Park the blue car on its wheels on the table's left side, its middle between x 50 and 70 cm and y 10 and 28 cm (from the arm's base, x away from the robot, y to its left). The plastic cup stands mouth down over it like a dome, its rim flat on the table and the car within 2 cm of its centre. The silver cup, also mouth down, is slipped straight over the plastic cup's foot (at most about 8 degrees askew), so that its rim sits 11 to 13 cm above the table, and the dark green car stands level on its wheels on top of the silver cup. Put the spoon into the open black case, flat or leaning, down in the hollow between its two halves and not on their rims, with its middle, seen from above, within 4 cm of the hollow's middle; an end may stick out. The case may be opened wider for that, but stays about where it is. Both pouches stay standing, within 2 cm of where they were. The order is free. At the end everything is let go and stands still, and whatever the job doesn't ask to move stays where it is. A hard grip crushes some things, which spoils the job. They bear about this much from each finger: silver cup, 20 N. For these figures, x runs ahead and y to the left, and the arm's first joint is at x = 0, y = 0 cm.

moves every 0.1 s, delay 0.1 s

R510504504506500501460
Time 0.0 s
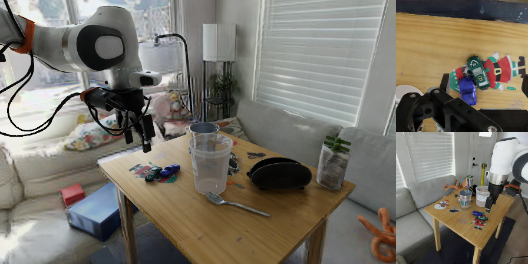C523 R460578408506600499430505571089e396488306

R520508508511500501460
R528512511516499502461
R530514510516499503471
R527513509515499503480
R518509506511499502490
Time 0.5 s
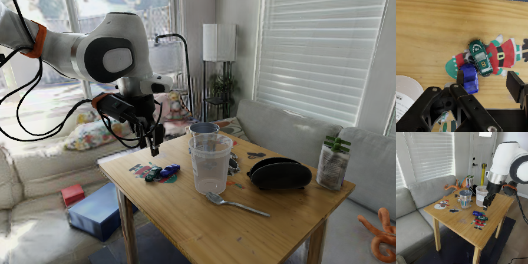C523 R468581411505599513430494571052e398488306

R514507506509499501500
R511505506508499501500
R511504506508499501500
R511504505508499501500
R510504505507499501500
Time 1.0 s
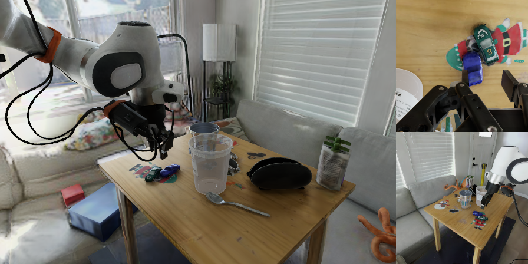C523 R474584413504597524430485570047e400488307

R509504505507498501500
R508504505506498501500
R508503505506499501500
R505502504504499501500
R502501503503499500500
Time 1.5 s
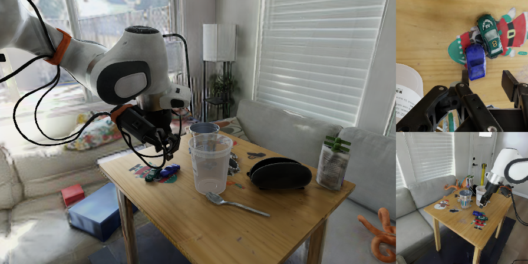C523 R477585414503596529430481569047e402488308

R500501503
R499500503
R499500503
R499500502
hold
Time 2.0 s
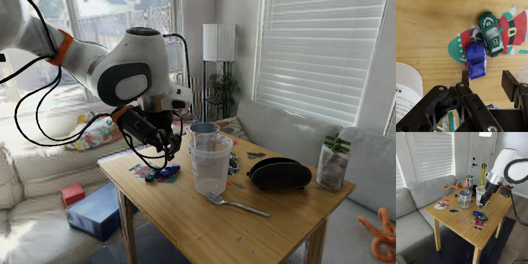C523 R477585415503595530430480568047e402488308

hold
hold
hold
hold
hold
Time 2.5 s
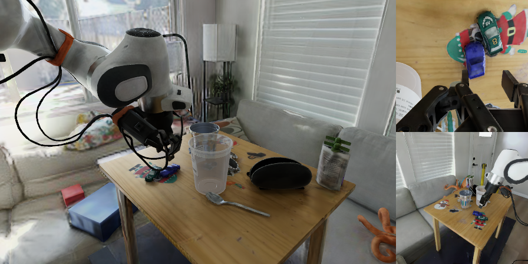C523 R477585415503595531429480568047e402488308

R504510508495497496500
R508519515491494493500
R509520515490494493500
R511524518490495493500
R513523517490496493500
R514521515491497493500
R513516513493498494500
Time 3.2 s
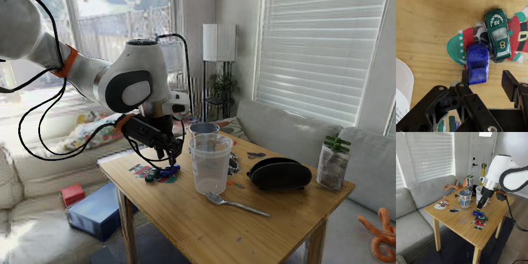C523 R478594419508597522422492562047e407489315

R511513510495500496500
R511511508496501497500
R510509506496501497500
R509509505497501497500
R508509505497501497500
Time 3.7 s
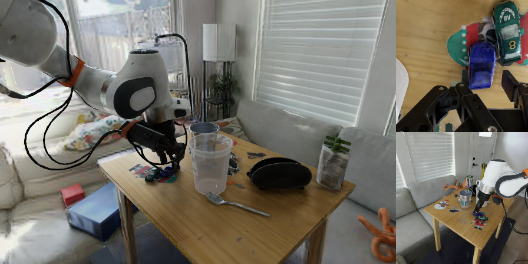C523 R479598421510598519421496561047e410489319

R508509505497501497500
R508509505497501497500
R507506504497502498500
R506503504498502498500
R506500504498502498500
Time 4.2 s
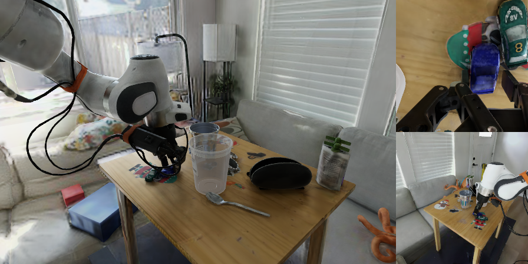C523 R480602422511598518420497560047e411490321

R506499503498502498500
R506499503498502498500
R506499503498502498500
R505499502
R504500501
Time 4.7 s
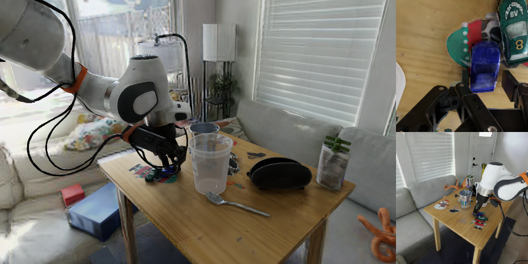C523 R481602423513598518421499561047e412490322

R503500499
R502501498
R500500498
R499500498
R498499499
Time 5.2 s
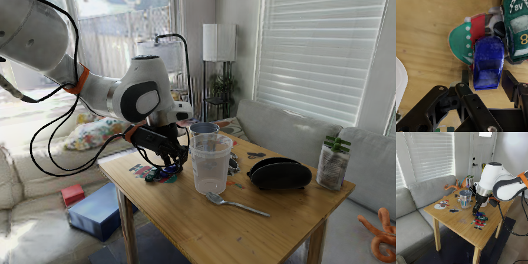C523 R482602423513598517421500562047e413490322

R498499499
hold
hold
hold
R499499499500499500460
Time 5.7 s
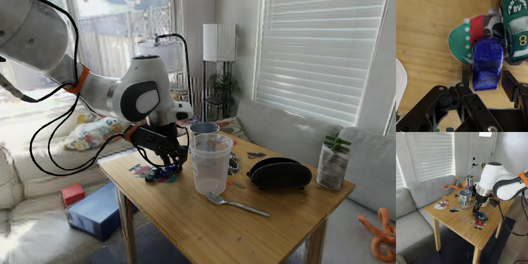C523 R482602423513598516421500562047e413490322

R499499499500499500460
R499499499500499500460
R499499499500499500467
R499499499500499500467
R499499499500499500467
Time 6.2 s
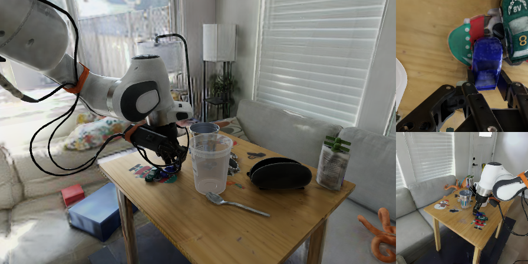C523 R482602423513598516421500562034e413490322

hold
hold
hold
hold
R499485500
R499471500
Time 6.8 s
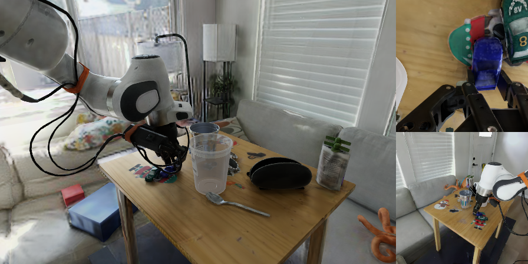C523 R482602423513598516421500561034e412490322

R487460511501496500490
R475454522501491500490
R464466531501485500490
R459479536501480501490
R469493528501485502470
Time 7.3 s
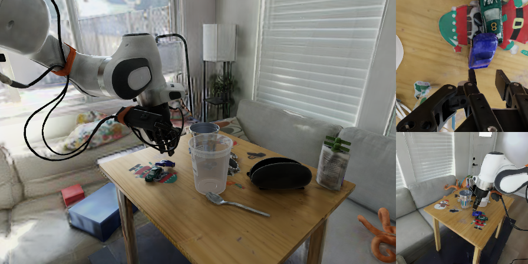C523 R473587429513598517413502550025e408489319

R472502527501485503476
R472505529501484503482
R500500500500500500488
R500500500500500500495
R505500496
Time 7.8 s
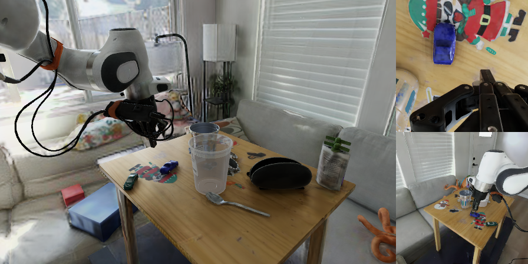C523 R466586433510598519408502538000e407489319

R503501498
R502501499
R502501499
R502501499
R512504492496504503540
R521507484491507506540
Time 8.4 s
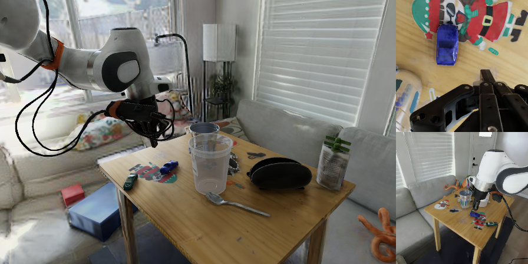C523 R466586432510598518408502539004e408489320

R530511480487510509540
R535514483485512510540
R528514494489510508539
R522522502493507505530
R515527506496505502521
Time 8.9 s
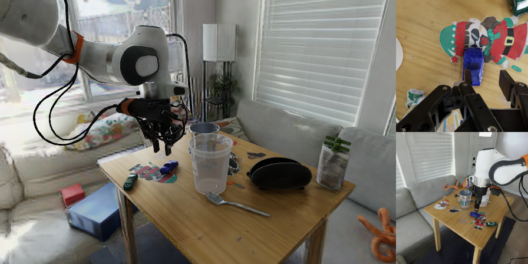C523 R475588423502600504412500547045e412490322

R511528505497504501512
R509522506498503500500
R509519507
R508517509
R508517509
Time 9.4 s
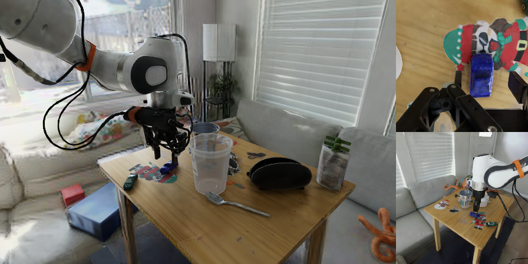C523 R476595422499600499412500548062e415491327

R507517509
R507518508
R506518507
R506519507
R505516506
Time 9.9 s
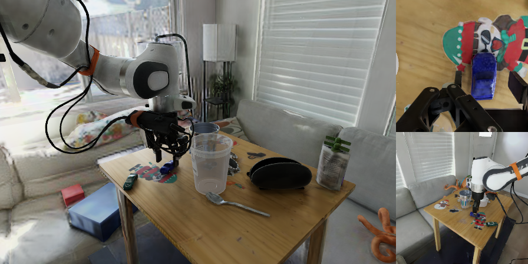C523 R477598423499600499412499548062e417492328

R505513506
R505511505
R505509505
R505509505
R505509505
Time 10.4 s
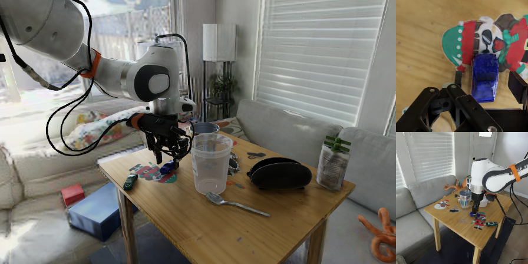C523 R477600424499600499413500549062e417492329

R503508504
R502506503
R501503502
hold
hold
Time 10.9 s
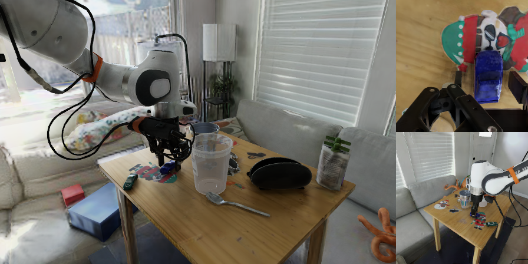C523 R478603425500600500414500550062e418493330

R499498500
R499498500
R499498500
R499498500
R499498500
R499498500
R499498500
R499498500
R499498500500500500460
R499498500500500500460
R500498500500500500460
R500499500500500500460
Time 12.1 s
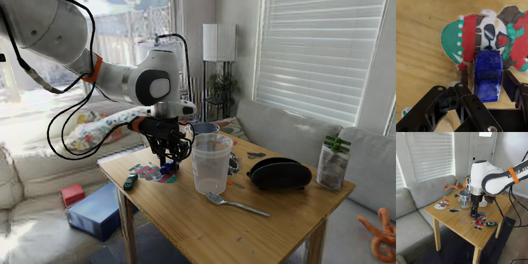C523 R478602425501600500413500550039e418493330

R500500499500500501462
R500500499500500501467
R500500499500500501467
R500500499500500501467
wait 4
R497485501500496501490
R494471503500491501490
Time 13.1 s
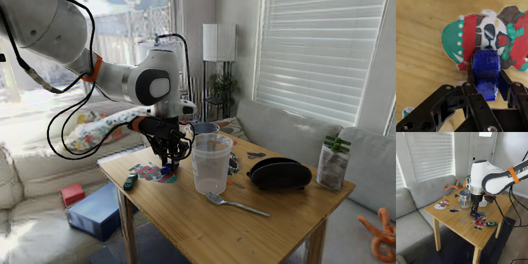C523 R478602425500600500413500550034e417493329

R483460512500484500490
R472455520500478500490
R464466525501474500490
R462479527500472501490
R462492527500472501490
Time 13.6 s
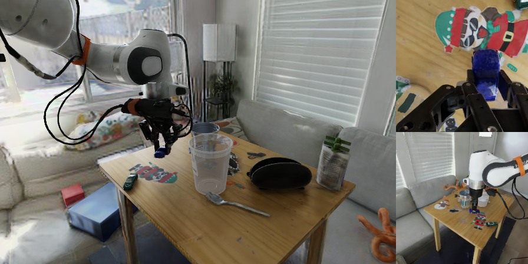C523 R470588430501600500404501527034e415492328

R463500527500472501490
R467506526500472501490
R470509526500471501490
R477518524500476501490
R483524521500481501490
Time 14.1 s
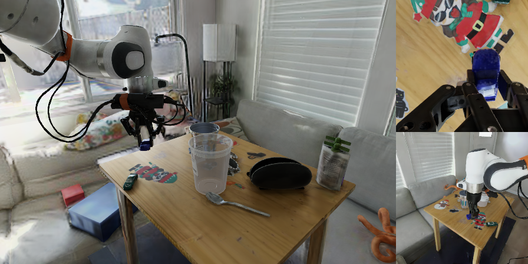C523 R457588436501600500400501497034e413492329

R489527520500485500490
R495522517501490500490
R499521514501492499490
R502519511502493499490
R503518509502494498490
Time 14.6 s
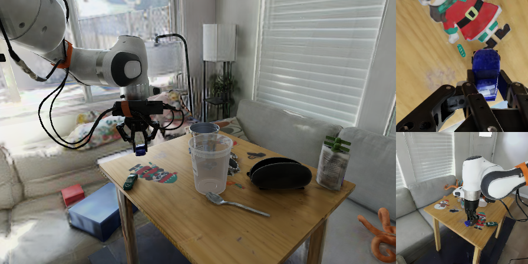C523 R453595440498600499402498482034e414493333

R503517508502494498490
R502517506501495498490
R502517506501495498490
R502517506501495498490
R502516506502495498490
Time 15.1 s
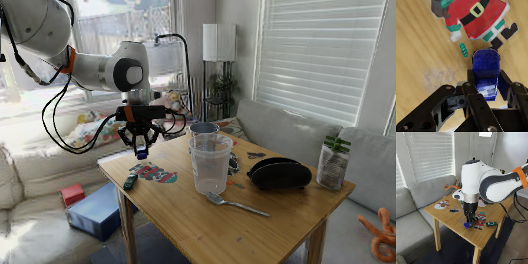C523 R453598440498600498402498478034e415494334

R502514506502496498490
R502511505502497498490
R502508505501497498490
R502507505501497498490
R502507505501497498490
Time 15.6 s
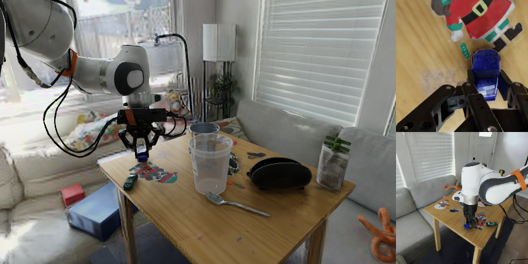C523 R453600441498600499403498477034e416494335

R502507505501498498490
R501506504
R500505503
R499503502
R499501501
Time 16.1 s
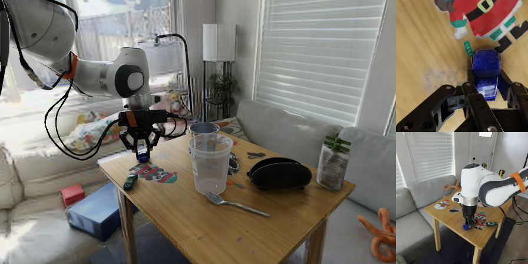C523 R453602442500600500403500475034e416494336

R499500499
hold
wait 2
R500500499500500500519
R500500499500500500519
R500500499500500500519
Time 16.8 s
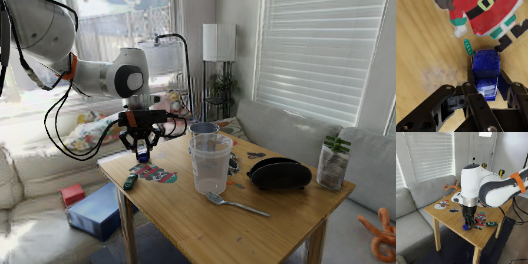C523 R453602442500600500403500475038e416494336

R500499499500500500511
hold
R501498500
R501498500
R501498500
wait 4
R501483499
R501467499
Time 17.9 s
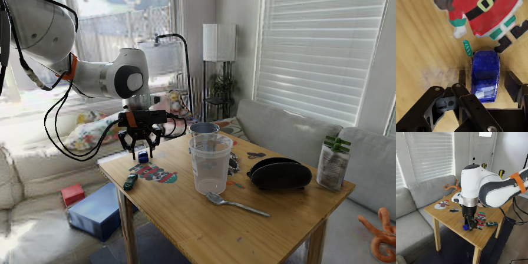C523 R453602442500600500403500475053e416494335

R511459487495496495537
R520456475490491491537
R522469472485487488533
R519482475483485486525
R516494480482484486515
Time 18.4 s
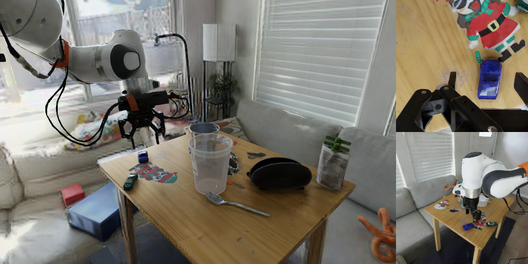C523 R459589436511599493406508467078e413493332

R513501483482483486506
R513503484481483486500
R514504484481484486500
R516505483481484486500
R518506481481484486500
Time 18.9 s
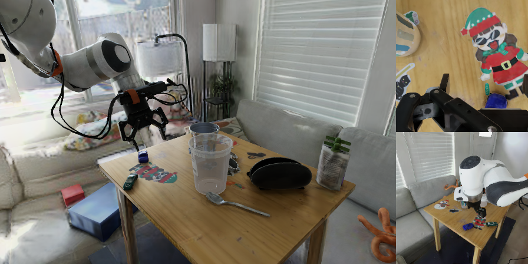C523 R466587429535591477418518446089e412493333

R519506479481484486500
R519506477481484486500
R518505477481484486500
R517505476481484486500
R517504476481484485500
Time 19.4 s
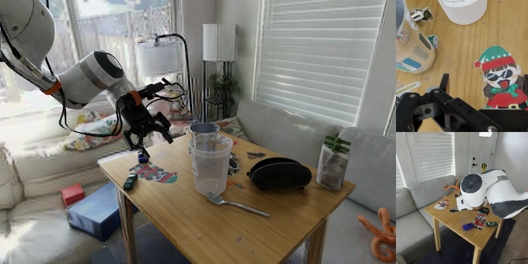C523 R476588421560574468436519425089e411493334

R517503475481484485500
R516502476481484485500
R515501476481484485500
R514500477481484485500
R513499478481484484500
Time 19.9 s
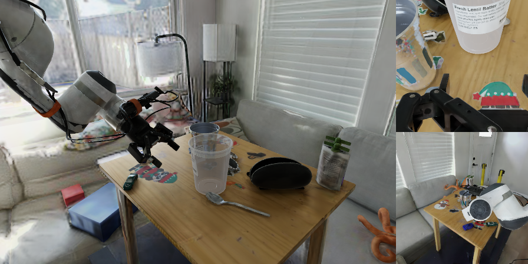C523 R484590414579552469457513411089e411493334

R516500476483485486500
R518501475486488488500
R519502476489490490500
R518501477491493492500
R512500483495495495500
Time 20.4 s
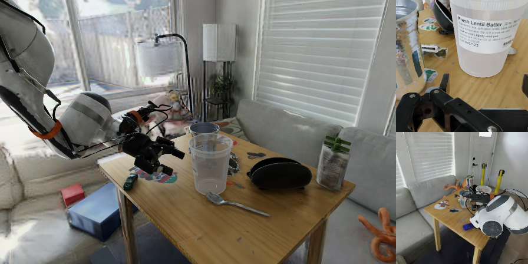C523 R491591407591533475473501404089e411493334

R510502488498497497500
R508503492
R509504495
R509506495
R509507496
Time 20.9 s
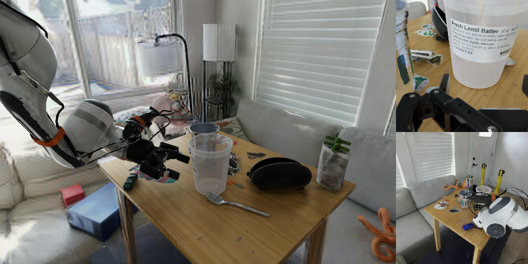C523 R495592404592530476475499403089e412493333

R509508497
R508509497
R506508498
R504508499
R502507500
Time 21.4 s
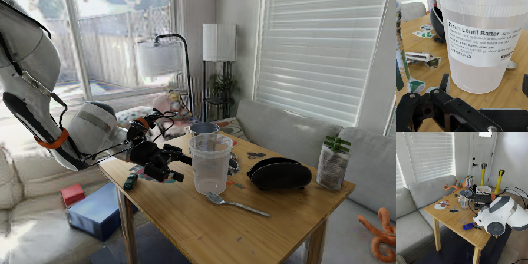C523 R497592403592530476475499403089e412493333

R502507501
R501507501
R501507501
R501506501
R501505501
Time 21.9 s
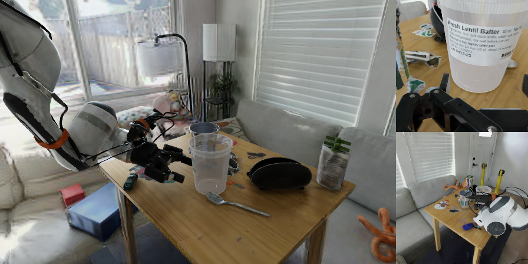C523 R497593403592530477475500403089e412493333

R501503501
hold
hold
hold
hold
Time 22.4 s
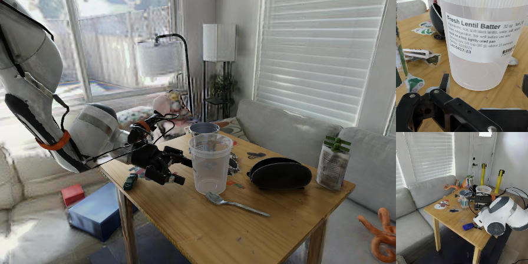C523 R498594403592530477475501403089e413493333

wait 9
R509502499
R518504497
R517504497
R520505496
R519505497
R519504498
R514504499
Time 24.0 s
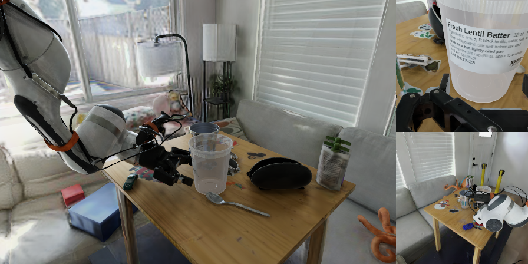C523 R504595402592530477475500403089e415494334

R512503499
R510502499
R510501498
R511501498
R512501497
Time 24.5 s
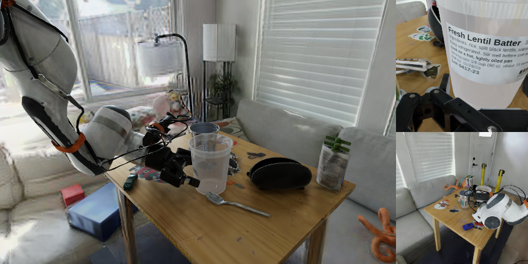C523 R508595401592530477475500403089e416494334

R511501497
R508501498
R505501499
R503501500
R502501501
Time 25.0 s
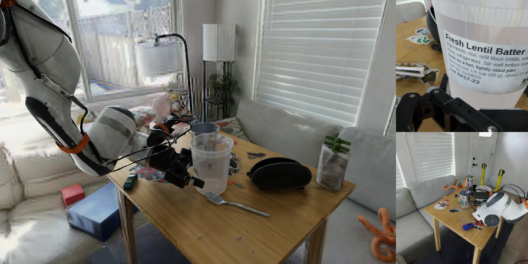C523 R511595401592530477475501403089e417494334

R502501501
hold
hold
hold
hold
hold
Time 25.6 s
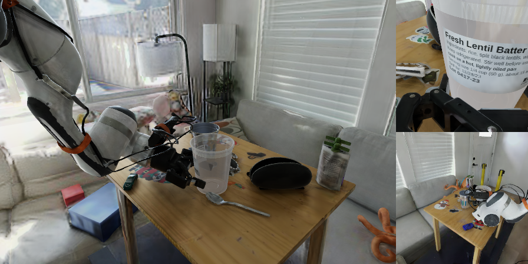C523 R511596401592531477475500403089e417494335

hold
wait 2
R499499499500500500460
R499499499500501500460
R499499499500501500460
R499499499500501500460
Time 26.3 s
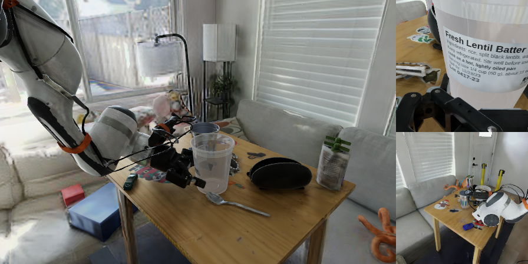C523 R511596401592531477476500403088e417494335

R499499499500501500460
R499500498
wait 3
R499484499500499501490
R499468499500498502490
R499445499500496504490
R497428498501494506490
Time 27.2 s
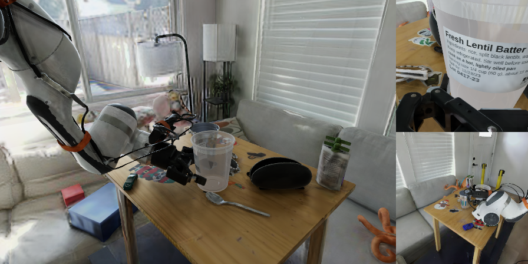C523 R512592402592531477476499403088e416493332

R494418502502492508490
R490415504503490509490
R484430516503486512490
R479446526503482515490
R480468526502483514490
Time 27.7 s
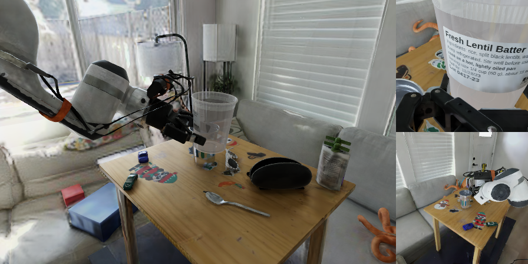C523 R509565407590541488487499401088e406489317

R484483522501487511490
R488494517501490508490
R490500515500493506490
R492501512501494505490
R493499511501495504490
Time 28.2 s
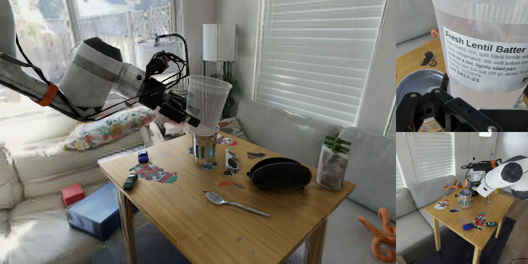C523 R504558414586551501502499400088e402488310

R494498510501495504490
R495497509501496504490
R495497509501496504490
R496498506501497503490
R497499504501497502490
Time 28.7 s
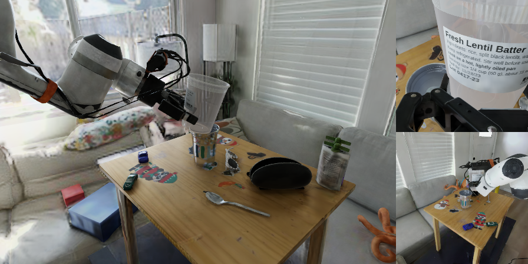C523 R502558418584555505506499400088e402488310

R498500502
R498500501
hold
R498500500
hold
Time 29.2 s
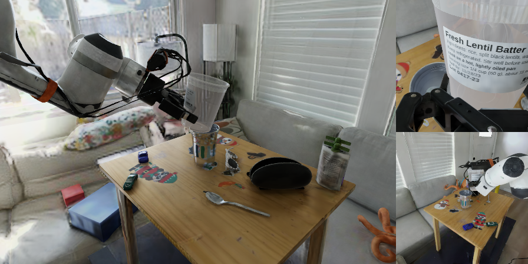C523 R502558419583555506508500400088e402488310

R499499499
R499499498
R499500498
R499500498
R499501498
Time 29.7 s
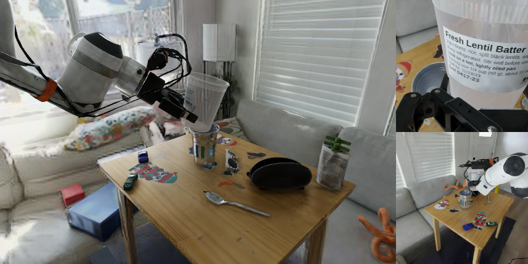C523 R502557419583555507508500400088e402488310

R499502498
R499502498
hold
hold
hold
hold
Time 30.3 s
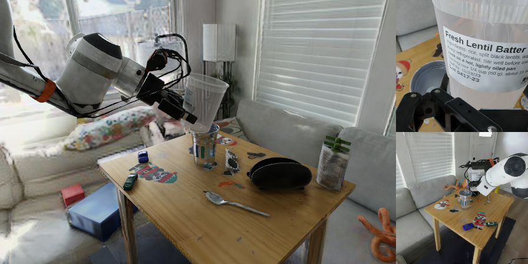C523 R501557418583556507509500400088e403488311

hold
R504500510
R507501519
R512502532
R516504544
R519506554
R522508558
R518511546
R515512531499503500490
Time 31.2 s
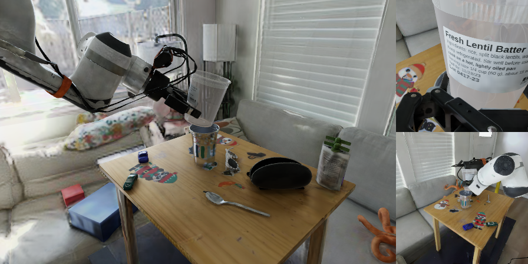C523 R504558430582556509510501401088e407489317

R510514519498503499490
R507513511499503499490
R505512508499503498490
R504512508500503498490
R506511508500503496490
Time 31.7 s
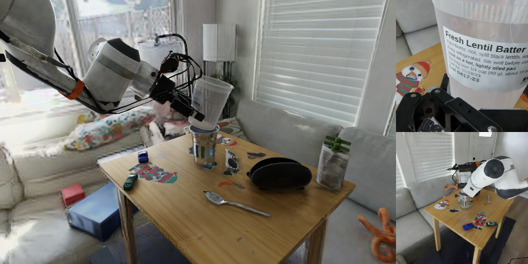C523 R506563434581558508510500401088e411490324

R508509507500502494490
R510507507500502491490
R510506506500502489490
R508506505501502486490
R505507505501502485490
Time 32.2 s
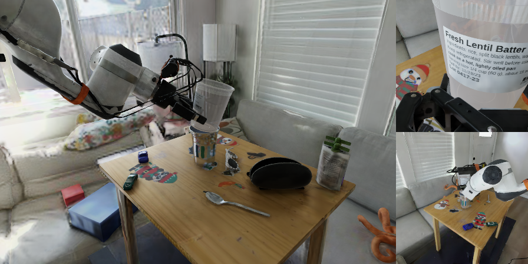C523 R508565435584553508510500400088e412491326

R502507505501502484490
R499506506501502484490
R497505506502501484490
R497505506502501485490
R497505506502501488490
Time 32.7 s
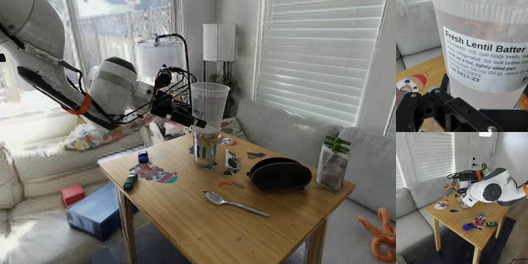C523 R508567435592539508509499400088e412491328

R498505506502501492490
R499506507502501494490
R500509506502501495490
R501510506501500496490
R501513506501500496490
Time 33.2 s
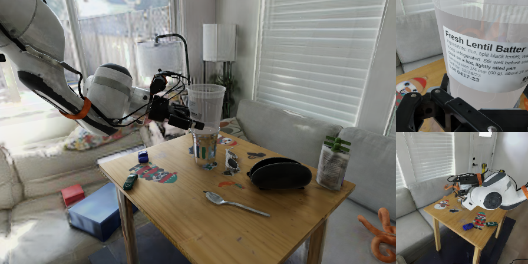C523 R507568435594533508508499400088e412492329

R501516506501500497490
R501517506501501497490
R501516506
R501516505
R501516505
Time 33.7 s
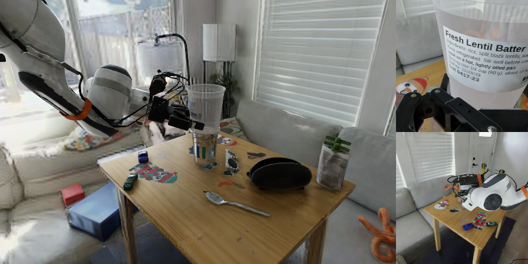C523 R507568435594532508509499400088e413492330

R501516505
R501516505
R501516505
R501515504
R501515504
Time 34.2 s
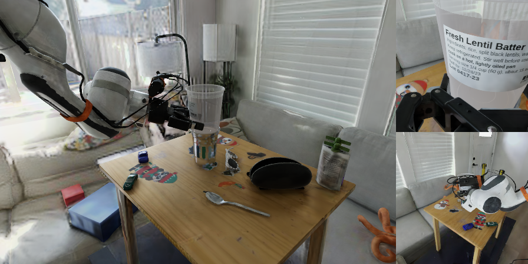C523 R507568435595529508508499400088e413492330

R501515504
R501515504
R501515503
R501515503
R501515503
R501515503
R501515503
R501515503
R499499504
R497483504
R489461504506500500490
R480439504511500498490
R475437502518499495490
R473444499524500492490
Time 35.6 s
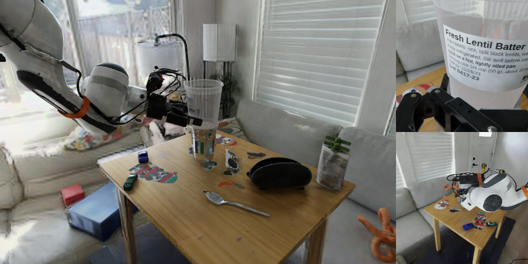C523 R504560438595528510508507401088e411491328

R472460494527500491490
R473472492527500489490
R474478492527500489490
R474478493528500488490
R474477495528500488490
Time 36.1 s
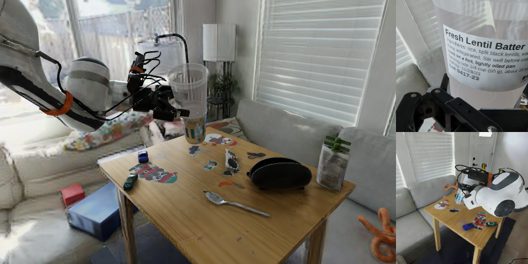C523 R495554437598515516509538408088e406490323

R474476495529499488490
R475477496529499488490
R475478496529499488490
R476479497528499488490
R477481499528499488490
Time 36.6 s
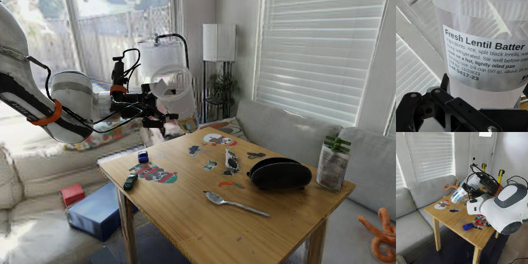C523 R487551435598498517514567427088e405490324

R478483502528499488490
R479486503528499488490
R480488505528499488490
R481489506528499488490
R482490507529499488490
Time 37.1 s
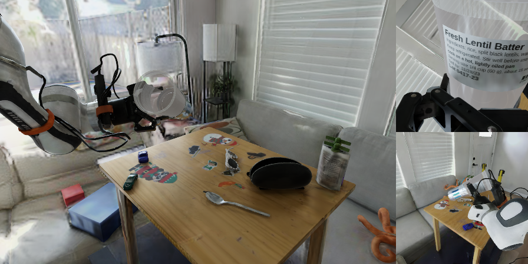C523 R479550434597481514523585453088e405491330

R482490508529499488490
R483490510529500489490
R484491511528500489490
R485492511528500489490
R485494511529501490490
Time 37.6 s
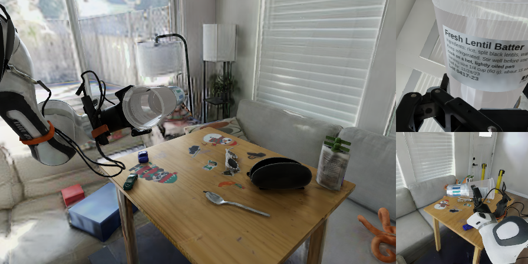C523 R472550434594466505535593485088e407496341

R485495510529501490490
R486496510529501490490
R486498509529502491490
R487500507529503492490
R487501506529503492490
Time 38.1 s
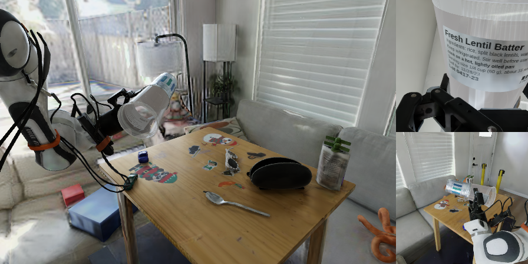C523 R467551436589456495545588515088e409502352

R487502505529504492490
R488503505529504492490
R488504505530504493490
R489505505530504493490
R489505505530504493490
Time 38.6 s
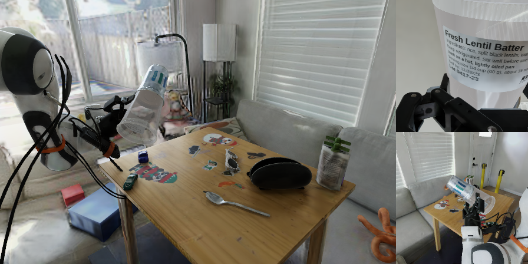C523 R463553437585451480552573544088e410511364

R489506505530504493490
R489507505530505492490
R489508505530505492490
R489509505530505493490
R490511505530505493490
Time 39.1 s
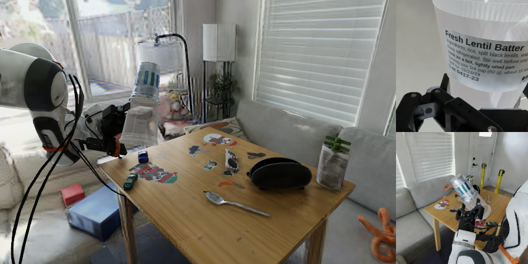C523 R459557439580454462558545568088e409522373

R490511505529505493490
R492507504522505495490
R492507503519505496490
R493505502518505497490
R492505502518505497490
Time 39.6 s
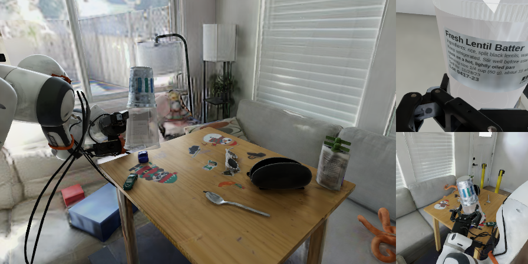C523 R457562440577460451560520577088e409530379

R493503501515505498490
R493504501515504498490
R493504501516504497490
R493503501514504498490
R494501500510505499490
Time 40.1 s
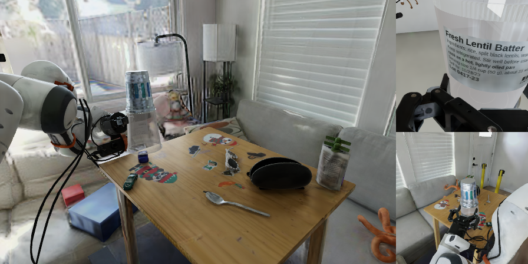C523 R456564441576464445560506580088e408535381

R494499499507505501490
R495498498505504501490
R495497498503504502490
R496496498503504502490
R496495498502504502490
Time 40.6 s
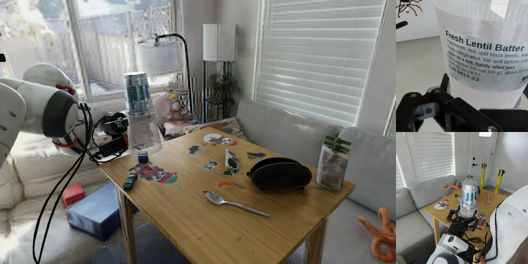C523 R456565442575467442561500579088e407537382

R496496498502503502490
R498497499
hold
hold
hold
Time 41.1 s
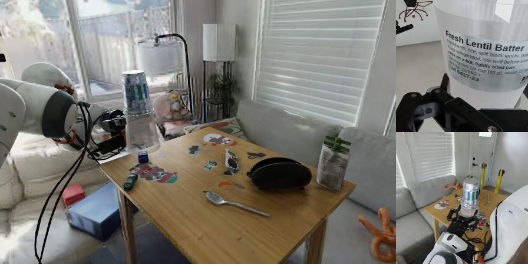C523 R455564441573469439563499577088e407537382

hold
hold
hold
hold
hold
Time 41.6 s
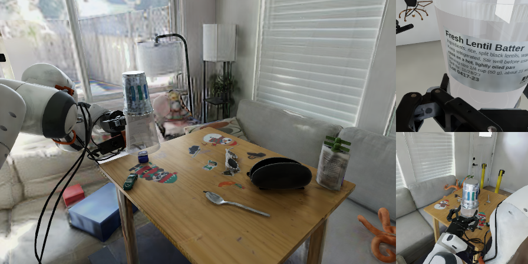C523 R455564441573469439564500577088e407538383

R501507500
R501515500
R501520500
R501518500
R501518500
R501515500
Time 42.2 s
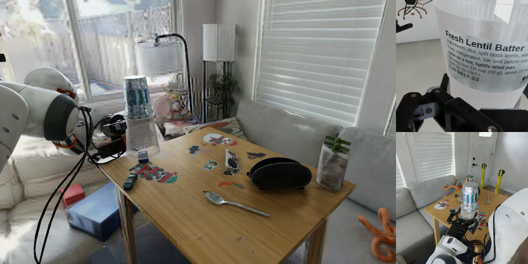C523 R455568441574468440564502577088e407540383

R501514500
R500513500503500499490
R500513500503500499490
R500514500503500499490
R500513500503499499490
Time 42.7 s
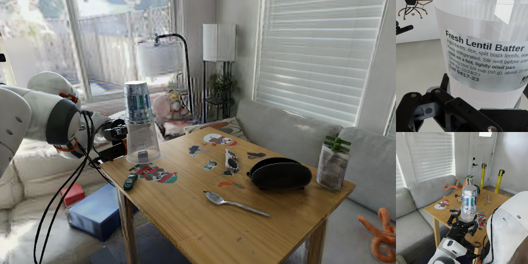C523 R455572441573468440564502577088e407542384

R500510500503499499490
R500507500503499499490
R500505500
R500504500
R500503500
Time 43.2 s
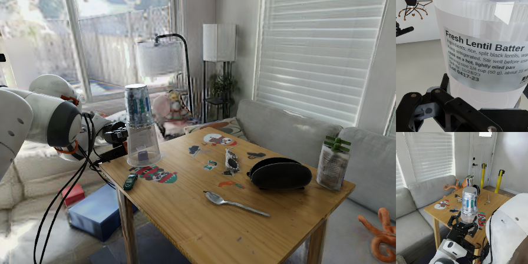C523 R455575441573468440564501577088e407544385

R500503501
R500503501
R500503502
R501502502
R501502502
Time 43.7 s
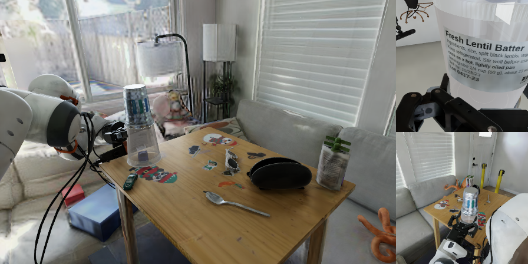C523 R454575441573469439564499577088e407544385

R501502501
R501502501
R501502500
R501502500
R501502500
R501502500500500500514
R501502500
hold
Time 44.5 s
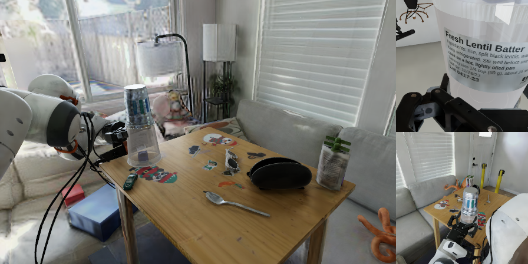C523 R455575441573469440563499577088e407544385

hold
R499498499
R499496499
R499495499
R499495499
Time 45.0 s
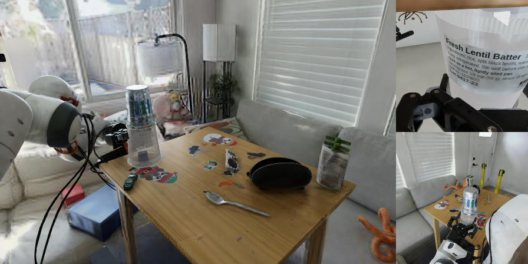C523 R455576441574469440563500578089e407544385

R499496499
R499497499
R490498506
R481499514
R471495521502496505500
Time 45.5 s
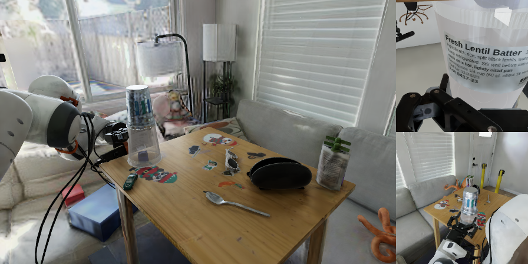C523 R454576442574470439563498577089e405544385

R464491525506491511500
R464485523509488516500
R469481520511485520500
R476476510511485522460
R482474502512484522460
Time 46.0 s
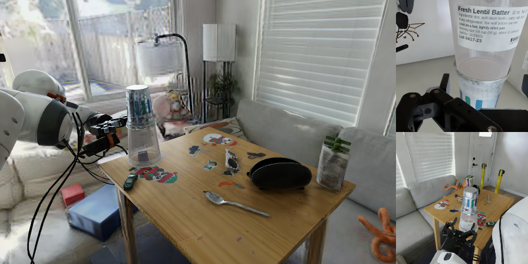C523 R441573449582486445555500583088e400541384

R488475491510484522463
R492477483509484521473
R495478475508484521482
R496478469508484520492
R496479464508484520500
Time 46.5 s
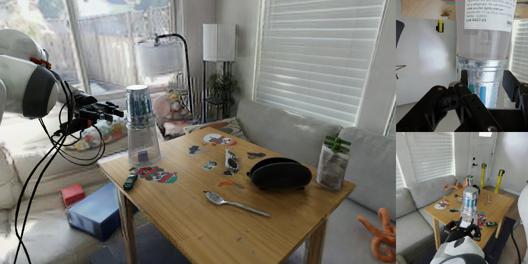C523 R434566448589523460541503591049e404518369

R497480461508484519500
R499483458508484519500
R501486455508484518500
R507493448506488515500
R513499440505491513500
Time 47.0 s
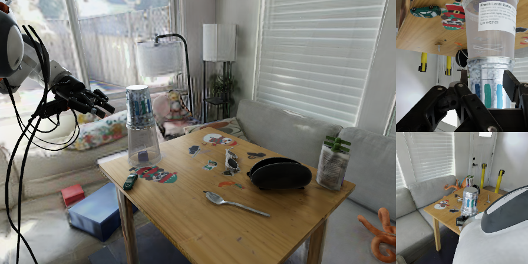C523 R431561439581554478526500597049e404498344

R516505436504493511500
R515505448502495506500
R520509449501497503500
R522515451501498503500
R524522450501499505500
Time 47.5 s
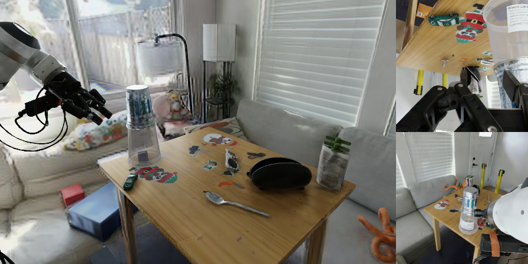C523 R434562425575565484523498597049e395490320

R521518458500499503500
R525515459500500504500
R528514459500500504500
R533516458501500506500
R527512465500499504500
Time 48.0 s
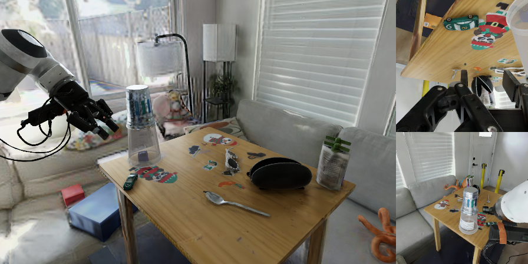C523 R442568414569570483526497597049e389489309

R530510466501499505500
R533508468501499506500
R539508466501500507500
R531507472501499505500
R532506474501499505500
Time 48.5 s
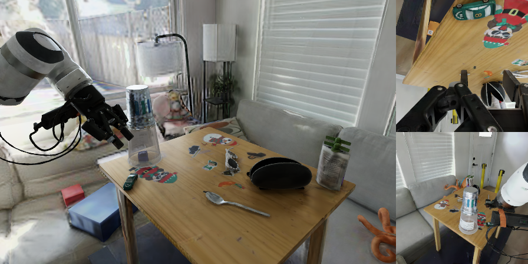C523 R455571405562576484529496596049e387490302

R533505476501499506500
R539505475501500507500
R531504479500499506500
R533504479500499506500
R533505479500499506500
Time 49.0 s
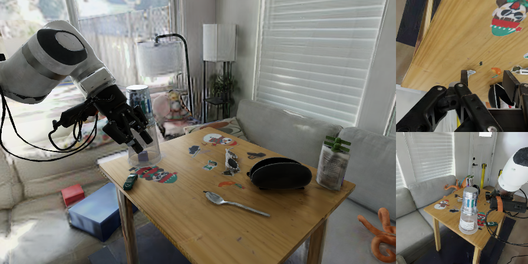C523 R469571399555582485532496595049e388490300

R538505478501500507500
R530505482500499506500
R532506483500499507500
R534506485500499507500
R540506485501500508500
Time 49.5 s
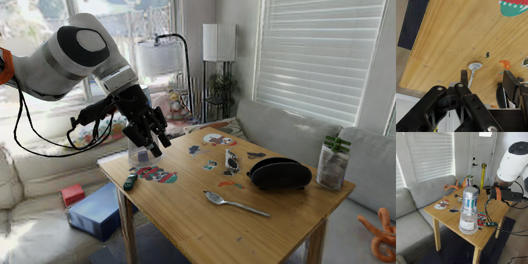C523 R482571392549586486535496594049e391489300

R532505489500499507500
R534506489500499507500
R536506489500499508500
R541506488501500509500
R534505490500499507500
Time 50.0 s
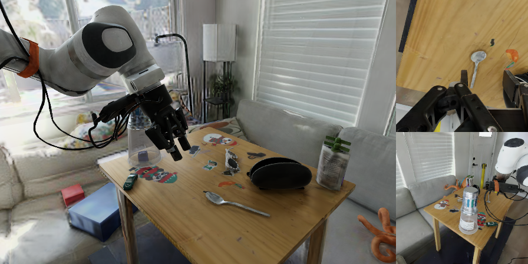C523 R495571387541591487538496592049e396489303

R536506490500500507500
R537507490500500508500
R542508488501500509500
R534507490501499508500
R535514490500499508500
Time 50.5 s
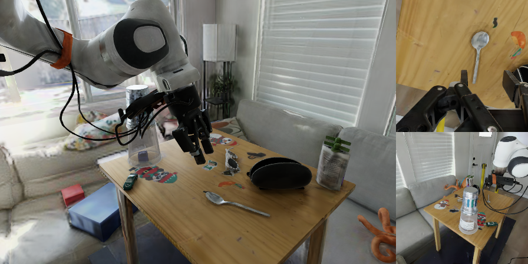C523 R509572383532594489541496591049e403488308

R532520492500499508500
R532523492500499508500
R528522493500499507500
R520523496500499505500
R511523499500498504500
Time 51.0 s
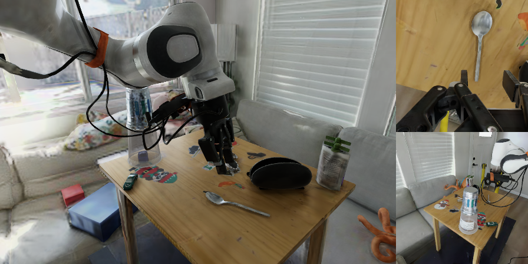C523 R520577379524596490544498590049e411489313

R504523501500498503500
R501520500500498503500
R500518499500498502500
R500516498
R499516497500498502500
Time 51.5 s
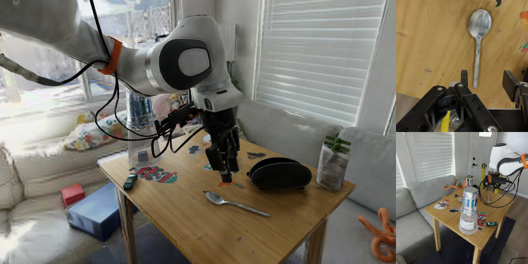C523 R521583380522597491544499590049e414489315

R498517497499498502500
R498517496499498502500
R498515496500497502500
R497512496
R497510496
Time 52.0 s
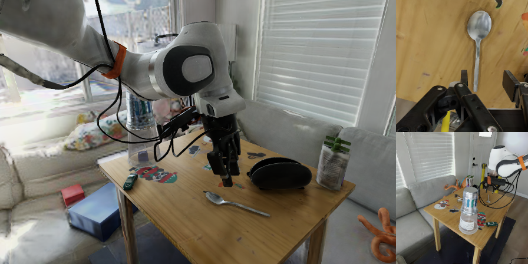C523 R522586381521597491545499589049e416490316

R496508495
R496508496
R496508496
R496507496
R497504497
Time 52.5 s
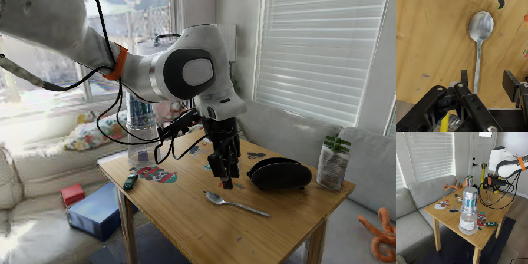C523 R522587380520598491543499590049e416490316

R498501499
R498499500
R498498501
R499498500
R499498500
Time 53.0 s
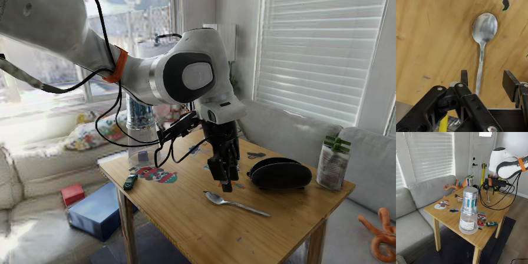C523 R521588380520598491542500591049e416490316

R499498499
R499498499
R499498499
hold
hold
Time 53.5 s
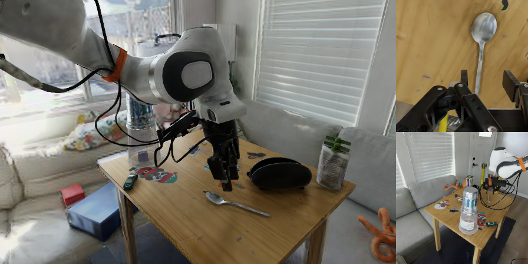C523 R521587380520598491542499591049e416490316

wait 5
R502509499
R503518499
R505525499
R508528500
R509527501
R510521501
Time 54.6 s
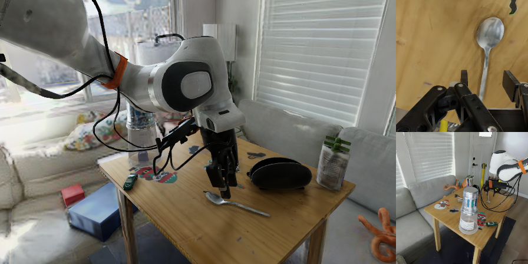C523 R521594378519598491542500591049e416490317

R510517502
R510514502
R510514502
R509514501
R509515501
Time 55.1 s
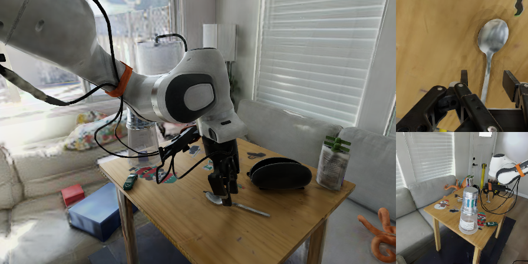C523 R521597378519598492542500591049e418490318

R509515501
R509513501
R509510501
R509507501
R508505501
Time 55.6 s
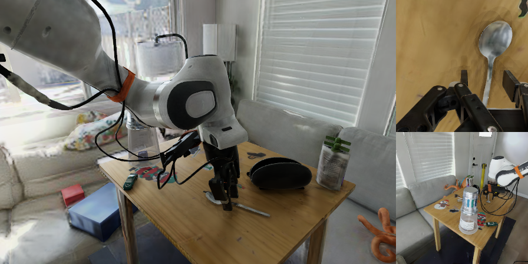C523 R522601378519598492542500591049e420491319

R508504501
R507504501
R506503501
R505501501
R504499501
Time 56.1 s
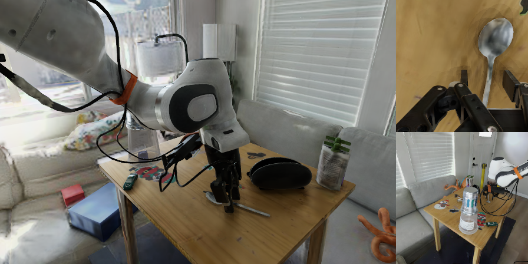C523 R523602378520598492542499591049e421491320

R503498501
R501498501
hold
hold
hold
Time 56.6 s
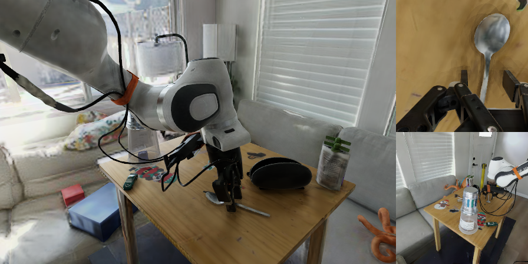C523 R524602379521597491542499591049e421491320

hold
hold
R499500499499501500460
R499500499499501500460
R499500499499500500460
R499500500500500500465
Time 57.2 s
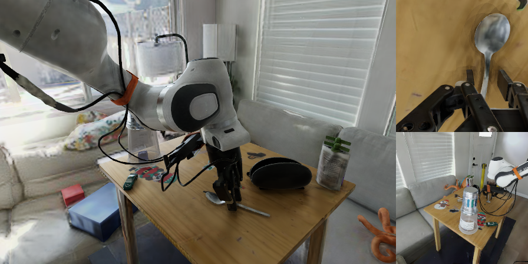C523 R524602379521597491543499590026e421491320

R499500500500500500475
R499500500500500500484
R499500500500500500494
hold
hold
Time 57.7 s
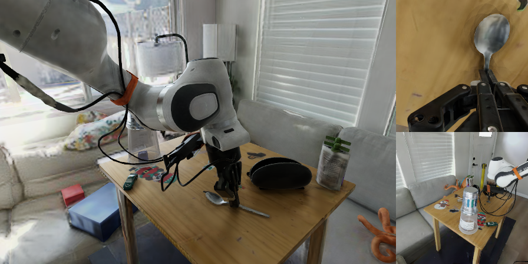C523 R524602379521597491543500590005e421491320

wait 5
R501484501499498500496
R502468502498497500496
R504445504497494500496
R506427506496491500496
R516423515495487500496
R525426523494485500496
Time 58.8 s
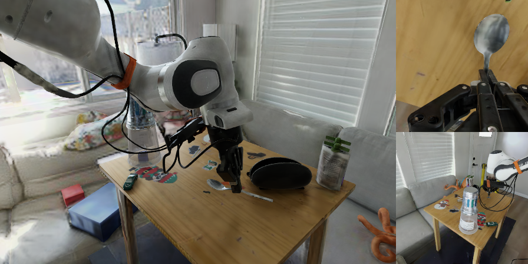C523 R526585380521597487538504592005e420491320

R533449531493484501496
R539472535493484501496
R545490538492484502496
R539502531493488502496
R540505532494488502496
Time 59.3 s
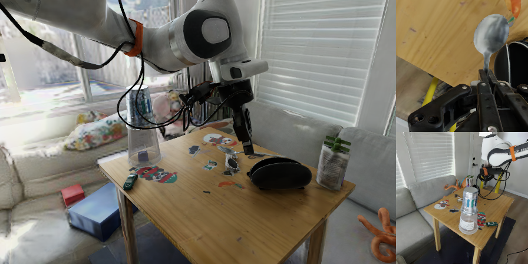C523 R535571390524596484523511597005e425494326

R540503533494487501496
R540500534494486501496
R535499531494488501496
R531503527495490501496
R527506523496491501496
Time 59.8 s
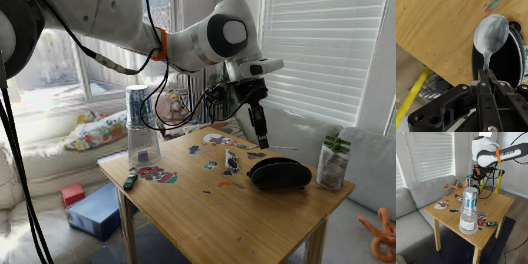C523 R545572399526594480512517598005e435500335

R524508520497492501496
R521507517497492501496
R518506514498493501496
R515504513498494501496
R513503511498494501496
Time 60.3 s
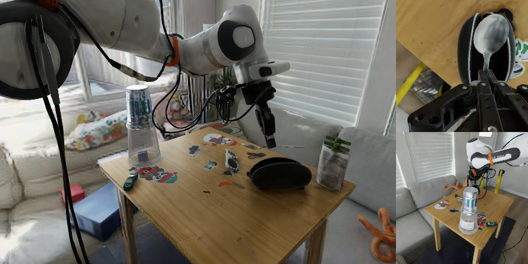C523 R551574405527594479506521598005e441506341

R512503511498494501496
R512504511499494501496
R511504510499495501496
R509503507499495501496
R507502505499496501496
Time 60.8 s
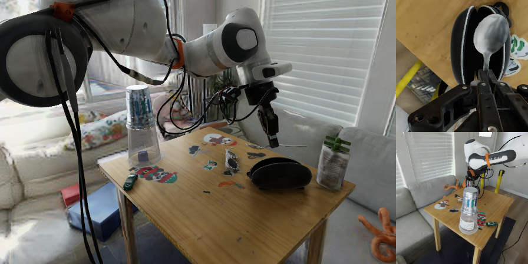C523 R554576407528593478504522597005e444509343

R506501504500496501496
R505500504500497501496
R504500504500497501496
R503501503500497501496
R502502502
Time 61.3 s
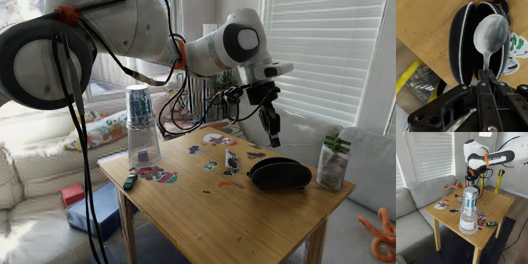C523 R555575408528593478501523597005e445510344

R501502501
hold
hold
hold
hold
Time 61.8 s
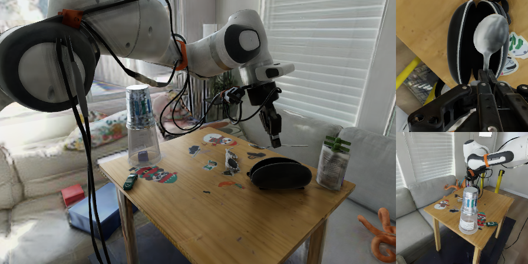C523 R556576408528593478500523597005e445511345

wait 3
R502509497
R506519494
R508528492
R509534492
R507528495
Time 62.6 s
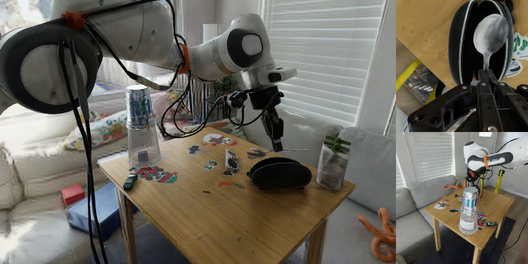C523 R557581406527594478500523597005e446512344

R505525496
R504520497
R503518497
R502514497
R502513497
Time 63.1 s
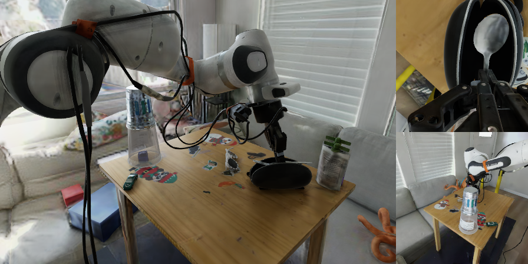C523 R559588405527594478500523597005e448513344

R503512497
R503512498
R503512497
R503513497
R503512497
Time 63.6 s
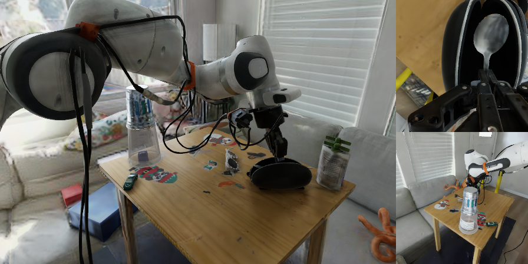C523 R559592405527594478499523597005e449514344

R503509498
R502506498
R502504498
R501503499
R501503498
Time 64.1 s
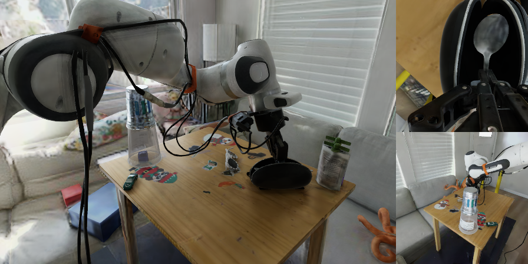C523 R560593404526594478499523597005e449514344

R501503498
R500503498
R499501498
R498499499
R497497500
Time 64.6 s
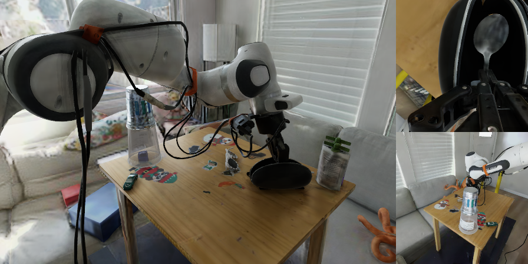C523 R561595404528594479500522598005e449514344

R497497499
R497497499
R498497498
R499498498
hold
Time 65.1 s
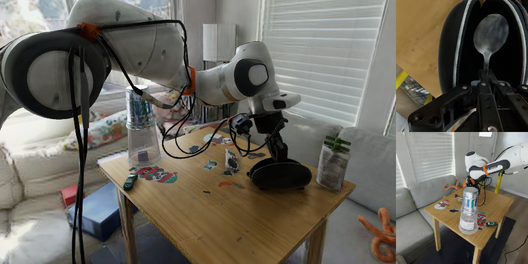C523 R560594404528594479500522598005e448513344

hold
hold
hold
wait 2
R501500501500500500514
R501500501500500500509
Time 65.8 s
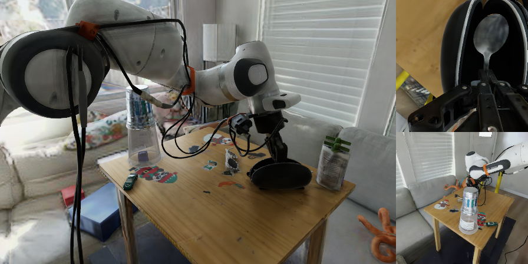C523 R560594404528594479500522598006e448513344

R501500501500500500508
hold
hold
hold
hold
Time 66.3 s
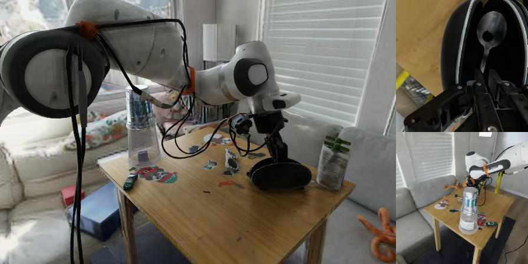C523 R560594404528594479500522598014e448513344

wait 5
R498486503
R494472506
R486456508
R478445508
R464454506499494503540
R455467503499487505540
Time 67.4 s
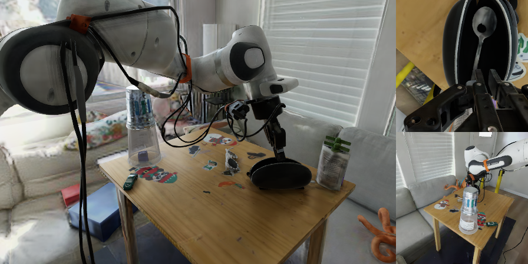C523 R558583407529593480500521598016e446511344

R455483499498485506539
R450496493498483507530
R446502490498481508521
R447505490499481507512
R444505491500480507500
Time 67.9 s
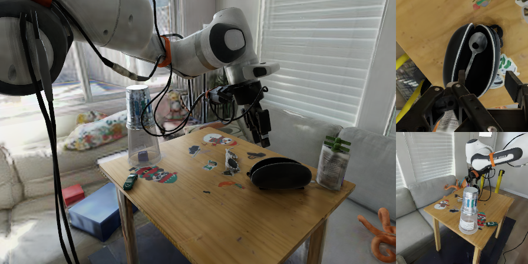C523 R543576409528594482480524595057e437503338

R442505492501480507500
R444505492502481507500
R443504492502481508500
R442504492502480508500
R446504493502481507500
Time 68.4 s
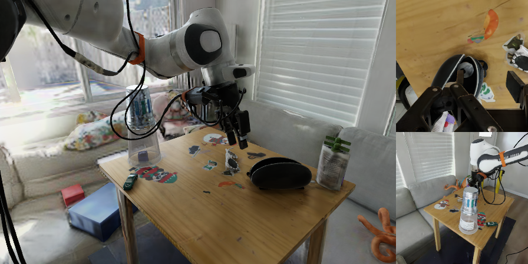C523 R526576408525596487458523588057e427496331

R445504494502481507500
R443504494502480507500
R446503494502481507500
R445503494502481507500
R445503494503480507500
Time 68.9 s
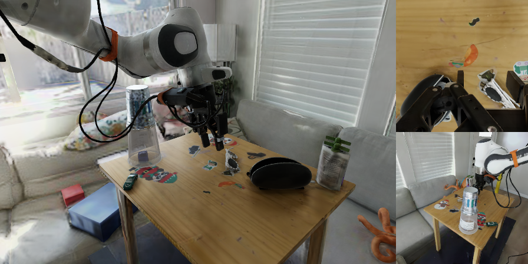C523 R509577408521597491438521575057e418491324

R449503494503482507500
R447503494503481507500
R446502494503480507500
R449502495503481506500
R448502496503481506500
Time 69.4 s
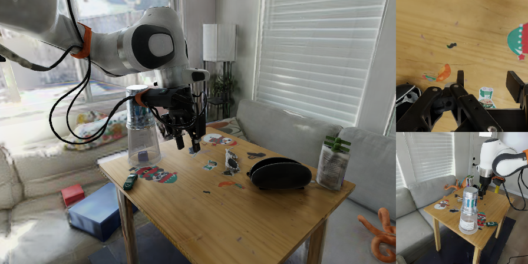C523 R493578407516598494422517561057e410489318

R447502496503481506500
R450502496503482506500
R448502495503481507500
R447502495502480507500
R451502494502482507500
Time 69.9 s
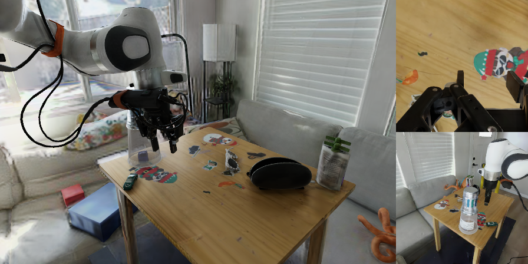C523 R475579407511599497409511539057e402488311

R450502494502480507500
R452503493502480508500
R459502493501483507500
R467507493501486507500
R473511494501489506500
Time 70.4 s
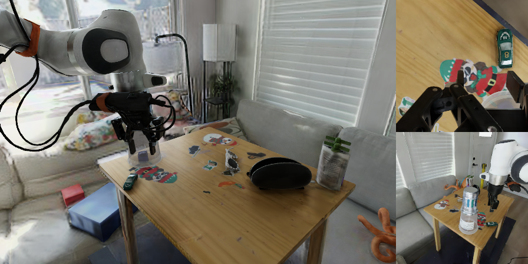C523 R462580406507600499402507520057e398488306

R477514495502491506500
R481514496502493505500
R484511498503494504500
R486509499503495503500
R487507500504496503500
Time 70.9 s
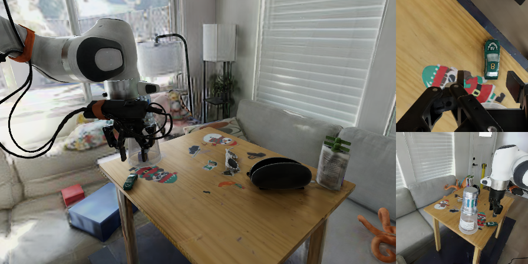C523 R457585405503600497401504511057e398488305

R487506500504496503500
R487506500504496503500
R488505500504496503500
R490503500504497503500
R492501500504498503500
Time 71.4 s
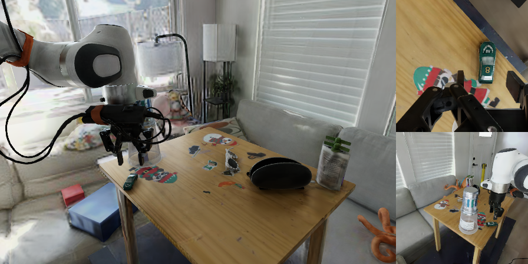C523 R455587405503600497400503507057e398488305

R493499500504499503500
R493498501504499502500
R494498501504499502500
R495499499503499502500
R497499499
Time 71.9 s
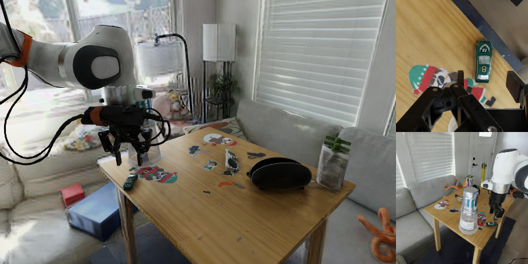C523 R453587405501600499400501506057e397488304

hold
hold
hold
hold
hold
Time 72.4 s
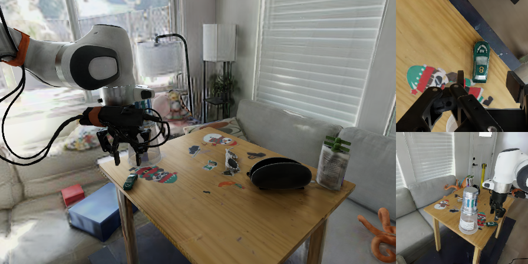C523 R453587404500600501400500506057e396488303

hold
R500510501
R500519501
R500526501
R500528501
R500526502
R500519503
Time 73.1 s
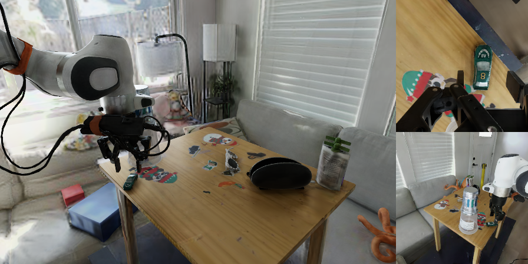C523 R452594404500600501400500506057e397488304

R500515503
R500513503
R500512503
R500513503
R500513503
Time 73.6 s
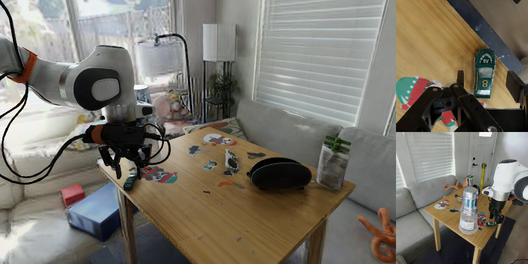C523 R452598404500600501400500506057e398488306

R500513503
R500511503
R500508503
R500505503
R500503503
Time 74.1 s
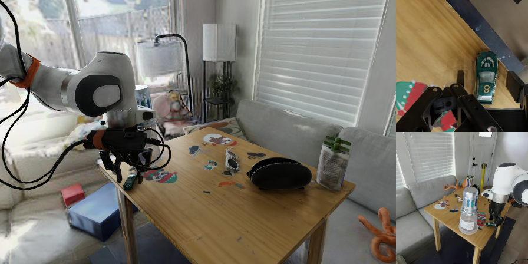C523 R452601404500600501400500506057e399488307

R500502503
R500502503
R501502503
R501501503
R501500502
R502498502
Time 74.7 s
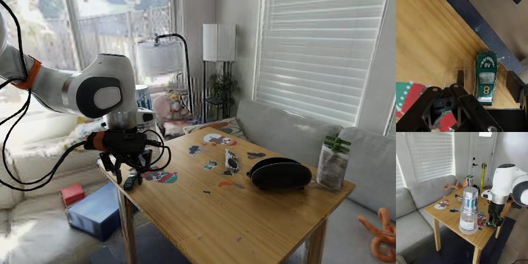C523 R452602404500600501400500505057e400488308

R502498501
R502498500
hold
hold
hold
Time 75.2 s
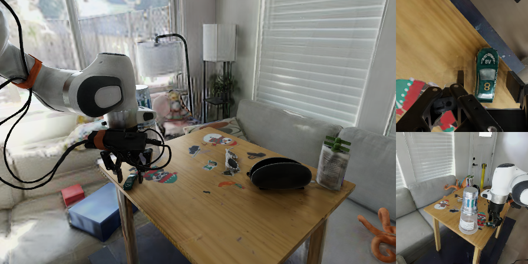C523 R452602405500600501400500506057e400488308

hold
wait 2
R500500498499499500460
R500500498499499500460
R500500499499499500460
R500500499499499499460
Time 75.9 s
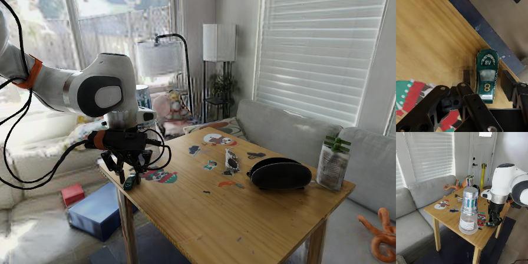C523 R452602405500600500400500506034e400488308

R501500500500499499467
R501500500500499500475
R501500500500500500475
R501500500500500500475
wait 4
R500485500
R500470500
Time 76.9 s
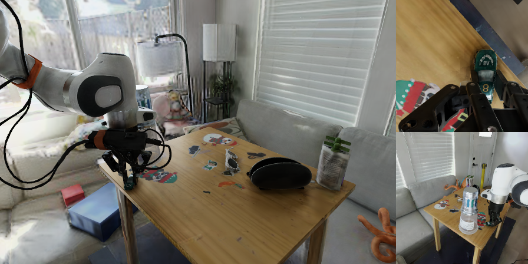C523 R452602405500600500400500505026e399488308

R500448501
R499431501
R499420500
R498416498
R498417498
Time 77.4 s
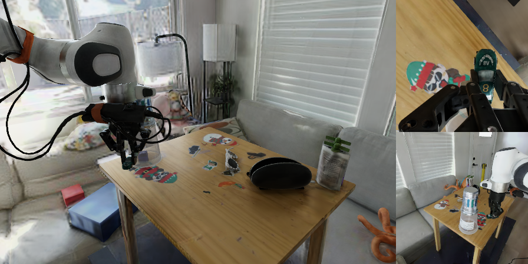C523 R453583406500600499400500505026e397488305

R498419498
R499422502
R499423505
R500427517
R500430529
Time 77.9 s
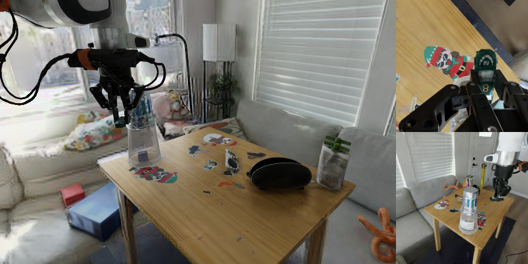C523 R452553406501600500400501505026e395489302

R501442547
R501453563
R501468568
R502477567
R502483561
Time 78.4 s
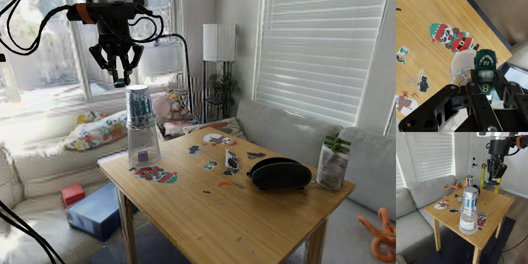C523 R452533420502600501400501505026e402488313

R501487547
R500487540
R498487534
R497486531
R496488528
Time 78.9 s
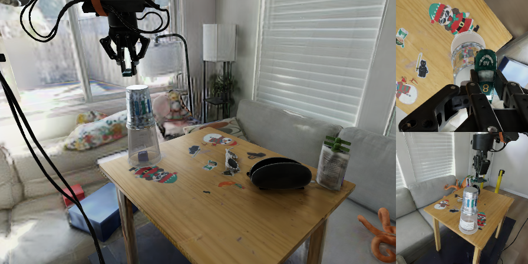C523 R453529434500600500400500505026e411491328

R496490525
R496493522
R495494520
R495495518
R495495518
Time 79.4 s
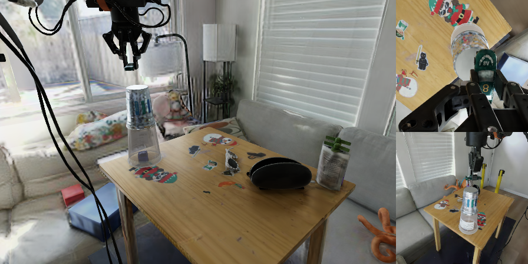C523 R453526441500600500400500505026e415494335

R495495517
R494496515
R494497512
R494498509
R494498508
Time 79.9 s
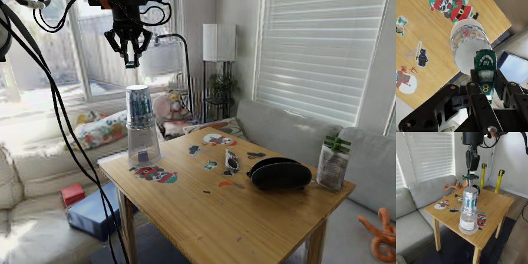C523 R453525443500600500400500506026e416496339

R494498507
R494499506
R496499504
hold
hold
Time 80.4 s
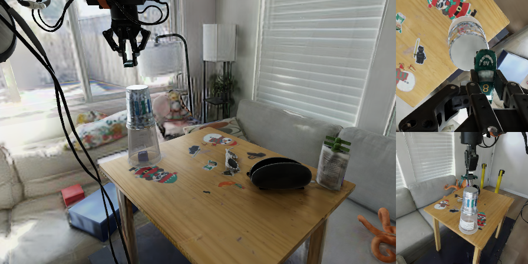C523 R451525445500600500400500505026e416496340

hold
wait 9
R505510495
R510518491
R510518491
R509521490
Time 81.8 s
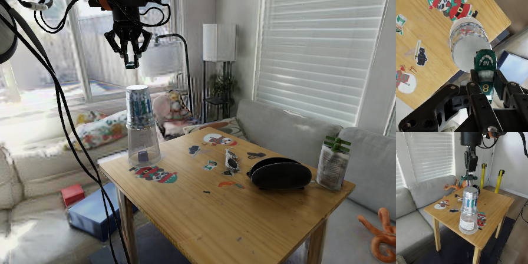C523 R454528444500600499400500507026e416496340

R506521490
R504520490502498500490
R501518491502498500490
R498516492503498500490
R497514494503498500490
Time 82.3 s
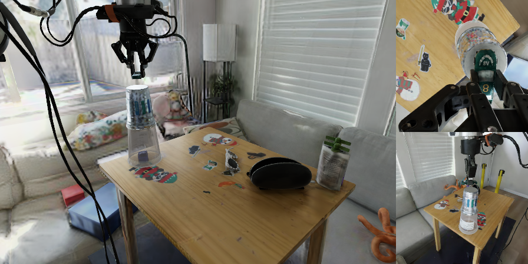C523 R457534443501600498400501507026e416495337

R496512495503498501490
R496511495503498501490
R496511496503498501490
R496512496503498501490
R496509496503498501490
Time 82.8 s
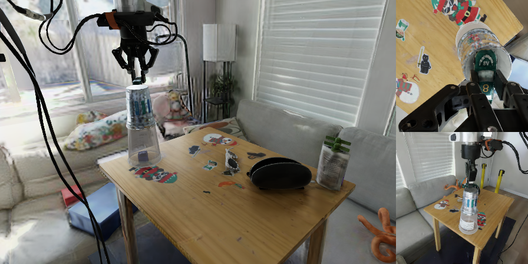C523 R457538442501600498400502507026e415494335

R496506496503498501490
R496503496503498501490
R496501497503498501490
R495502496502499502490
R496503496
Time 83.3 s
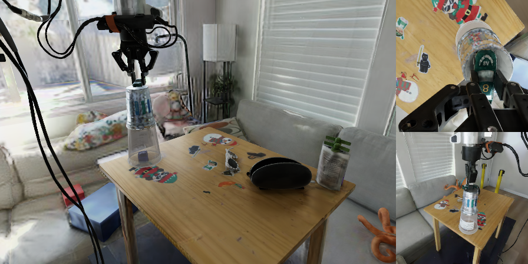C523 R456538442501600500400501505026e414493333

R498504498
R499504500
R500503502
R500501502
R500500502
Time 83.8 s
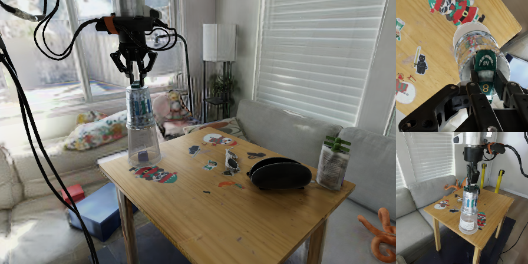C523 R456540441500600500400500505026e413493332

R500500502
R500500502
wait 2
R500500502
R500500502
R500500502
hold
R500500502500500500525
R500499502500500500525
R500499502500500500525
R500499502500500500517
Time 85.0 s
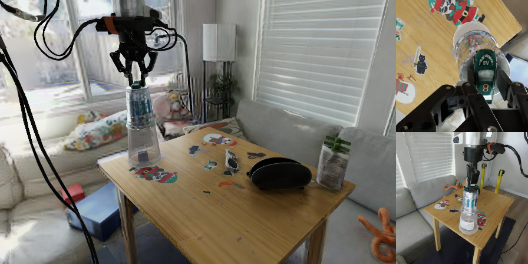C523 R456540441500600500400500505039e413493332

R500499501500500500508
hold
hold
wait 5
R500487498
R499474498
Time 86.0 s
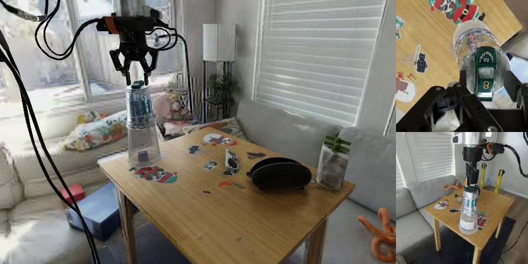C523 R456539442500600500400500505051e414493332

R497459493500500500538
R495449489500500500538
R491449477500500499535
R486452467500500499526
R489468473500500499517
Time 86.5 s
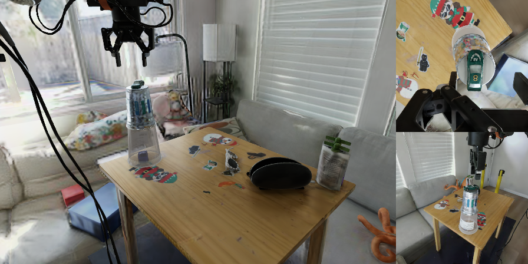C523 R453523436500600500400500505081e413493332

R492482481500500500508
R497493490
R500501495
R501503497
R501503498
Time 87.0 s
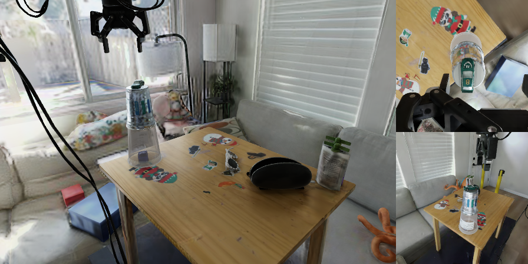C523 R451518432500600500400500505089e412492330

R501503498
R502502498
R501501498
hold
hold
hold
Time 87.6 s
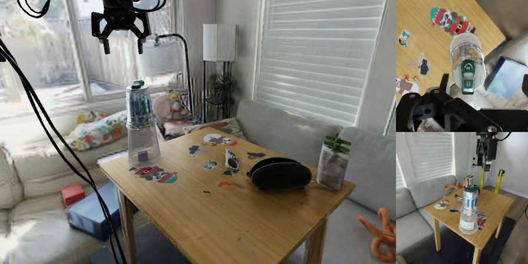C523 R451518431500600500400500505089e412492329

hold
hold
hold
hold
hold
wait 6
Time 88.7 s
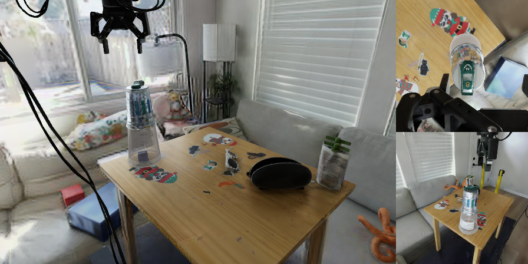C523 R451518431500600499400500505089e412492329

done
